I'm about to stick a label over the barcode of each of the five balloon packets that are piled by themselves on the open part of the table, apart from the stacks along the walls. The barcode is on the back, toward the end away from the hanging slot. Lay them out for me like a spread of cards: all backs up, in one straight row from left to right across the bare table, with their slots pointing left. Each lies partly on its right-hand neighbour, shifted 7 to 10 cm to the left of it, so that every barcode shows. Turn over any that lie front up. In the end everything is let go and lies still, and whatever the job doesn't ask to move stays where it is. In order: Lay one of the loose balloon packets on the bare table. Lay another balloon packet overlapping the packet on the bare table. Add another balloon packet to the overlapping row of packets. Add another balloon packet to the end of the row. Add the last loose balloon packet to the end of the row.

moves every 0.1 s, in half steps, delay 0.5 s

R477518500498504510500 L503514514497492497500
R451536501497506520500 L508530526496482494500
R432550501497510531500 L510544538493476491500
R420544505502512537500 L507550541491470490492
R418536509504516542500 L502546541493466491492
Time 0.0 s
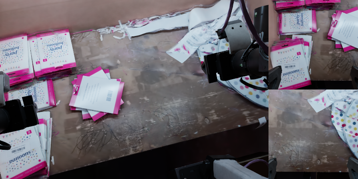C568 R562625317487588546597500526090 L429628283488589543597502524090

R416532514506516543500 L502544541495462492495
R414532516505516544494 L502544541495462492500
R414532516505516544494 L502544541492462493500
R412528515505516544500 L503546539492462493500
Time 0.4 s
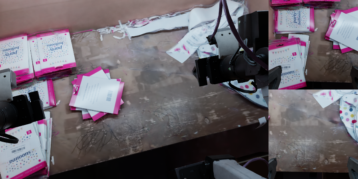C568 R555635316482589541597510523090 L431633288489591539595499530086

R413526518506518547500 L505546540492464493492
R412524519506518547500 L505542540494464494492
R412524519506518547500 L505540540494464494500
R410522521506516547495 L505540540494464494500
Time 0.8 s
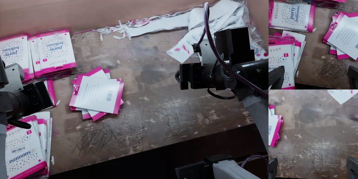C568 R545644316471587541596524516086 L432639294488593534591496542082

R410520521506516547495 L504536542494464494500
R411518523506516547500 L503532544496464494500
R410520525506516549500 L505530546496464494492
R410524525506516549500 L506532543494464494492
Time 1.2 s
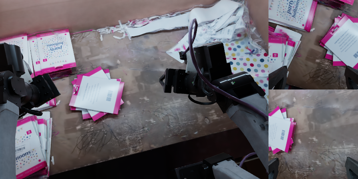C568 R534654315460582541591540508084 L434648300488596527583495556075

R411526523506516549500 L506534543494464494495
R412524526506516549500 L508540543492464493495
R413520528508516550500 L510542544490462492495
R427510531510516544500 L510538538492466493500
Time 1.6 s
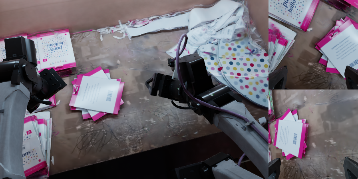C568 R522663315449574544583556501080 L436656306489597520573495568073

R430510530511516546494 L511544536490464492500
R432512531511518546494 L512548536489462490500
R448502526512514538500 L511536527491470490500
R448504526511514540500 L513544522489470490493
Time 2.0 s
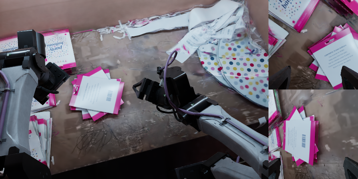C568 R509675315439565545570571493080 L437663315490599514559495580063

R447496528515514541500 L512542515487470489493
R453496524512512536500 L512534515490476492500
R471484517511508527500 L511540510488476492500
R481460519513506522500 L511538504488478492500
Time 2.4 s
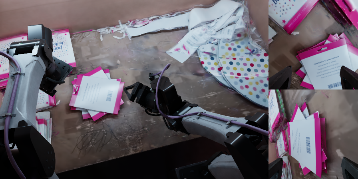C568 R500686316433558547559580486074 L438671322492599510546495589062

R485458518514504515500 L509536510488480492500
R492474512509502510500 L508528503489484494500
R493480508508502507500 L506524500489486494494
R494482506506502506500 L506520496489488494494
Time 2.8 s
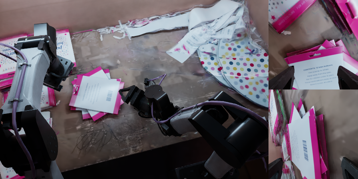C568 R495691317429550550548586483074 L439677326495600506535496594056

R496488505505502504500 L505520498491488495500
R497494501 L504522495489488496500
L505522493489488496500
L503522497489490496500
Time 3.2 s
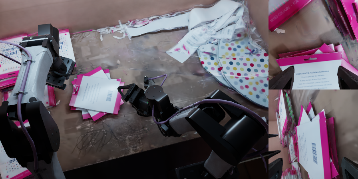C568 R494688319427544553543589486074 L439682328497600504527497596053

L504520495489490496500
L503516491491492497500
L503510486491494497500
L504506484491496497500
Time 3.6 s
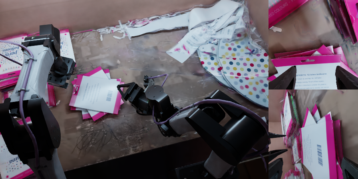C568 R493686320427541555542590488074 L440684330499600503523497597050

L504506484491496497500
L504506484490498498500
L504506484490498498500
L503506486490498498500
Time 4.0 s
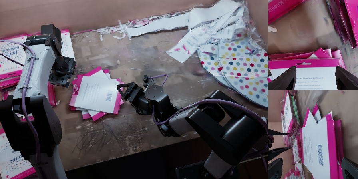C568 R493686320427541555541590488074 L440686331499600503520498598050

L500506489492498499500
L501504492
L499500496
hold
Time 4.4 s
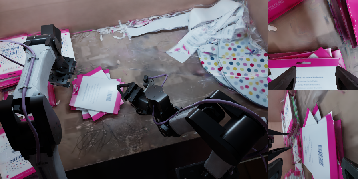C568 R493686320427541555541590488074 L440686330500600502519498598050

hold
hold
hold
hold
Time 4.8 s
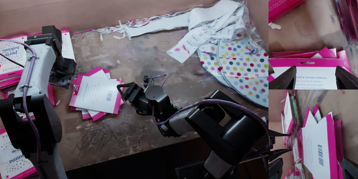C568 R493686320427541555541590488074 L440687329501600498518502598050

R496512501 L499514502
R491524501 L500526500
R488528504 L499536502
R488516509 L500542500
R486496514506500506500 L500540500
R486486516507502509500 L500536500
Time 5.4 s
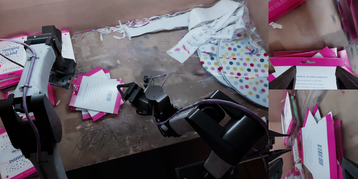C568 R493686320427541555542590488074 L440687329501600498518502598050

R486486516507502509500 L500530500
R486488514508500507500 L498530499
R488492515506500506500 L498530499
R491498514507500505500 L499530497
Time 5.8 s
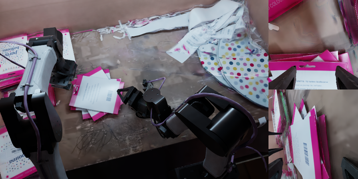C568 R493694318428546553545588485074 L440691329501600497518502598050

R492498512505500504500 L501524498
R493498508 L501518498
R495498507 L501514498
R495500507 L499512497
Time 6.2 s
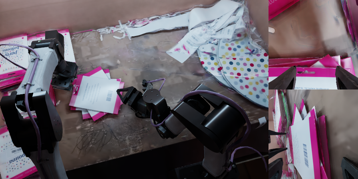C568 R493694319428544553544589486074 L440694329501600498518502598050

R495500507 L499512496
R495500507 L499512496
R496500505 L499510496
R499500504 L499506497
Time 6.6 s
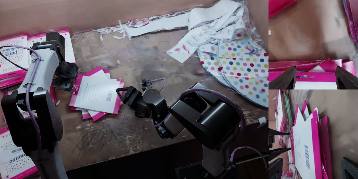C568 R492694319427542554542590488074 L440695329501600498518502598050

hold
hold
hold
hold
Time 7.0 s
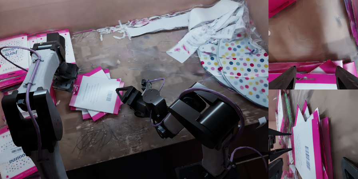C568 R492694320427541554542590488074 L440697329501600498518502598050

L510500502500504500500
L520500503
L528500504500508500500
L537500505500510500500
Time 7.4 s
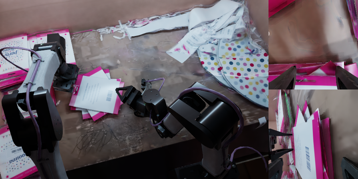C568 R491694320427541554542590488074 L440697329501600498518502598050

L537500503500510500500
L533500501500508500500
L527500501500508500500
L528500499501508498500
L532500501499508496500
L536500500499508496500
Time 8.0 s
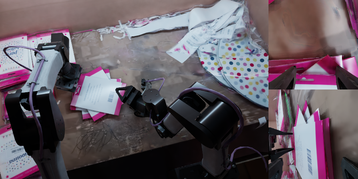C568 R491694320427541554542590488074 L444697330500600498521502598050

L538498501500508494500
L536498500500508494500
L534498500500506494500
L530498500501506492500
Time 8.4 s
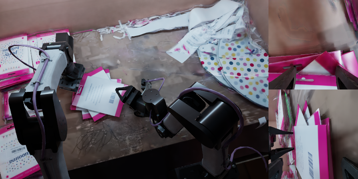C568 R491694320427541554542590488074 L445697330497600498523502597050

L528498499501504492500
L526498499501504492500
L526498499501504492500
L526498499501504492500
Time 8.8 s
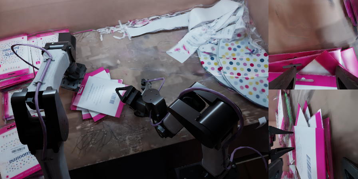C568 R491694320427541554542590488074 L446697330496600498525503597050

L523498500500504494500
L517498500500502494500
L511498500
L504498499
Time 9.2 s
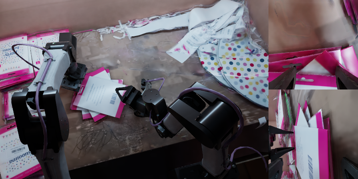C568 R491694320427541554542590488074 L447697330496600498525503597050

hold
hold
hold
hold
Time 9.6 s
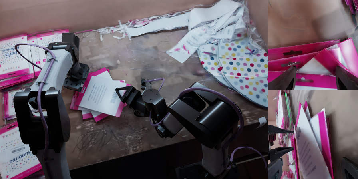C568 R491694320427541554542590488074 L449697330498600498527502596050

hold
hold
hold
R508492495501504504500
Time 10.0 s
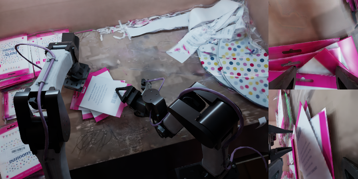C568 R491694320427541554542590488074 L450697330499600498527502596050

R517486489502506507500
R516474474502508511489
R511462464505512517489
R501456468506512519476
R493446483511514523482
R496446501512512521472
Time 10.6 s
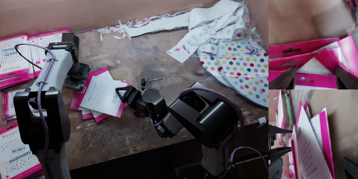C568 R492694320427541555542590488074 L450697330500600498527501596050

R499450508508512518482
R499454508507508515474 L494488500
R500456506506506513483 L489476502
R497454503507504511480 L484462503
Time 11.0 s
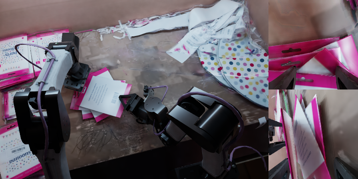C568 R493694313428541556541590486050 L450697330500600498527501596050

R497454501505504510489 L478450507
R498454499502502507494 L473434511502502505500
R503474497 L469424510504500508500
R510460495495500496500 L466420505502500507500
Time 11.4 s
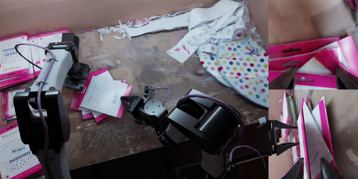C568 R493691314428537559536592487011 L451697330501600498527502596050

R515438495497496497500 L466420500501500509500
R534426500499488497497 L472436490501514509500
R551430506499482496497 L474458478501528509500
R546460502496482492497 L477474475501530509500
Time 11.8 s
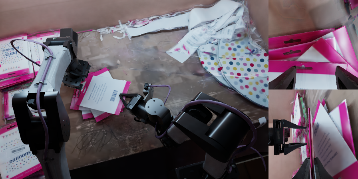C568 R492684315427531561531594491004 L452691331504600498528501596050

R547484498495476492497 L477476477505532510500
R549496499495470492497 L478474484509534510500
R566490507498468495497 L477474487511536510500
R542480502503472499497 L477474500513528511500
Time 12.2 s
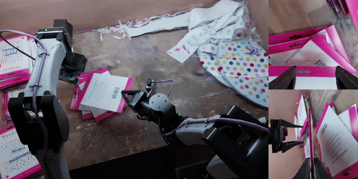C568 R496674315426531560532594491004 L450683331504600498531501595050

R533472497506468502497 L475476504515528512500
R537472496506464500497 L476478502515530512500
R559470508506464500497 L478478496513534511500
R543470505508472501497 L477476505515528512500
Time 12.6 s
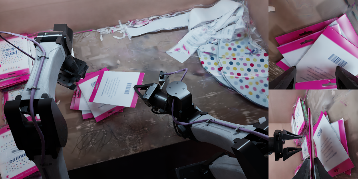C568 R507673319426538555538592488004 L451682325504600494545504589050

R538476495506466502497 L477476505515528512500
R542486490502464501497 L478478501515532512500
R563486501502466501497 L478478496515536512500
R545486499502472501497 L478478503515528512500
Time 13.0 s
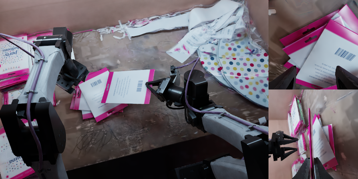C568 R518672322422541548541591490004 L451682322504600495557502582050

R540490489501468503497 L479476505515528512500
R543492486499466502497 L479478505515532512500
R563490497499466502497 L480480497514536514500
R546488491499474504497 L478480503512528513500
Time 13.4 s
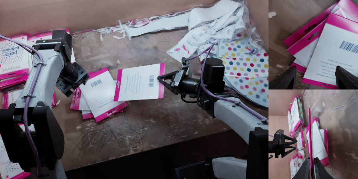C568 R528669327419541541543590495004 L451681319504600496568501573050

R539492480498472506497 L478478503515530512500
R541496474495472507497 L478478503515534512500
R550496486495476507497 L480480497515536512500
R557500489497480508497 L480478497515540512500
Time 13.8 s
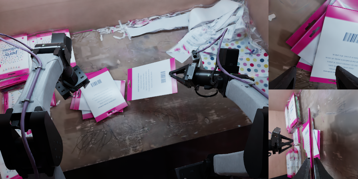C568 R541669332417545533548588501004 L451681316504600497579499561050

R545500480497482509497 L481478500515540512500
R536502481495482509497 L481480500515538512500
R520498480493486508497 L481482506515528512500
R516496480494490506497 L482484508515524512500
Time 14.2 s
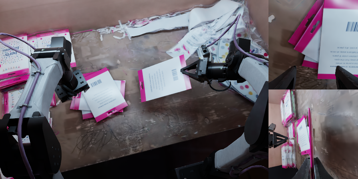C568 R551670335415548524550586507004 L451680313504600498588498548050

R515496482494492506497 L481484512515522512500
R517498487492494505497 L481484512515520512500
R517500489492496505497 L480484514514518509500
R511500487490496505497 L479482516514516509500
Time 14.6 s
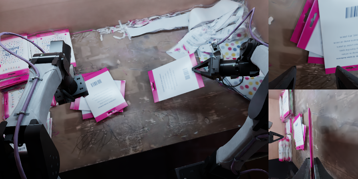C568 R560673336414547519549586512004 L452680309504600499595497532050

R508498488491498507497 L481484517514514509500
R510498491491498507497 L480484514513512511500
R510498491489498507497 L481484512514512509500
R506496489489498507497 L480484514514510509500
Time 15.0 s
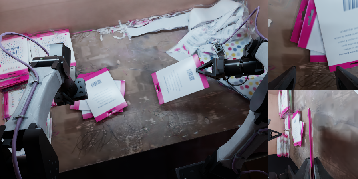C568 R564674336413547516549586514004 L452680308504600500597497523050

R500492489489500507497 L481482517514506509500
R497490486488500509497 L481482519514504509500
R494490487488502509497 L481484519512502508500
R495490490488502509497 L481484519512500508500
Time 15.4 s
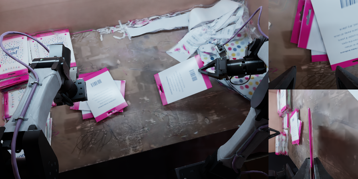C568 R566675336413548515550585516004 L452680308504600501598496517050

R495492490488502509497 L482486515510500508500
R495492492491502507497 L483490511508498507500
R496494494494502506497 L487494506504498506500
R497494497 L492498504
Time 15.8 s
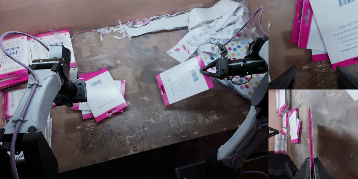C568 R567675336413548514550585516004 L452680308503600502599496514050

R498494499
R499496502
R499496504
R499498504
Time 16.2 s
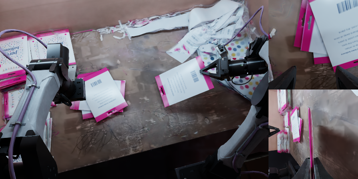C568 R566675334412547512548587512004 L450678310501600507599498514050

hold
hold
hold
hold
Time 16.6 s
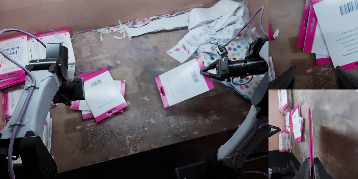C568 R566674334412546511547587511004 L449678310500600507599499514050

hold
R504514501 L503514503496498499490
R506528502 L505524508497494497490
R506536502 L507534511495492496484
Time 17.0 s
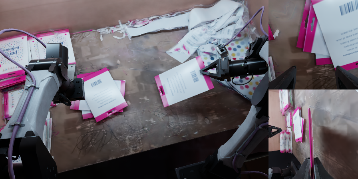C568 R566674334412545512547588511004 L449678310500600507599499514050

R504540501 L509544516493490495489
R502534501 L510546519493488495484
R501528498 L512544521496488494489
R506530500501500498514 L513540524498488495484
R511534500501500498512 L515540524498488493489
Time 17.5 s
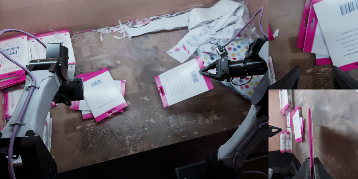C568 R566676334411545512546588511004 L449678310500600507599499515039

R515542501501500498517 L516542525496488492484
R516546502503498497507 L517542523496490492490
R514546503503498497512 L515532518498492495500
R512544502504498495509 L512520513499494496500
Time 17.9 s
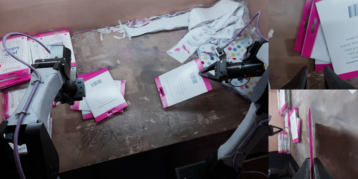C568 R567680335412545512546588511006 L449685311500600502598499521016

R511542504504498495513 L511510510
R509540503505498493508 L512508508
R508538503504498495512 L512508508
R506536500504498495508 L512508507
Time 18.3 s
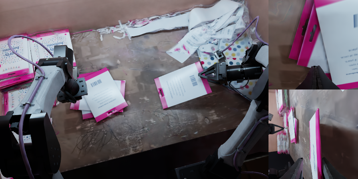C568 R568685335411544512545589509024 L450690313502600500597498526000

R504532499504498495512 L511508506
R503528499502498494508 L510508502
R503522497506498483500 L506504502
R506518496506498470500
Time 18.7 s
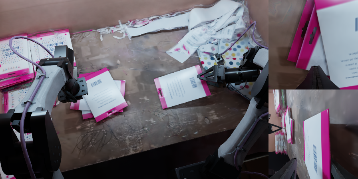C568 R569690335411544512545589510040 L450691314502600500596498528000

R512514496508498460500
R521502506513498452500
R529500513514496450500
R534504512512498453500
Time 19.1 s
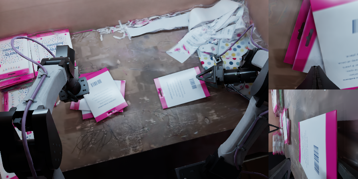C568 R570694336411544513546588512054 L451692315504600500596497528000

R536504511507500464500
R538502507502500475500
R531470507497492486500
R527440508495482492500
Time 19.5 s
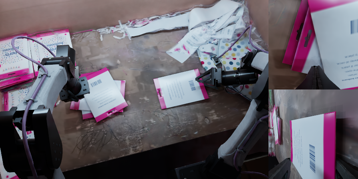C568 R570695335417554515556582514054 L451692315504600500596496528000

R498430495485474499500
R461440467475468506500
R454466450470472506500
R433484444473474505500
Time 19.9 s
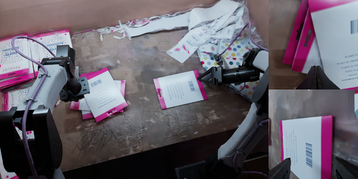C568 R574695336424563515565574517054 L451692315504600500596496528000

R425496448478476503500
R418500451480478501500
R411498453482478502500
R411492457484480503500
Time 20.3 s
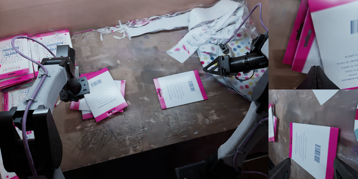C568 R575684340423563509563574523054 L451692315504600500596496528000

R414486463487484502500
R413482464488486504500
R412478466490486505500
R413478469492486504500
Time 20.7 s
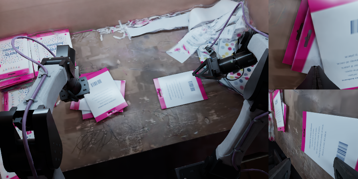C568 R560684333420559490556579522054 L451692315504600500596496528000

R413478471492486504500
R413478471492488504500
R414480473492488505500
R414482473492488505500
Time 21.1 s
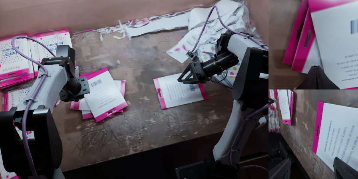C568 R546684328420555477551583522054 L451692315504600500596496528000

R414484473492488505500
R413486475492488505500
R415496476492488505500
R414506478492488504500
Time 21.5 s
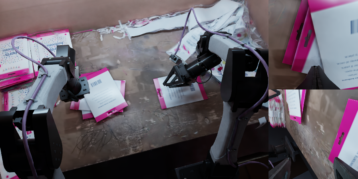C568 R531683323421551466546586521054 L451692315504600500596496528000

R430512483492492504500
R438522484495494502507
R446524489497496503507
R452524491497496501500
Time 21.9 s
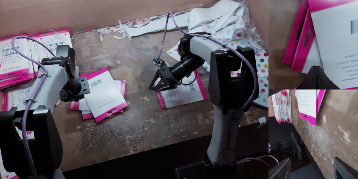C568 R519681318422547458542588521054 L451692315504600500596496528000

R464520493
R470518495500498500506
R475516499502500501506
R475516498
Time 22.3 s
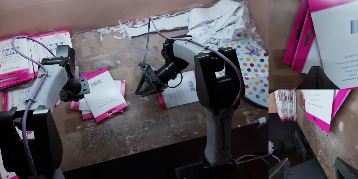C568 R507683314424543451538590520060 L451692315504600500596496528000

R477518494500498500500
R477520492
R480522491
R482520491498498499500
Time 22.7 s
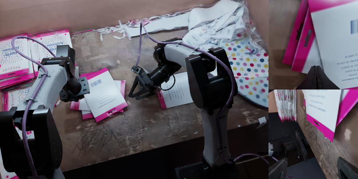C568 R502685313425541449537591519066 L451692315504600500596496528000

R484516492
R488516492
R491512495
R495510496
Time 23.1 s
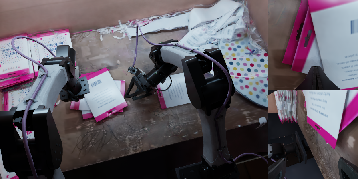C568 R499686312425541448536591520066 L451692315504600500596496528000

R498510495
R498510495
R498510495
R498510495
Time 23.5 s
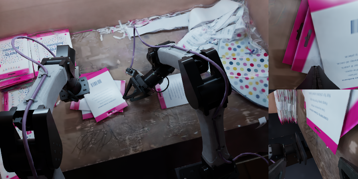C568 R497687312425540448535592519066 L451692315504600500596496528000

R499508496
R501506496
R501504498
hold
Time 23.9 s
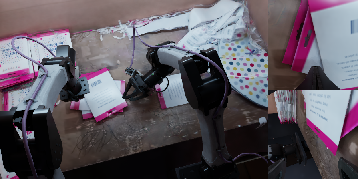C568 R497688312425540448535592520066 L451692315504600500596496528000

hold
hold
R497510497 L500512500
R491518495 L500522500
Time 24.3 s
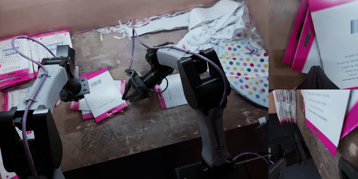C568 R497689311425540448536591519066 L451692315504600500596496528000

R489526494 L500532500
R488528493 L501540498
R492524499 L499544496
R495518502502500501500 L499546497
R498510506 L500536500
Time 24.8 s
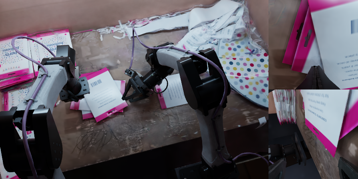C568 R496689311425540448536591519066 L451692315504600500596496528000

R499504504 L501528503
R499500504 L506518502502502501514
R499498504 L512518502502500501511
R499496504 L516518502499500502520
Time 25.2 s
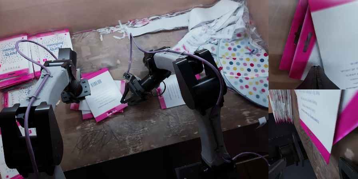C568 R495694310426541447537591519066 L452698315504600499596497528000

R499496504 L512518502501500504511
R499496504 L516518504501500504518
R499496504 L513518505499498504512
R499496504 L515518505499498504519
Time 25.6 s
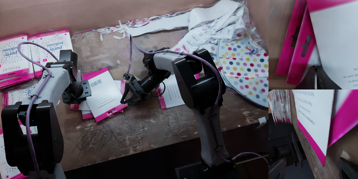C568 R495695310426541447537591519066 L453699315505600500596495527011

R499498504 L513518505499498504513
R499498504 L516518504499498504518
R499498502 L516518504499498504512
R499498502 L512518502499498504507
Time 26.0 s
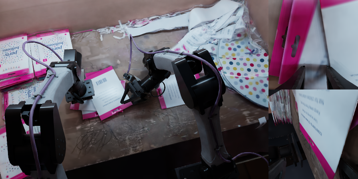C568 R495695310426541447537591519066 L455699316504600500596496526033

L504518501
L504510501
L504504501
L504492499
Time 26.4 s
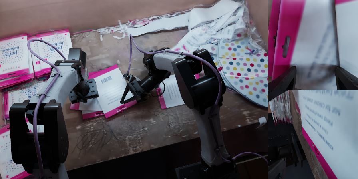C568 R495695310426541447537591519066 L458699317502600500597498526056

L504482499
L504474499
L506476502
L504474499
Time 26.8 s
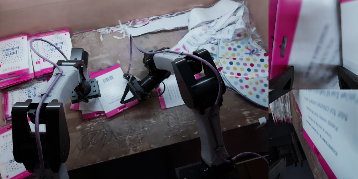C568 R495695310426541447536591519066 L458699317501600500596499527057

L504472499
L504470499
L506466502
L505462504
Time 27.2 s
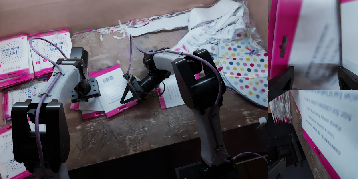C568 R495695310426541447536591519066 L458697317501600499596499527057

L505464504
L505468504
L506472502
L505474504504498499500
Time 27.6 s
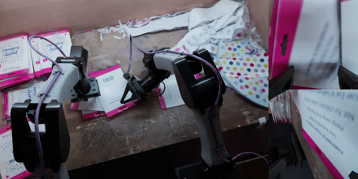C568 R495695310426541447536591519066 L458696316501600497596500527057

L505474504507498498500
L504474506507498498500
L502480505506500500500
L502492501
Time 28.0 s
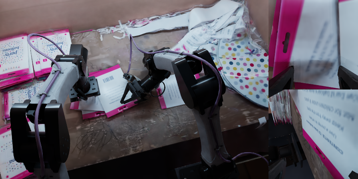C568 R495695310426541447536591519066 L458695316501600496596500527057

hold
L501506498
L499506497
L499506497
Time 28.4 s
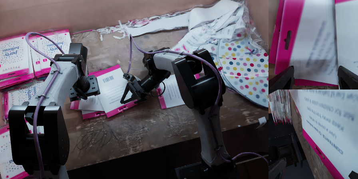C568 R495695310426541447536591519066 L458692317501600499596499527057

L499506497
L499506497
L499506497
L499506497
L499506497
L499506497
R499496497496500499484 L495488496502500501489
R498494495494502498484 L491468497506502502489
R495490492494502498475 L486450497509504503482
R494488487494502498484 L484434496513506505488
R496480488494502498476 L482426496515508505482
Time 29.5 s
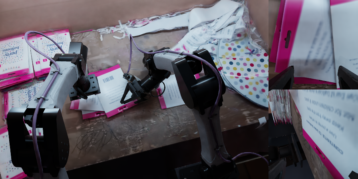C568 R495695310426541447536591519066 L459691317501600500596499527057

R496474488496500499483 L479430493514508507487
R497470490496500499480 L476434491512508507482
R500470489494500498489 L472438490510506508488
R500470487492500497488 L472438490510506508482
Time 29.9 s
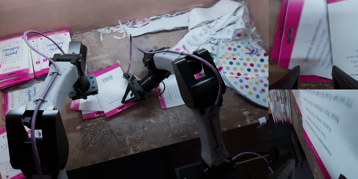C568 R495694310425541447537591519035 L459687317501600503596498526035

R500468489494500498494 L473436492512506508488
R499466491 L478448496511506506500
R501468492 L482462502509504505500
R504450495498510495500 L486476503507502505500
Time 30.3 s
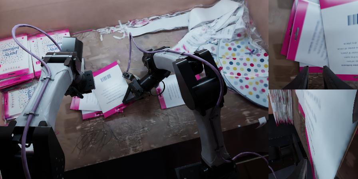C568 R494692310425541448536591519006 L457677316500599510597498523012

R507434498498522495497 L487482506505502504500
R512432502498536495497 L487482506506502502500
R511442510497546497497 L487482506506502502500
R512464521496554501497 L489482507506500502500
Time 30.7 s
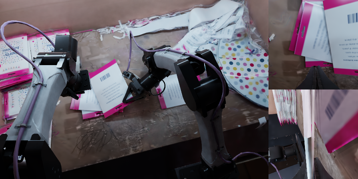C568 R494689309425539447535592518004 L455671315498599513598499521000

R509480529496556501497 L493484508506500502500
R505488534497558501497 L497488508
R503486539501558503497 L499494504
R503486546506560502497
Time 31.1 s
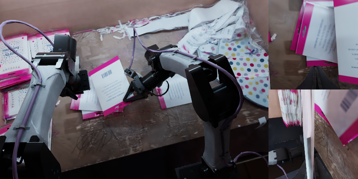C568 R496678307420542457539591514004 L454671315498599513598500520000

R505486551508562501497
R506488553508564501497
R508486554510566502497
R511484553510566502497
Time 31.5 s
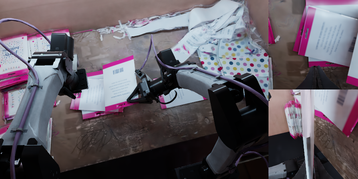C568 R499676306412541477542591498004 L454669315497599515598500520000

R510482550512566502497
R511478551512568502497
R516478550512568502497
R520480550512570502497
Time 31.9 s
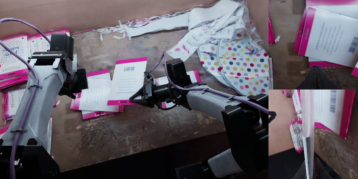C568 R502677308409542501542590486004 L454669315497599515598500520000

R523480549513572505497
R526484546513572505497
R531484545513574505497
R535486544513574505497
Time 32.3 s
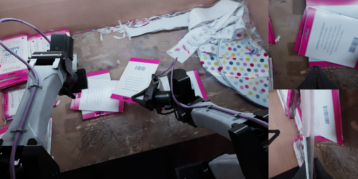C568 R503677309413544521540589477004 L454669315497599515598500520000

R538488541514576507497
R543496535514572507497
R542502530514568507497
R543504528514560509497
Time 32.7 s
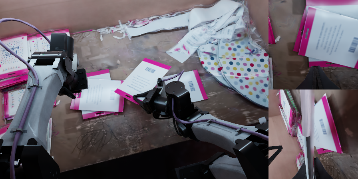C568 R504679310423547543535588468004 L454669315497599515598500520000

R537496528512548508497
R533492527514542509497
R528488523514538509497
R526496516512534508497
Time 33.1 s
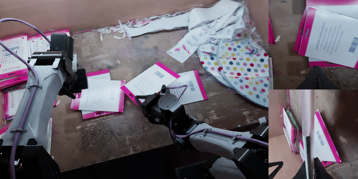C568 R507681311437547562528588461004 L454669315497599515598500520000

R529500513510534508497
R529498513510534508497
R528498512510534508497
R526492511510528508497
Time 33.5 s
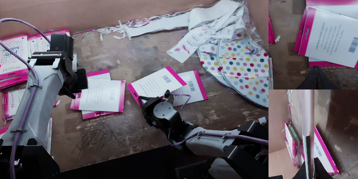C568 R510684312449546573522588459004 L454669315497599515598500520000

R525490513511524506497
R522486514511520506497
R519488511511516506497
R517490511509514505497
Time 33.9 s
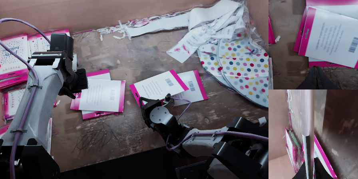C568 R511686312455546576519588457004 L454669315497599515598500520000

R518490509507514505497
R514490507507512505497
R510490508507510505497
R507492505505506504497
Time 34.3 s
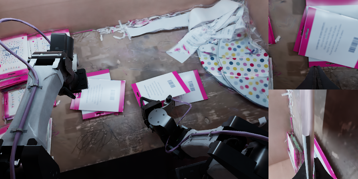C568 R512686312459545579516589458004 L454669315497599515598500520000

R503496503
hold
hold
hold
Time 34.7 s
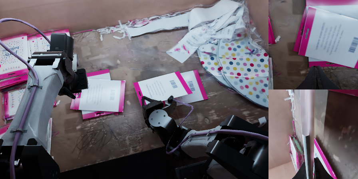C568 R513686313462543582513590459004 L454669315497599515598500520000

hold
R501518503 L490520509496508501500
R503534503 L479540518490514498500
R503542503 L471560528486522497500
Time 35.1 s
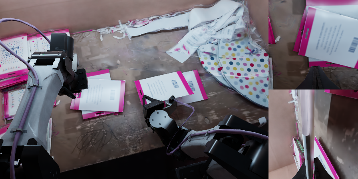C568 R514685313463541584510591460004 L454669315497599515598500520000

R499532502 L468574535482526496500
R494510506504498506497 L472578537482530496500
R494506504502496505497 L476572538483532494500
R496508501501496503514 L478568537486530493500
R499512497499496502514 L480570531486530493500
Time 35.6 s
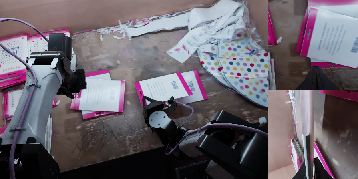C568 R514689313464543583512590459004 L451670316497599514598501518000

R499516496498496499521 L487570519485524495500
R498518495500496500511 L494568511487520495500
R497516497500496500515 L501564504489514494500
R498516499500498500510 L502560505493510495500
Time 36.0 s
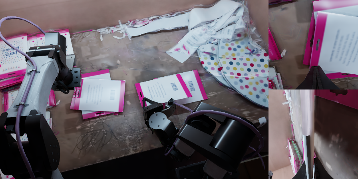C568 R514692313464541584511591460005 L445681322498600506600502507000

R497508501499498502515 L504556508498506495500
R496504505501498503510 L505556504498504495500
R496504501484498498505 L505554498496504494500
R497506497467498492500 L506554494493504495500
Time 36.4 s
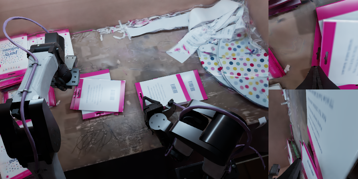C568 R515695313464541584511591460029 L442690325499600501600501497000

R497504490453496489500 L506546494493504495500
R503518480444496484500 L506540494493502495500
R517550457437494475500 L507536492493502495500
R527568444434494470500 L507534492493502495500
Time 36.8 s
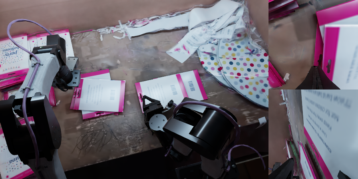C568 R515696313464542583511591460046 L441694326499600502600501495000

R529558438449496475500 L508534490491502495500
R525538441466498483500 L508534490491502495500
R517508453484484492500 L508530490493502495500
R506484466499470497500 L506518494
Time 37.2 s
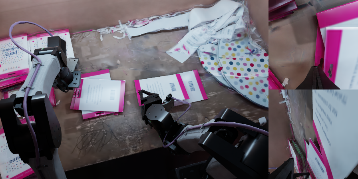C568 R512690315463553576510584447046 L441696327499600502600501494000

R498472476509456499500 L503504497
R489466483515450499500
R472472494518444498500
R455472501521440501500
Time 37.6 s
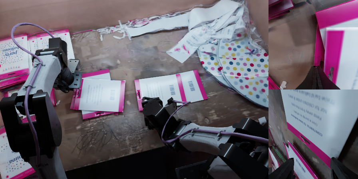C568 R515694309467567566517573434046 L441699326500600500600500494000

R441478511522438504500
R431480515524438504500
R422474523527438508500
R417462530531438513500
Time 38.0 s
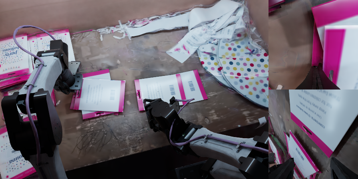C568 R515689306455564562528577442046 L442700325501600499600498493000

R434460523527452514500
R440466519525454513506
R447474513524456511506
R450482516522458510500
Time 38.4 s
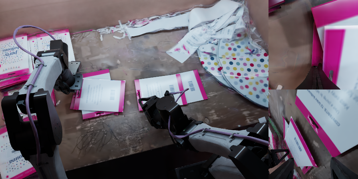C568 R510691309441561553542579456046 L442700325502600499600498493000

R462482510518468509500
R468482507516472508515
R470484506514474509515
R471490509514474507508
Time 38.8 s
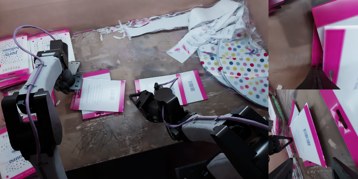C568 R502689312429553546546585472051 L442700325502600499600498493000

R474494508512474507500
R475494506514474507500
R474492508514476509500
R477490505512480508500
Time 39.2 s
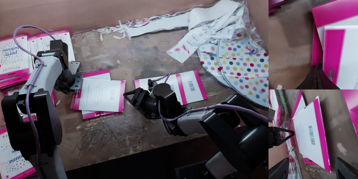C568 R498689313423550540547586482062 L442700325502600499600498493000

R482486504508484507500
R486484503506488506500
R490484505506490506500
R492488504505492504500
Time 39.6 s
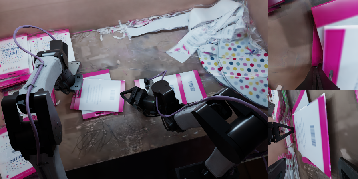C568 R496691315419547535547588490066 L442700325502600499600498493000

R492490504505492504500
R493492502503494503500
R496496501
hold
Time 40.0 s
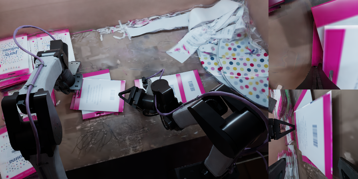C568 R494691315417546533546588493066 L442700325502600499600498493000

hold
hold
R500508500
R499518502
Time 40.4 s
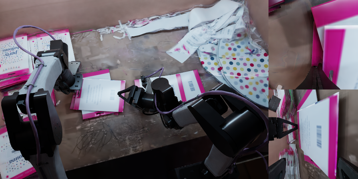C568 R493689315416544531545589496066 L442700325502600499600498493000

R497524501
R497524501
R494514504
R492508505
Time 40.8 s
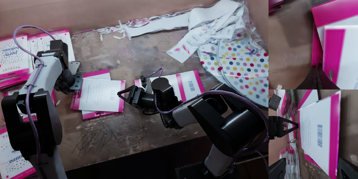C568 R493689315415543531545589496066 L442700325502600499600498493000

R487502506
R487498508
R483498507 L499498502500500500514
R482500504 L499500502500500500513
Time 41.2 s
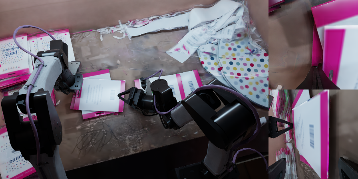C568 R493694315416545530546589495066 L442700325502600499600498493000

R489504502 L499498502500500500522
R496506501 L499500502500500500513
R500504500496506499500 L501500503500500500507
R500504500496506499500 L502500501
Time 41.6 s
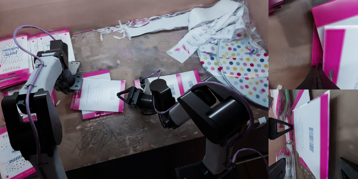C568 R492694317415543531544590497066 L442700325502600499600498493002

hold
hold
L502498501500500500511
L501498503500500500511
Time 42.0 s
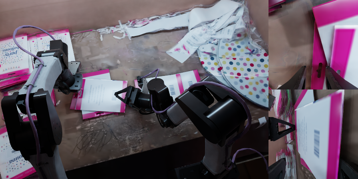C568 R490694317415543530544590498066 L442700325501600499600498493024

L502500501500500500506
hold
hold
hold
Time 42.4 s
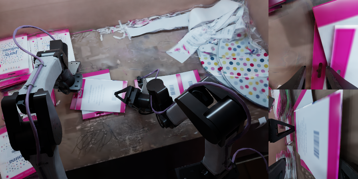C568 R490694317416543531545589496066 L442700325501600499600499493027

L502500501500500500507
L502500501500500500507
hold
hold
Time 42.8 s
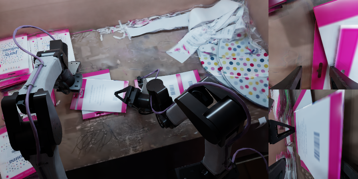C568 R490694317416544532545589496066 L442700325501600499600499493035

hold
hold
hold
hold
hold
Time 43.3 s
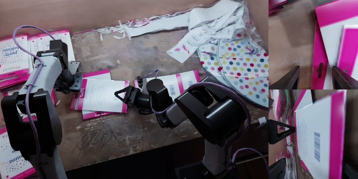C568 R490695317416544532545589495066 L442700325501600499600499493041

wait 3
R498496499500500500484
R496494501498500499484
R493490502498500499475
R493486502498500499484
R494470506499500502476 L498486499
R493454508501500503484 L496474501
R492446510503502503480 L494462500
R493448508501502503488 L493454502
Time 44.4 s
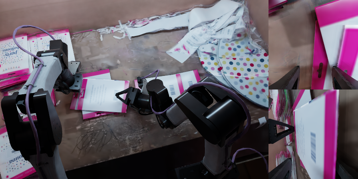C568 R490695316416545531545589495043 L442700325501600499600499493041

R495454509499502502487 L494442498502514501491
R501474504493502495492 L497430497504524501491
R510490502488504492495 L501422496505538504484
R510486502490504492500 L507422498505548504488
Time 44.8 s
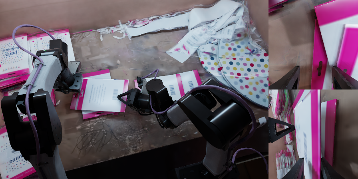C568 R490692316416545531545589495013 L442699325501600498600499493041

R511468504492504493500 L518436504504556506488
R511448506494502494496 L524452511504558506493
R524430511497500497496 L536472519504560508493
R536418513501498498496 L542482526504562508500
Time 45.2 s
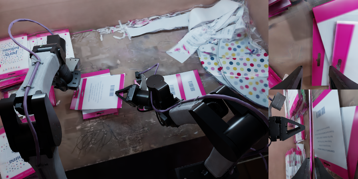C568 R488683317414540531542591499005 L442693325501600498599498488031

R563442514500492500496 L539490529503556510495
R578468509498488499496 L533502527501550509500
R580490501496484499496 L524516521497544508500
R579494494496480499496 L523526519495542509500
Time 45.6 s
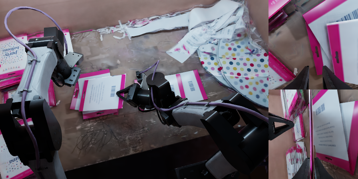C568 R489679315415544530544590495005 L444684327501600501594500466016

R577490487500476500496 L523526519495542509500
R576484489501476503496 L527522520497542508500
R575480493505474504496 L528518523497542508500
R575476493504474506496 L528518523497542508500
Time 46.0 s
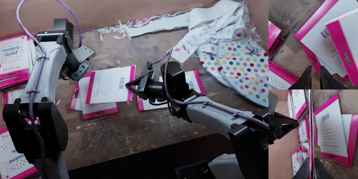C568 R502671320415544531544590495005 L452679333500600507581504441010

R574480490504474506496 L525520524497540508500
R575488487500474506496 L529524521497542508500
R577498481495474507496 L529526521497544509500
R569496478493474508496 L527526520497542509500
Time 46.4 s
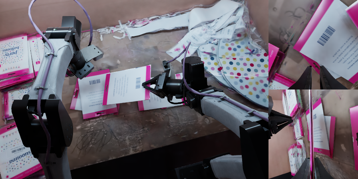C568 R516672321415545526546589495005 L456679336499600508569506428010

R569494478495476509496 L522536527497544509490
R568492478494476511496 L515546529497546509490
R551490476496480511496 L508548524497538508500
R544488478493484512496 L500552519495532507500
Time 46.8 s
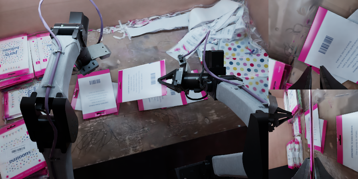C568 R530670324413545521547588502005 L461679340499599510554509416010

R536484477493486512496 L496548518498526506500
R535482485493488512496 L496546524500524506500
R534484489492492512496 L493546521501520504500
R522484485490494509496 L493540519501516504500
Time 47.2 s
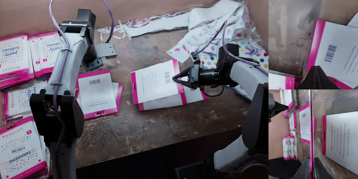C568 R542672326413546515548588506005 L464681345499599511539511409000

R507484481488496509496 L492540516501514504500
R500484481487496508496 L494540517501514504500
R499486485487498508496 L493542519499514504500
R500488487487500506496 L491544518499512504500
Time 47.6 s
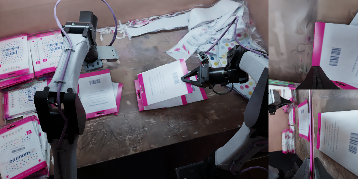C568 R549673326411545511546588511005 L464685346499599510528510405000

R498488487487500506496 L491542518499512504500
R498490489487500506496 L490542511499512504500
R499492491490502505496 L489536513499510504500
R498494493492502504496 L488532510499508502500
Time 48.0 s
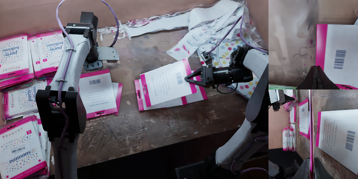C568 R551672326410543509544589513005 L464688348499599511522511403000

R499494496495502502496 L488532509
R499496497 L490530505
L490528505
L490530505
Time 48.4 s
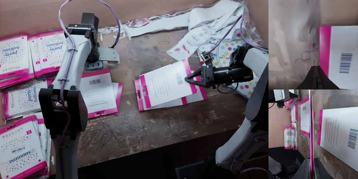C568 R551672325410542507543590511005 L464690350499599511518511402000

L490530503
L490526503
L494518500
L496508499
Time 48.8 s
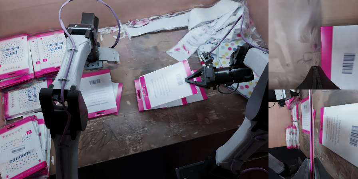C568 R551671324409542506542590508005 L464690350499599512516512402000

hold
hold
L499502496
L499502496
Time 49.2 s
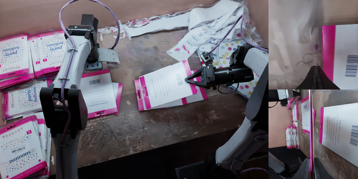C568 R551671324409542506542590508005 L463694351499599511515511402000

hold
hold
hold
hold
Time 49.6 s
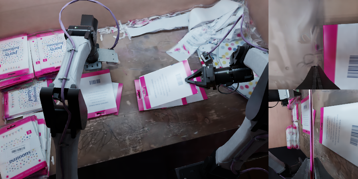C568 R551671324409542506542590507005 L463694351499599511515511402000

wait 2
L500514500
L498532499497500501500
L497538501
L500536506
L501542504
L499548502
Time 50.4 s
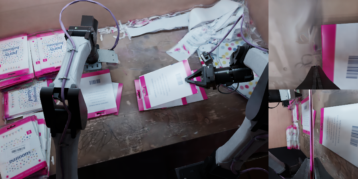C568 R551671324409542506542590507005 L463695351499599511515511402000

L499540502
L501530504
L501520496490500498515
L502516490480500497515
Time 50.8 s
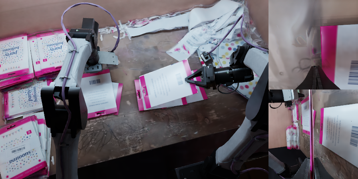C568 R551671325409542506542590508005 L463698350498599510515510402000

L503516480478500496526
L504518459474500495515
L505518444474500495523
L507518445478500496516
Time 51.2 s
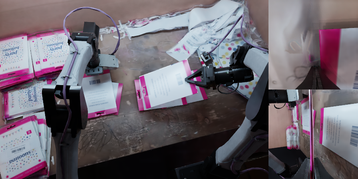C568 R551671324409542506542590507005 L463702350498600510515510402003

L508518448482500496523
L510518444482500496516
L511518451487500495523
L511518457489500496515
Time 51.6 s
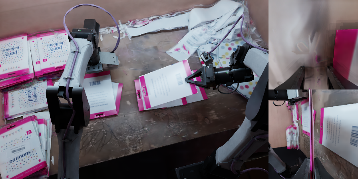C568 R551671324409542506542590507005 L463702351498600506515506401035

L513518458491500495523
L514518462493500495516
L514518467491500495509
L500500500500500500500
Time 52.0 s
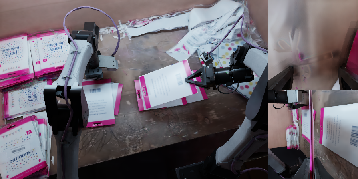C568 R551671324409542506542590507005 L462702346498600502515502401065

L500500500
hold
hold
L500494500
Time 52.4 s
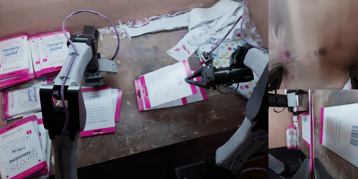C568 R551671324409542506542590507005 L462702342498600501515501401087

L500486500
L505484493498502499483
L510482484496504499483
L514482478494506498471
L519482471494508498480
L519482471494508498470
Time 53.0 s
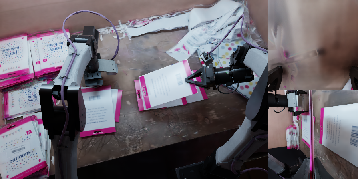C568 R551671324409542506542590507005 L462702342498600502515502401087

L522482468494510498480
L526482469493510495470
L529482466493510495480
L530482470493510495477
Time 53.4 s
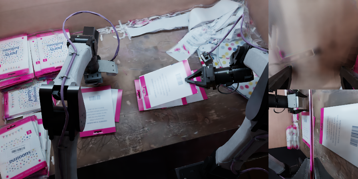C568 R551671324409542506542590507005 L462702341498600500514500401052

L528482470494510494486
L525488477496508494500
L521492482498506495500
L521498488498504495500
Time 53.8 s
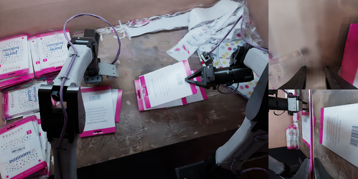C568 R551671324409542506542590507005 L463702337498600497511497401014

L520498490498504495500
L520504492498504495500
L520510490498504495500
L520510490498504495500
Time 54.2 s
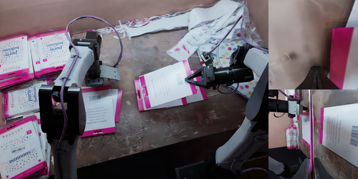C568 R551671324409542506542590507005 L464702334498600495509495401000

L520510492498504495500
L520510492498504495500
L520510490498504495500
L520510490498504495500
L520510492498504495500
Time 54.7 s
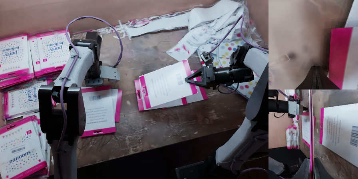C568 R551671324409542506542590507005 L464702334498600496509496400000

L518508492496504494500
L518508492495504496500
L518508492495504496500
L518508492497502497500
L513508492
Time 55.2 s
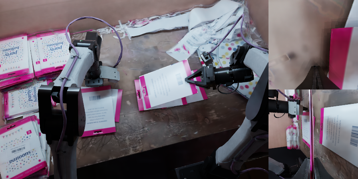C568 R551671324409542506542590507005 L464702334498600496509496400000

L506508494
L503508492
L503508492
L503508492
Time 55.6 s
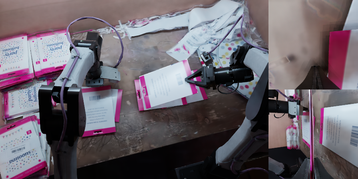C568 R551671324409542506542590507005 L466703334499600496508496400000

L502508494
L503508492
L503508492
L503508492
L503508492
L503508492
L503506486497500497514
L503504480497500497514
L505502474499500497526
L504502478501500498516
L504502478502500501523
L504502478502500501515
L504502478502500501522
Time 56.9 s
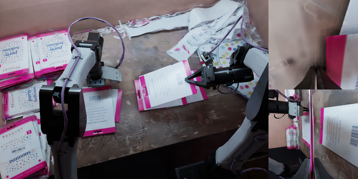C568 R551671324409542506542590507005 L466702332500600495507495400013

L503502480502498501515
L502502477500498500523
L504502478500498500515
L502502477500498500522
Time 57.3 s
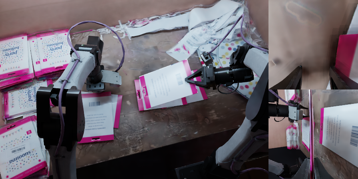C568 R551671324409542506542590507005 L467702329500600496507496400042

L502502477502498501515
L502502484500498500509
L501500492
L499492496
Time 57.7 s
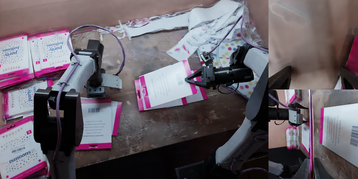C568 R551671324409542506542590507005 L467702325500600497506497400071

L501484498
L501482492497500501483
L502482484496500501483
L499484478497502501471
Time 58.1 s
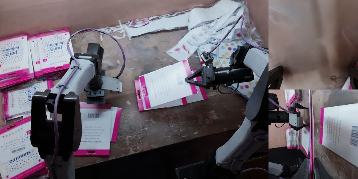C568 R551671324409542506542590507005 L467702324500600498506498400085

L493484472497502503480
L493482468495504502471
L492482469497504503481
L491482478497502503489
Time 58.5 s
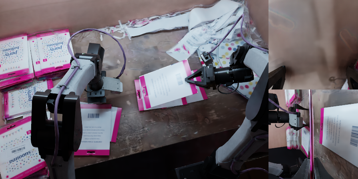C568 R551671324409542506542590507005 L468702323501600498505498400074

L489482477497502503481
L490482480499502504481
L491482478499502504490
L491482478499502504486
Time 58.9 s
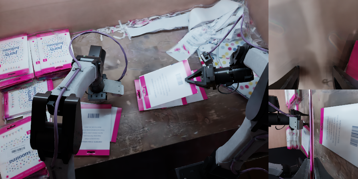C568 R551671324409542506542590507005 L469702320502600497503497400037

L492482482499502504486
L490482488
L488480493
L489480496
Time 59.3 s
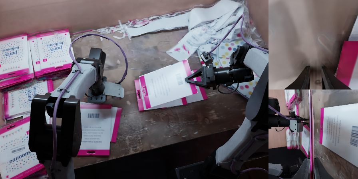C568 R551671324409542506542590507005 L470702317502600496502496400014

L489480496
L489480496
L489480496
L488482498
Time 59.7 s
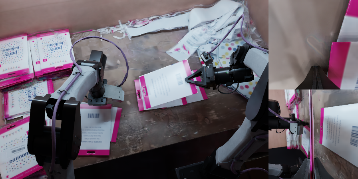C568 R551671324409542506542590507005 L470702315502600494500494400000

L489482500
L491482507
L492484512508500503500
L493488512506500502500
L497496509
L500500506
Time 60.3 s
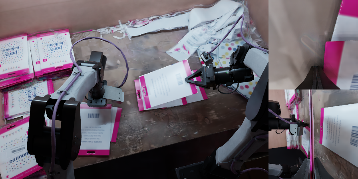C568 R551671324409542506542590507005 L470702313501600492500492400000

L500500506
L500500506
L500500506
L502500507
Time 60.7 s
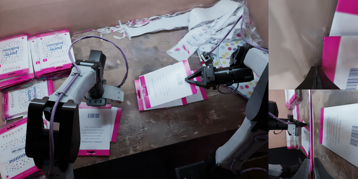C568 R551671324409542506542590507005 L469700314500600494500494400000

L502500507
L502500507
L501502504
L500504500
L500504500
L500504500
L500504500
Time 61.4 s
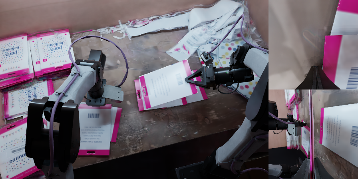C568 R551671324409542506542590507005 L469700314500600495499495400000

L500504500
L500504500
L500504500
L490508498
L480510497
L481516495
L484522492
L491528488
L497532486
L497528486
L495524485493500502500
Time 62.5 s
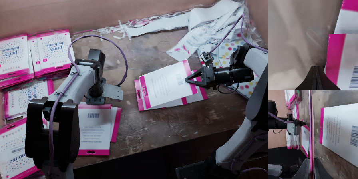C568 R551671324409542506542590507005 L468700316500600496499496400000

L495518477496500501514
L496512471496500501513
L496510464496500501524
L496504464497500501514
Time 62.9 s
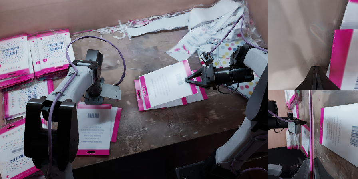C568 R551671324409542506542590507005 L467701316500600497499497400000

L496504463497500501521
L498504463497500501514
L496504463497500501521
L498504463497500501514
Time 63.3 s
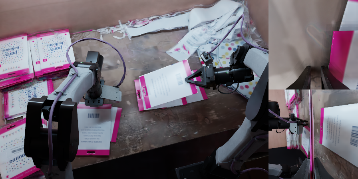C568 R551671324409542506542590507005 L467702315501600497499497400019

L497504461497498501521
L498504463497498501514
L497504461497498501521
L498504463497498501514
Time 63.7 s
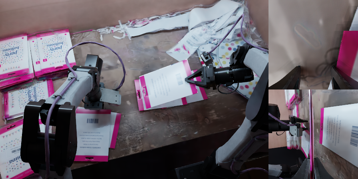C568 R551671324409542506542590507005 L467702311501600498499498400045

L499504468497498501508
L498502476
L499492480
L497484484493498502500
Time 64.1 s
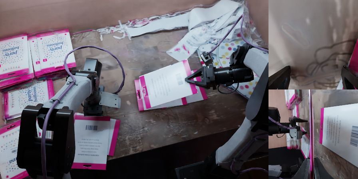C568 R551671324409542506542590507005 L467702309501600498499498400069

L497464490493498502492
L499444497495498502492
L496428505497496501485
L490422505497494501489
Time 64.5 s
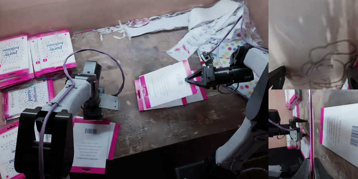C568 R551671324409542506542590507005 L466702307501600500499500400079

R472500496501498498496 L473416503497484501479
R443500492501496496496 L459414502497474501484
R420500492502496494496 L442414501497464501476
R409498499503496492496 L437414499497458501484
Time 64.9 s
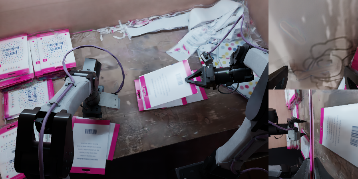C568 R551671324409542506542590507005 L467698309501600498499498400067

R441500511 L456436493496468501492
R453506517503506499496 L461440490496470501484
R460510517503506499496 L466444488496472501484
R457512512 L462444493497470501491
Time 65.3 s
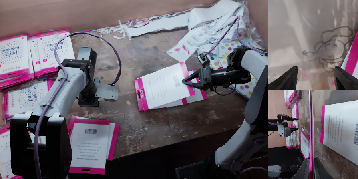C568 R546671322410543504543590508005 L463688312501600500505500400043

R466504513 L471458492497476501500
R475504516504504499496 L476466489496480501484
R483506517504504499496 L479472488496482501484
R481508512 L478472490496482501500
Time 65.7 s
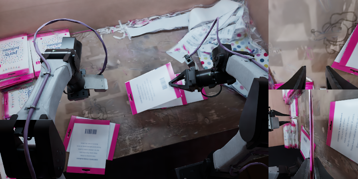C568 R535672320411546503546588509005 L455679315501600500521500402016

R481506510 L477476492496482501500
R484506509 L482482491496484501500
R486504510 L484486492494486500500
R486504510506502500496 L484490490494486500500
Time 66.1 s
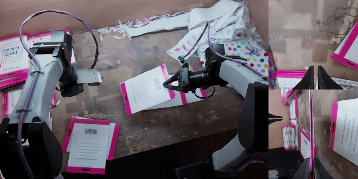C568 R530673320411546503546588508005 L452673316501600501530501405000

R486504510506502500496 L484490492494486500500
R488504510 L486496491493488502500
R492502512506500500496 L491500490493490502500
R493500512506500500496 L493504489494492500500
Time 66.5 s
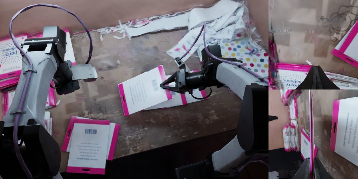C568 R528674320411546502546588507005 L449669316501600502535502406000

R496500511 L495506490494494500500
R494500511 L495506492494494500500
R494500511 L495506492494494500500
R495500509 L496506494496494501500
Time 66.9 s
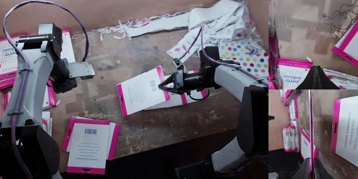C568 R527675320411546503546588507005 L447667317500600502539502408000

R497500508 L497502497
R501502504
hold
hold
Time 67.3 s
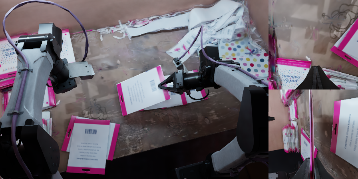C568 R527675320411546504546588508005 L447667316500600500540500408000

hold
R497520501
R493538502498498499496
R494548500
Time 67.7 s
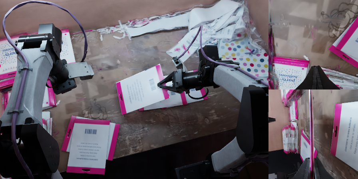C568 R526674321411546504546588509005 L447667315500600499542499409000

R495552496494498498496
R499542496
R501532498
R505532498498500499514
R510536497496500499513
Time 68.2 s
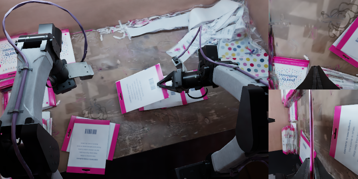C568 R526677322411546504546588511005 L447667316500600499542499409000

R512542496496500499518
R514544497498500499508
R516544497500500500513
R514544497500500500509
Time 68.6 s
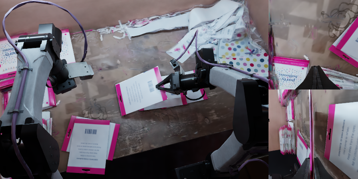C568 R525681322411546504546588510005 L447667316500600499542499409000

R510540497500498500513
R508536495500498500509
R506530496500498500514
R506526496500500500509
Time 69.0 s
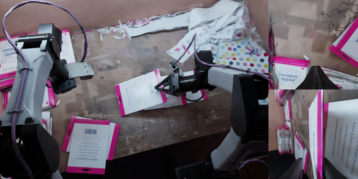C568 R526685322411546503546588509026 L447667316500600499542499409000

R508520496503500486505
R510518495506500472500
R520516497506500460500
R525510501510502455500
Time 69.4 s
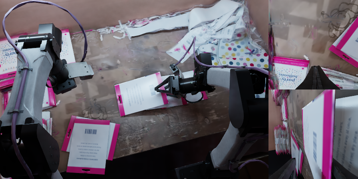C568 R527690322411546502546588509043 L447667316500600499542499409000

R535508502507502456500
R542512502505504457500
R546512502499502468500
R549504505499500478500
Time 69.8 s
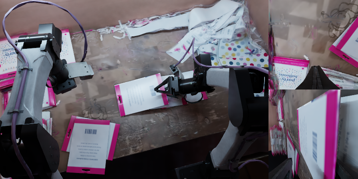C568 R528692322414551503551585511050 L447667316500600499542499409000

R532470505504496482500
R518444502509494482500
R491424488516486480500
R474412482522480480500
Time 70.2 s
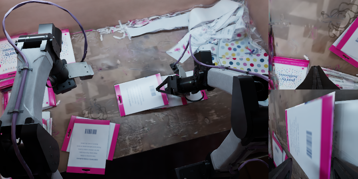C568 R531693323424565506565575515050 L447667316500600499542499409000

R459434472528472482500
R455458467531470484500
R453480464535468485500
R452490462537468486500
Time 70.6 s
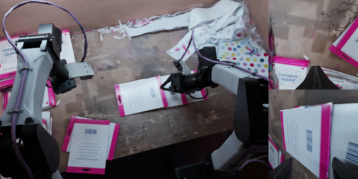C568 R534686324429570508570568519050 L447667316500600499542499409000

R452492468543468486500
R449490475547470487500
R449486482549470488500
R450484486550470490500
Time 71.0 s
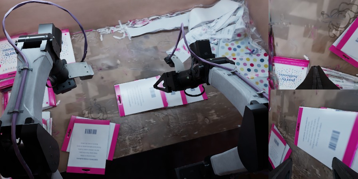C568 R524676319431572508568561541050 L447667316500600499542499409000

R449484488552470491500
R450486486552470491500
R449486484552470491500
R450486484554472492500
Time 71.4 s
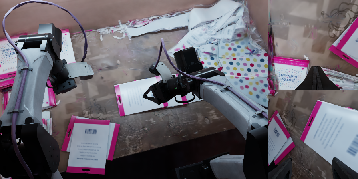C568 R514674311433574508561549563050 L447667316500600499542499409000

R456488482556474492500
R461490479556474492500
R464492476558476493500
R466492477557476495500
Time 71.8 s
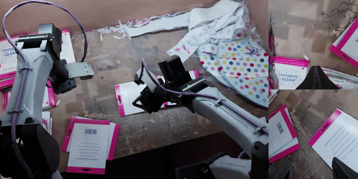C568 R504671305433573510547532582050 L447667316500600499542499409000

R473494475556480497500
R478494484552484497500
R484494490547488500500
R491490507536496500500
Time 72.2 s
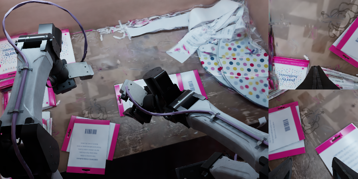C568 R497671298432572513533514593050 L447667316500600499542499409000

R492490510532498501500
R493490508529498502500
R493492502527498501500
R494492500525498502500
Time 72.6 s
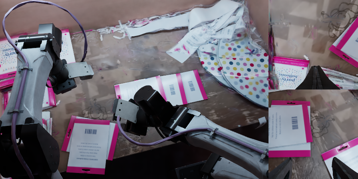C568 R492672290432571518518493598050 L447667316500600499542499409000

R492490504525500502500
R494490504524500504500
R494492504524500504500
R497490509520502503500
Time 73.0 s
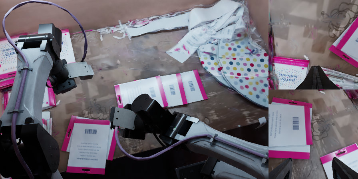C568 R491672287431569522512481597050 L447667316500600499542499409000

R495488513516502504500
R498486518513504505500
R498486516511504504500
R498488516511506504500
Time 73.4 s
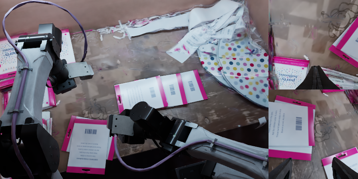C568 R490673284430568524508474596050 L447667316500600499542499409000

R498488516509506503500
R500490513508504503500
R499494508506502502500
R501498504
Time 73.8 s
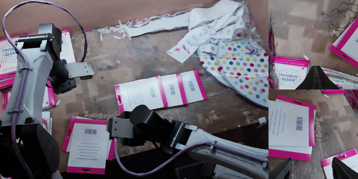C568 R489673284430567525507472596050 L447667316500600499542499409000

hold
hold
hold
hold
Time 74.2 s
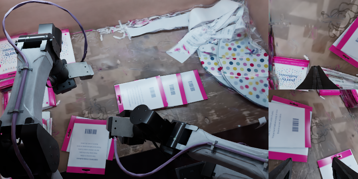C568 R489671286430565529509468594050 L447667316500600499542499409000

R496502482507486498500
R490504462518472498500
R485506446525460496500
R483506441529454496500
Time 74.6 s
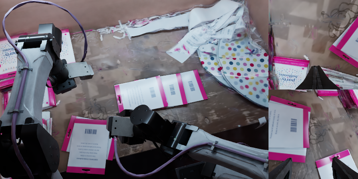C568 R489671286430565529509467594050 L447667316500600499542499409000

R480504444531452496500
R480504444531450496500
R479506441531450496500
R477508439531448496500
R475514440532448499500
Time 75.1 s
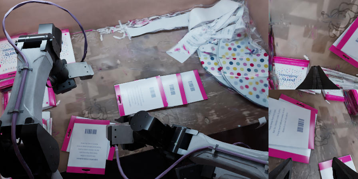C568 R488673279427564525494458591050 L447667316500600499542499409000

R472520441532448499500
R470528442530450498500
R466530441532450499500
R463530444532448501500
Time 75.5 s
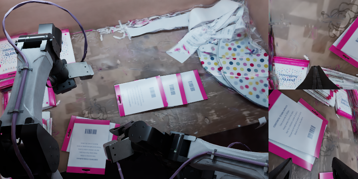C568 R485673271424562517473445579050 L447667316500600499542499409000

R463530444533448503500
R462530446533448503500
R461528443532448505500
R463540450530450506500
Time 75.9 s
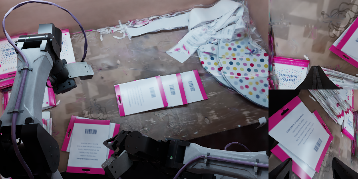C568 R481677263421561508454434559050 L447667316500600499542499409000

R462548457530452506500
R470552472523460508506
R478548479518466509506
R481544487513472511507
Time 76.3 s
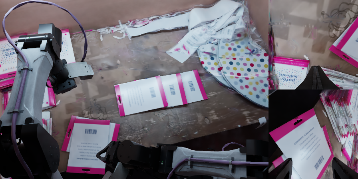C568 R477682256421561500443427538050 L447667316500600499542499409000

R486548491509476510500
R492536493506482506500
R483522494502488505500
R472510494501490504500
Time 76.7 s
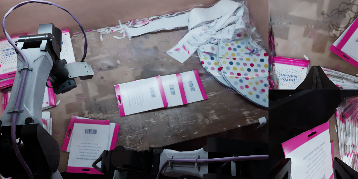C568 R473692251422562491437423514055 L447667316500600499542499409000

R475510493499492502500
R472510494497494501500
R475508493
R474510495
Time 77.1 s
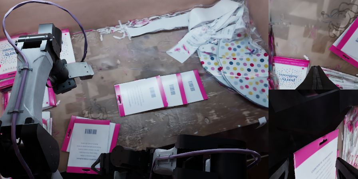C568 R472698250421561488439421504059 L447667316500600499542499409000

R481510495
R483510494495496496500
R484512492495496496500
R482516491496496494500
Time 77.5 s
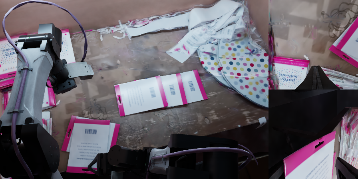C568 R468698250420559488440420502059 L447667316500600499542499409000

R482520491496496492500
R489520490495496492500
R495522490495496492500
R502524490495498490500
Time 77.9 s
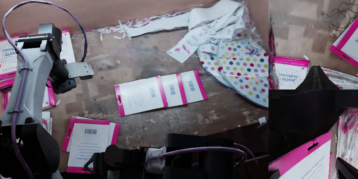C568 R465697251419558488442419502059 L447667316500600499542499409000

R503524491495498490500
R503522491495498492500
R503522492495498492500
R503520492496498492500
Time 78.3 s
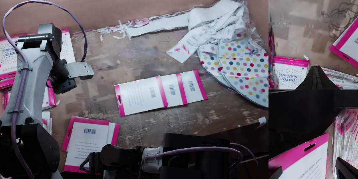C568 R462697251418557488443418502059 L447667316500600499542499409000

R503516497496500492500
R506514500498502493500
R506510502
R507510505
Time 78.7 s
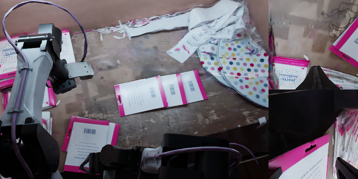C568 R462698250419557487442418502059 L447667316500600499542499409000

R505508504
R504506506
R505506504
R503506503
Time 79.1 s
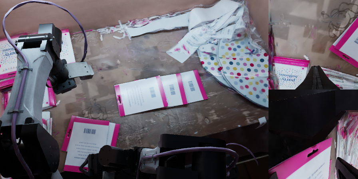C568 R462698249420558485441420502059 L447667316500600499542499409000

R504504501
R503504503
R501504503
hold
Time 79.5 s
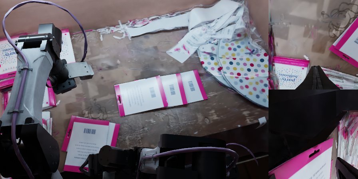C568 R462699249421559485440420503059 L447667316500600499542499409000

hold
hold
hold
R501496503500500500487
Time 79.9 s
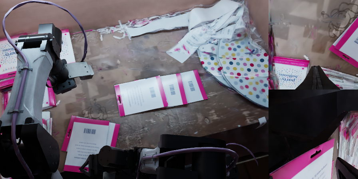C568 R462699249421559485440420503059 L447667316500600499542499409000

R504492501500500500487
R504484501501500503478
R504476499501498503485
R506468500502498507478
R507460498500498511486
R501446498501498522483
R491432497499496532490
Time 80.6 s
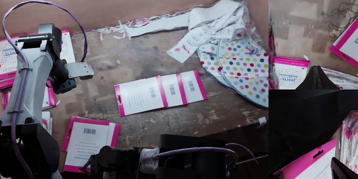C568 R463700249422560485439421504044 L447667316500600499542499409000

R481418500498496540487
R477408500497496544491
R472400501496496545493
R474398501495496543494
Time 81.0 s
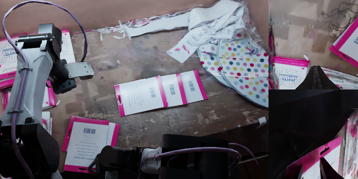C568 R466701249424563486436423504016 L447667316500600499542499409000

R478386513498506535495
R481368523499516532500
R485362541501530526500
R492378557501540520497
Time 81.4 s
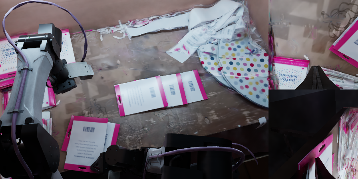C568 R466697251418555488444417504006 L447667316500600499542499409000

R500416572500548511497
R501440581502554507497
R500448589504556508498
R500446594504558512498
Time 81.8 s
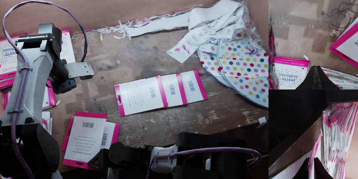C568 R464684255412547495453412508004 L447667316500600499542499409000

R498438595505558517498
R495434596506558519498
R496434594506558519498
R498438595507558517498
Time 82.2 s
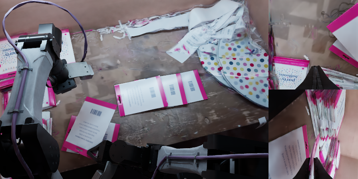C568 R467680265415550517453414517003 L447667316500600499542499409000

R500458594505558515498
R503474592506560513498
R503490582506554513498
R501496568505544515498
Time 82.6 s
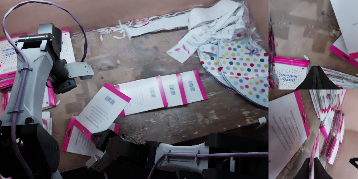C568 R468679277423550540457413526003 L447667316500600499542499409000

R497492556507536517498
R490476539506524519498
R482466532506520524498
R475460527508516526498
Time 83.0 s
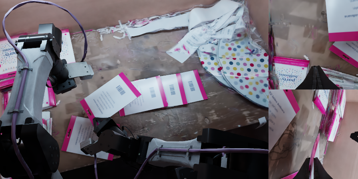C568 R470678291438549562465413534003 L447667316500600499542499409000

R475466527506514525498
R476468525506512524498
R477466523506510524498
R473462522506510524498
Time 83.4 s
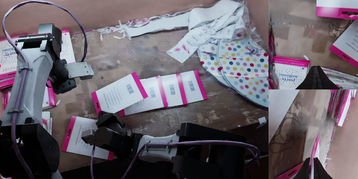C568 R473685299453550573468414539003 L447667316500600499542499409000

R474462520506510524498
R474462520506510524498
R475462516506506524498
R476458513505504523498
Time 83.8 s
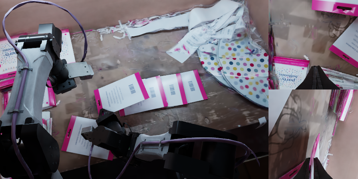C568 R474688302458549576470413540003 L447667316500600499542499409000

R475456510505502523498
R473454509505502523498
R474454508505500523498
R474454508505500523498
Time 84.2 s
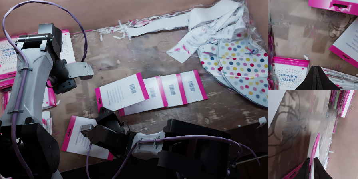C568 R474689303461549578472413540003 L447667316500600499542499409000

R476458506505500521498
R481464506505500517498
R486472503502500511498
R493482502502500507498
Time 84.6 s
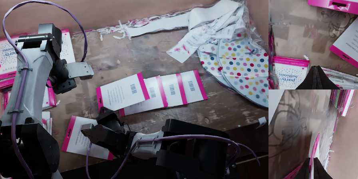C568 R473689304461548578473412540003 L447667316500600499542499409000

R498488499
R500492500
hold
hold
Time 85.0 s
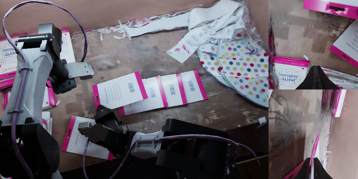C568 R471686304458544579479410539003 L447667316500600499542499409000

R503504499
R503504499
R503504499
R503504499
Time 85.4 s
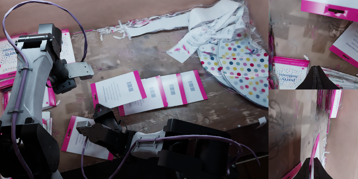C568 R470684305457542580482409538003 L447667316500600499542499409000

R503504499
R503504499
R503504499
R503504499
R505516493497502497498
R508526490492506497498
R511538487489508496498
R512546485487510495498
R507552486489508494498
R504554489493506495498
R503552492496502494498
R501544496
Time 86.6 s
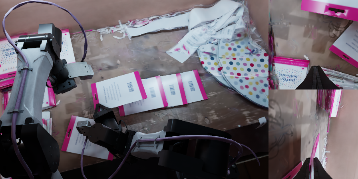C568 R471684305458543580484410540003 L447667316500600499542499409000

R499532497499500497519
R499526497501500498519
R499528497499500497528
R500530500499500497514
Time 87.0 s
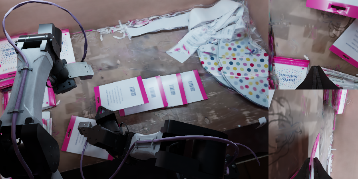C568 R472690303461547579484412545003 L447667316500600499542499409000

R502530501499500497521
R501528503499500497514
R501526496486500493508
R502526490474500491500
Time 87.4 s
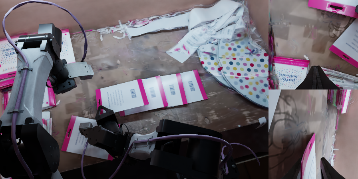C568 R472691304461547579485412545027 L447667316500600499542499409000

R505526481462498486500
R507520469455498488500
R509518457457498489500
R514522450458498487500
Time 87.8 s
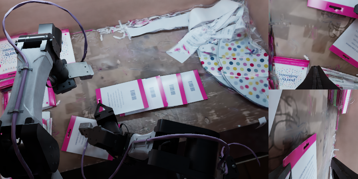C568 R472692304461547579485412545047 L447667316500600499542499409000

R518526443469496487500
R522524440479496488500
R518494445481500500500
R519470452480504508500
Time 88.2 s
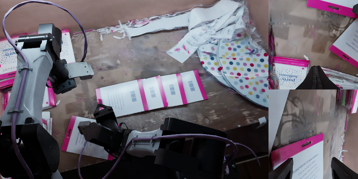C568 R472692302463559571484420558048 L447667316500600499542499409000

R524456462475514516500
R526456463471518521500
R529476461465520521500
R531492460462522523500
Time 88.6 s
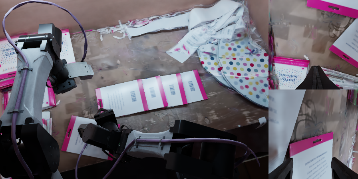C568 R473692297464567565482427565048 L447667316500600499542499409000

R533504461458524523500
R532510463458526523500
R530508464457526525500 L509512493500506500500
R527508467458528527500 L519522488500512500500
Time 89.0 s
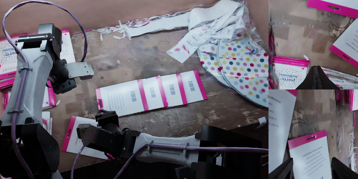C568 R474681293460567563496431572048 L447667316500600499542499409000

R527506467458528527500 L526534482500516500500
R524506468458528529500 L532528482502520501500
R524504468458526529500 L534520487508522501500
R525504471458526527500 L532512493511522500500
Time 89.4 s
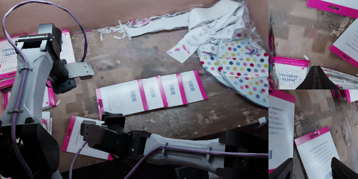C568 R478676289455570556519446582048 L447668316500600499542499409000

R519510477468520518500 L522502497511516500500
R516512478469516514500 L520502499511514500500
R516516480473514511500 L518502496508514501500
R518516479475512510500 L520502492506514500500
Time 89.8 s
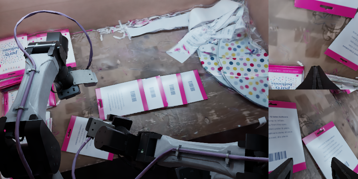C568 R481673286450570551539465585048 L450676312500600494536495407000

R515512482477512511500 L519500494506514500500
R512516485481508506500 L514496497506510500500
R512514483481508506500 L510492497506506500500
R515514482478510509500 L507488498506504500500
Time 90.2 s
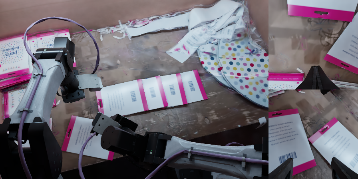C568 R483671284447570548551481584048 L453679311500600496530496405000

R518510481476512513500 L506486496504504499500
R515510482480510510500 L506486496504504499500
R511514487483506505500 L506486496504504499500
R506518489487502500500 L506488496
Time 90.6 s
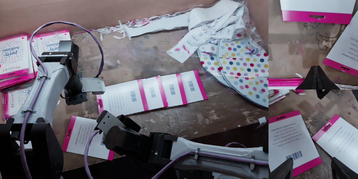C568 R484670283444569546556491582048 L455680310500600496526497404000

R508522490491500497500 L503494497
R508522490493498495500
R507522492494498494500
R505518493496498494500
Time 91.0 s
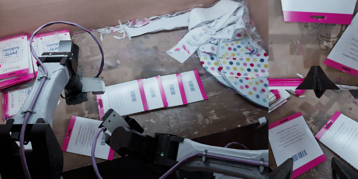C568 R485668281441568544562502578048 L455680310500600498526498403000

R501512496
R501510496
R501508498
R503508499
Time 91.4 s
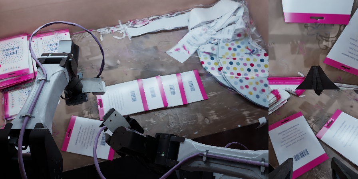C568 R486669281442569543563504578048 L455679310500600499524499403000

R500506500
hold
hold
hold
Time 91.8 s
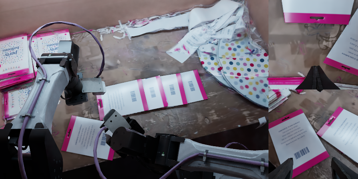C568 R486670280442570542562505578048 L455679310500600499524499403000

hold
hold
R505498487490508509500 L507518492
R512500472481516519500 L514534484496502499500
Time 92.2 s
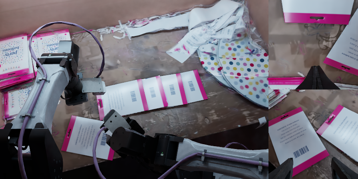C568 R486671280443571542562504578048 L455679310500600499524499403000

R518502462473524528500 L519546477
R516494455469526533500 L524544481498502499500
R509486457469530540500 L524544485
R505484462468532542500 L524540487
R505488463466532541500 L520540490504498499500
R503490467466534541500 L520538492
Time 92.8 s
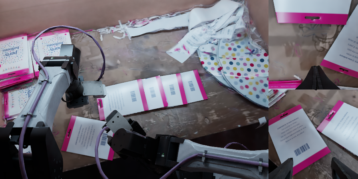C568 R489673277443572540566511574048 L456684306500600496523496403000

R501492468466534541500 L515534501507498498500
R498494470464534540500 L513534500505496498500
R493496472464536540500 L509534503504496499500
R491496473462536540500 L508536503
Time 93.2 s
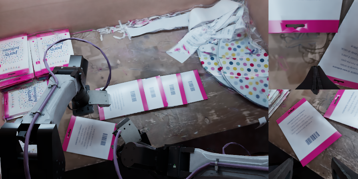C568 R492675269437569535571533562048 L459692301500600492521492403000

R487500472462534540500 L506534502
R486504474462534540500 L506534502
R484506475461534539505 L504532501
R484508475461534539505 L504530501
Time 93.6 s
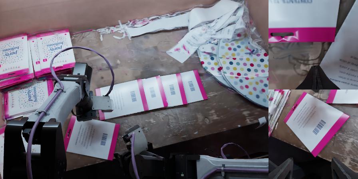C568 R493677263433567533573550547048 L461697300501600494521494402000

R481504476460534541500 L503522499
R480502474460532541500 L503516499
R480500474459532543500 L505510491498498499514
R480498474459534543500 L506508483498498499514
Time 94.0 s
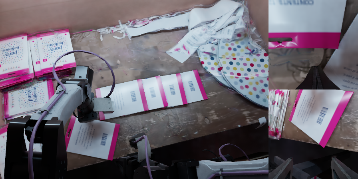C568 R493681257429563530570566526049 L461701300501600496521496402000

R482488485470526536500 L508506477500498500524
R482478498482520527500 L507504479502498501514
R483470507490514522500 L508506477501498503521
R489476507496510516500 L507506479499496502515
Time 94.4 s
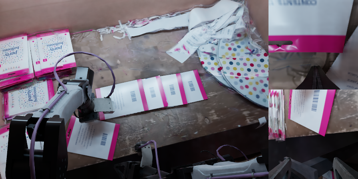C568 R493687251424560527562578501052 L461702300501600496521496402002

R494482506500508511500 L508506477499496502522
R495486507502506507500 L507506479499498502514
R498492506502504505500 L506506477499498502521
R499494504 L506506477499498502514
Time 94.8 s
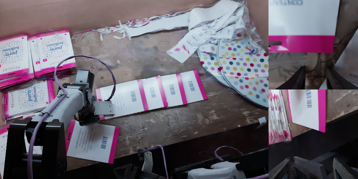C568 R491688248421555527553584485052 L462702297501600497521497402032

L505504481499498502508
L503504486
L501494492
L499484496
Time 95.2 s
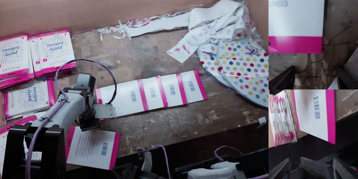C568 R490687249419552529549586483052 L463702294501600498521497402060

L496464499
L491444501
L486426510
L481418510
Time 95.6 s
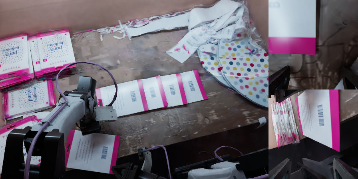C568 R490686249419551530548586483052 L463702293501600499521499402067

L474414501
L467414492
L464414487
L467422486
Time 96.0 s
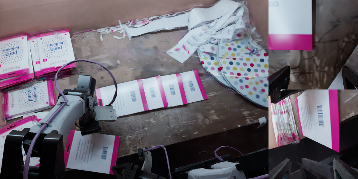C568 R490686249419551530548586483052 L463698293501600498521498402067

L471432485
L479454486
L481458489
L482460491
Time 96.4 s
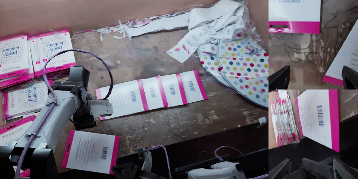C568 R490686249419551530548586483052 L460687295501600499522499402067

L481458495
L482460496
L484464496
L486466497
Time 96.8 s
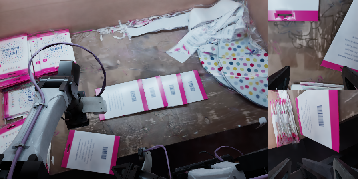C568 R490686249419551530548586484052 L457679293501600497521497402067

L485466499
L485464499
L487468500
L490474498
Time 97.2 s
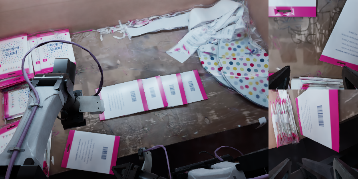C568 R490686249419551530548586484052 L455675293501600497521497402067

L490480498
L492482499
L491482501
L491482501
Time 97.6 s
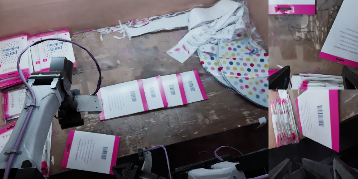C568 R490686249419551530548586484052 L454673293501600496521496402067

L493484502
L493490502
L496496501
hold
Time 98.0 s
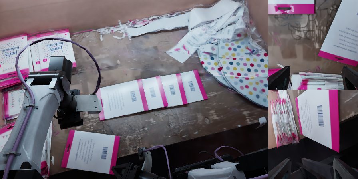C568 R490686249419551530548586484052 L454672292501600496521496402067

hold
hold
hold
hold
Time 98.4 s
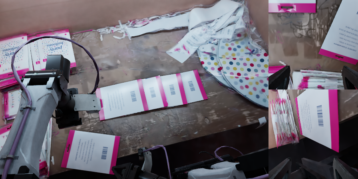C568 R490686249419551530548586484052 L453670292501600497522497402067

R497518508499490502508 L492486499505484498500
R494534517499480504508 L482470498511466493500
R488548521498472506509 L476456496513452492506
R477538517498464512505 L479446494517446489506
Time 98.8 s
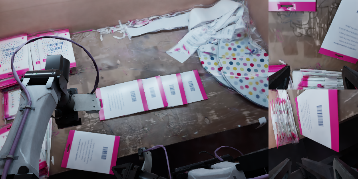C568 R490686249419551530548586484052 L453670292500600497522497402067

R459512502496462522506 L485446495517444487507
R448494496498462529500 L486450493516444485500
R444480490499470532500 L485452495516442485505
R443478492500480530500 L484452496516442485500
R440468495501488526500 L484450498516442485500
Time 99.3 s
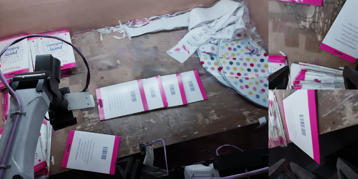C568 R494699254422559523557581487065 L448665292501600504538503408073

R444468503501494522500 L484450498518442485500
R450472510501496515500 L483450500519442483506
R457480512500498511500 L485450499519442483506
R460486511500500506500 L483450500519442483506
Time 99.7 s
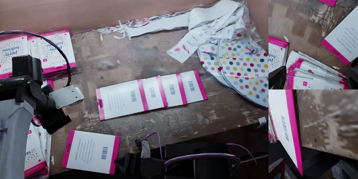C568 R491704255418556511556583492068 L443657290502599513562509422079

R464490511 L483450500521442484500
R473492509 L483450500521440484500
R482494508 L483450500520440486500
R491494507 L483448500520442486500
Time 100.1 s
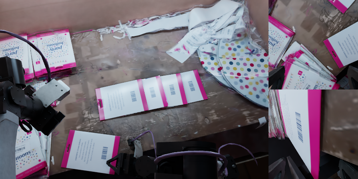C568 R483701255414550509550587494068 L439649289502598522581511443084

R492494505 L482450498522442487500
R489492507 L487466500517456489500
R489490507 L490470498515460488500
R490490505 L489472500514462490500
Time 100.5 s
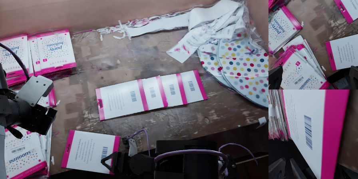C568 R480701256414550509549587494068 L435641287499595530594511469087

R492492504 L487470502514462490500
R495494502 L490476505513472494500
R497494503 L490478505513476494500
R497496501 L490482505512478496500
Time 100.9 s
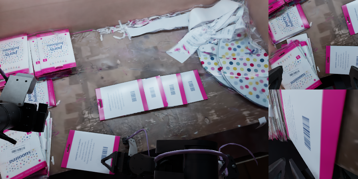C568 R480701256414550509550587493068 L433635285495593536599508492087

R497496501 L488480504512476496500
R497496503 L490476505512476496500
R497496503 L487474506511476498500
R497496501 L487478506511478498500
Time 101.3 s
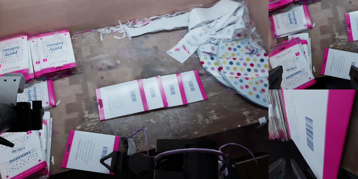C568 R479701256414549508549587493068 L431632284493592539600505506087

R497496501 L489486507509484499500
R499496502 L491490507508488501500
R499496502 L493492508506492500500
R499496502 L494494511506494502500
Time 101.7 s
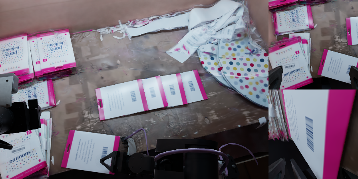C568 R479700256413549508549587493068 L430629283491591540599503516087

R499496502 L494494511506496502500
L494494511506496502500
L494494511506498502500
L494494511506498502500
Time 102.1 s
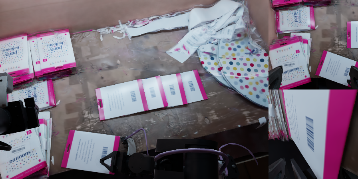C568 R479700256413549508549587493068 L430628282490591541598501521087

L497494509
L497496508
L499498504
hold
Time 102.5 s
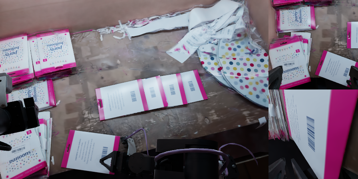C568 R479700256413549508549587493068 L430628282489591541597501523087

hold
hold
hold
R499498502500500500484
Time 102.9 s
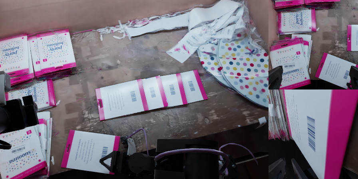C568 R479700256413549508549587493068 L429628284488590543597502523087

R499494502500500500484
R501490503502500501475
R504490501501500498483
R508494501499500496475
R511498498499498491484
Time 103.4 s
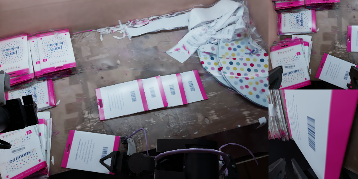C568 R479700256413549508548587493065 L429628284488589543597502524087

R513502492498496489480
R516506491497496486488
R515504488497496486485
R513502488497494486492
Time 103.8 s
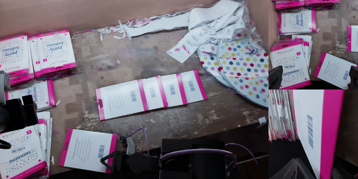C568 R477694257411543510543590494029 L429628284488589543597502524087

R510498489497494486495
R510500489496494482500
R508478496495492483500
R506460506497490486497
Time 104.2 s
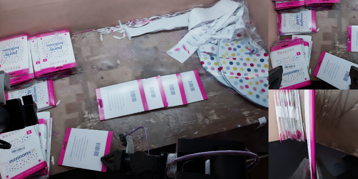C568 R476688258409540512539592495006 L429628284488589543597502524087

R509452516495488483497
R512460515495484479497
R519488524492476474497
R526512535492470474497
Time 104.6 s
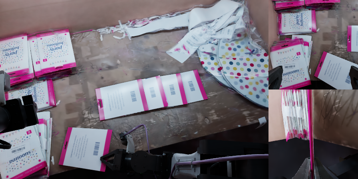C568 R476681258409539512539592495004 L429628284488589543597502524087

R528530535491466473497
R525532530491460478497
R520524528489454483497
R518524532490454488497
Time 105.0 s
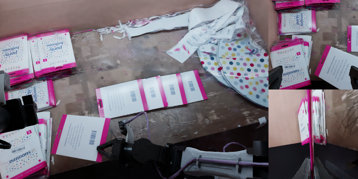C568 R476667266408535515535594496004 L429628284488589543597502524087

R514524509489460490497
R513522505488458492497
R513520511488456493497
R517518536487458495497
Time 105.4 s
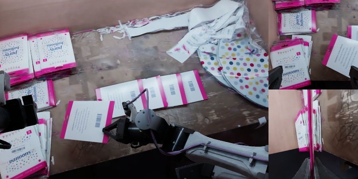C568 R480666280410542511542591498004 L429628284488589543597502524087

R519522541487462495497
R516526521484462496497
R513528505484466498497
R510524489481470500497
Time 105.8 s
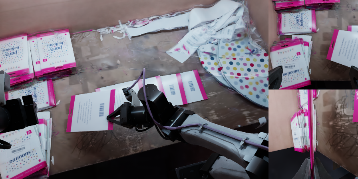C568 R483667291411546500546589504004 L429628284488589543597502524087

R510522484481474500497
R507516486482478502497
R507516488482480502497
R505516485480482501497
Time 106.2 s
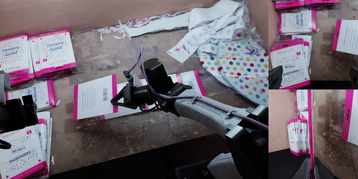C568 R486669305413549494548587509004 L429628284488589543597502524087

R502514484480484501497
R502512484480486503497
R502512484480486503497
R503512486480486503497
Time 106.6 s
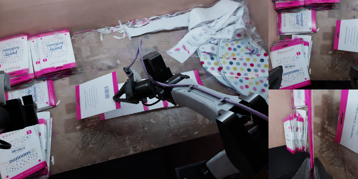C568 R487672308414550489549586513004 L429628284488589543597502524087

R500510481480488503497
R499506474479488505497
R498504470477488505497
R496504469477490505497
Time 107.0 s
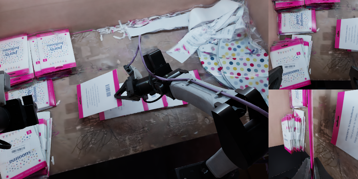C568 R488673310415551488549586514004 L429628284488589543597502523087

R498504471477490505497
R498504471479490505497
R497504473482492504497
R499500480486494503497
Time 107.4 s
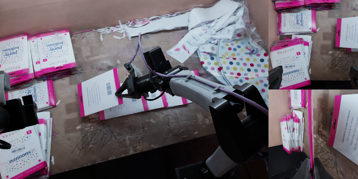C568 R488674311415551487549586515004 L429628284488589543597502523087

R497496486492496504497
R498496493495498502497
R499498497
hold
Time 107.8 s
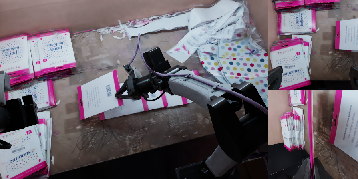C568 R488675309415550482549587511004 L429628284488589543597502523087

hold
hold
R498518506504500501497
R497534509505500504497
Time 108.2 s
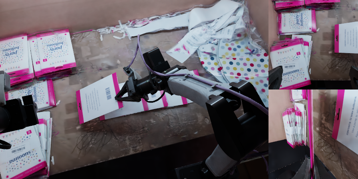C568 R488674308415548478547588508004 L429628284488589543597502523087

R497542509505500504497
R499540504505500504497
R501530498
R501522498
R506524500504500501514
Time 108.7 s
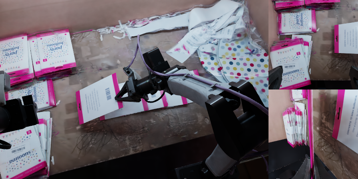C568 R488676308415547478547588508004 L429628284488589543597502523087

R511530498504500501512
R516538497502500501517
R520544497502500501507
R518544498502500501512
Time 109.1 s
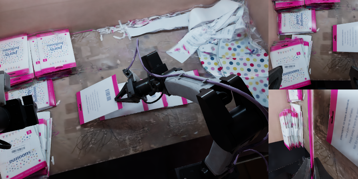C568 R487680309414547479546588509004 L429628284488589543597502523087

R514542497504500501508
R510536495504500501512
R508534495504500501508
R506528496504500501512
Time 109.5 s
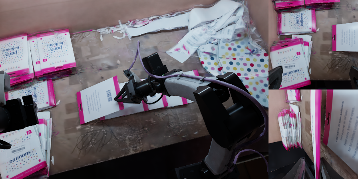C568 R489684309414546479546589509022 L429628284488589543597502523087

R506524496504500499508
R508518495507500488505
R512516496508500473500
R520516499510500461500
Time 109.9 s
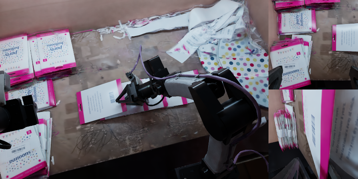C568 R490689309414546479546589509036 L429628284488589543597502523087

R525508502514500454500
R531502503516500455500
R538502501514500456500
R544500501510500467500
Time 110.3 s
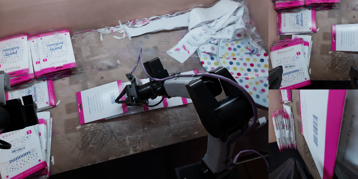C568 R490692309415548479548587509046 L429628284488589543597502523087

R546500502508500477500
R548468502511502481508
R549436507518504481508
R552406510523504478512
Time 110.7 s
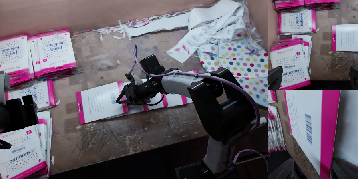C568 R493693310425564481562577513046 L429628284488589543597502523087

R553394513525504477508
R571400509525506471510
R590410503525508465507
R610414497525510460509
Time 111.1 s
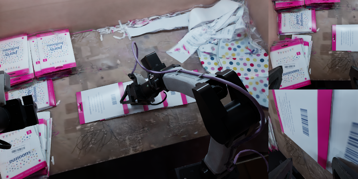C568 R497692310431569481568572513051 L429628284488589543597502523087

R618414498528510459506
R624412498528510457509
R625414496529508455506
R625416494529508455509
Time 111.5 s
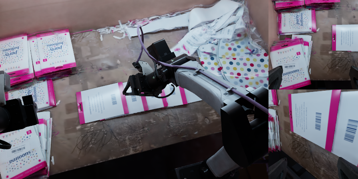C568 R504672314435576494574564522067 L429628284488589543597502523087

R628416493529508455506
R631418492529508455507
R631416490529508455500
R634422489529508455500
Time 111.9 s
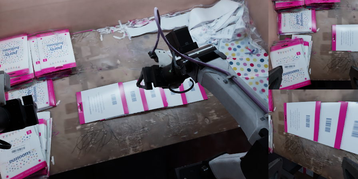C568 R519656316447584510583549526078 L429628284488589543597502523087

R636426487529508455500
R641430487529508455500
R641432487529508455500
R599456485519504464500
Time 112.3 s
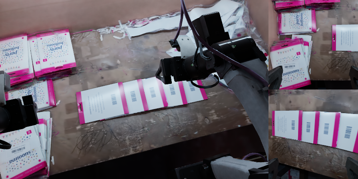C568 R533643318460588524590534528086 L429628284488589543597502523087

R557478484511500474500
R524496485504496482500
R517500489502498488500
R516498491502502490500
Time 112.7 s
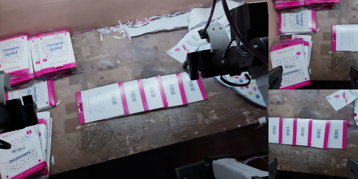C568 R555628319478588542596512525087 L429628284488589543597502523087

R516500491502502490500
R513498492501504492500
R508498495502502494500
R506502496
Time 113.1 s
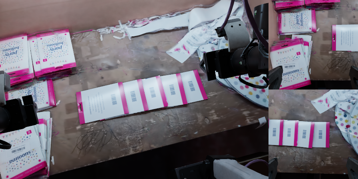C568 R561626318484588545596504526087 L429628284488590543597502523087

R503504499
R500506500
R497506501
R497504501
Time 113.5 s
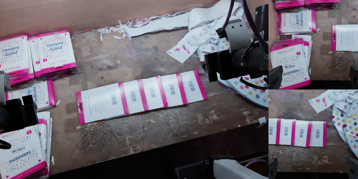C568 R563625317487588546597500526087 L429628284488590543597502523087

hold
hold
hold
hold
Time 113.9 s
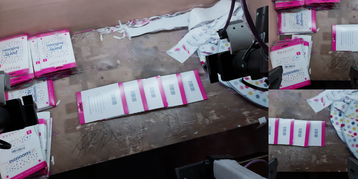C568 R563625316488588546597500526087 L429628284488590543597502523087

hold
hold
hold
hold
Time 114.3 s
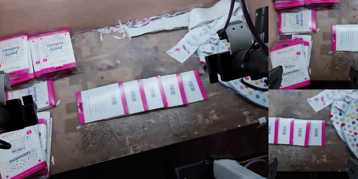C568 R563625316488588546597500526087 L429628284488590543597502523087

hold
hold
hold
hold
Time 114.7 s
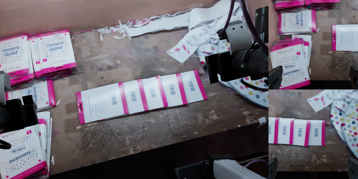C568 R563625316488588546597500526087 L429628284488590543597502523087

hold
hold
hold
hold
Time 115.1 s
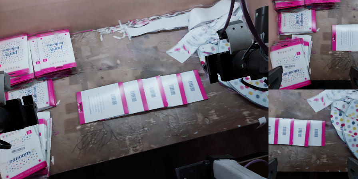C568 R563625316488588546597500526087 L429628284488590543597502523087

done
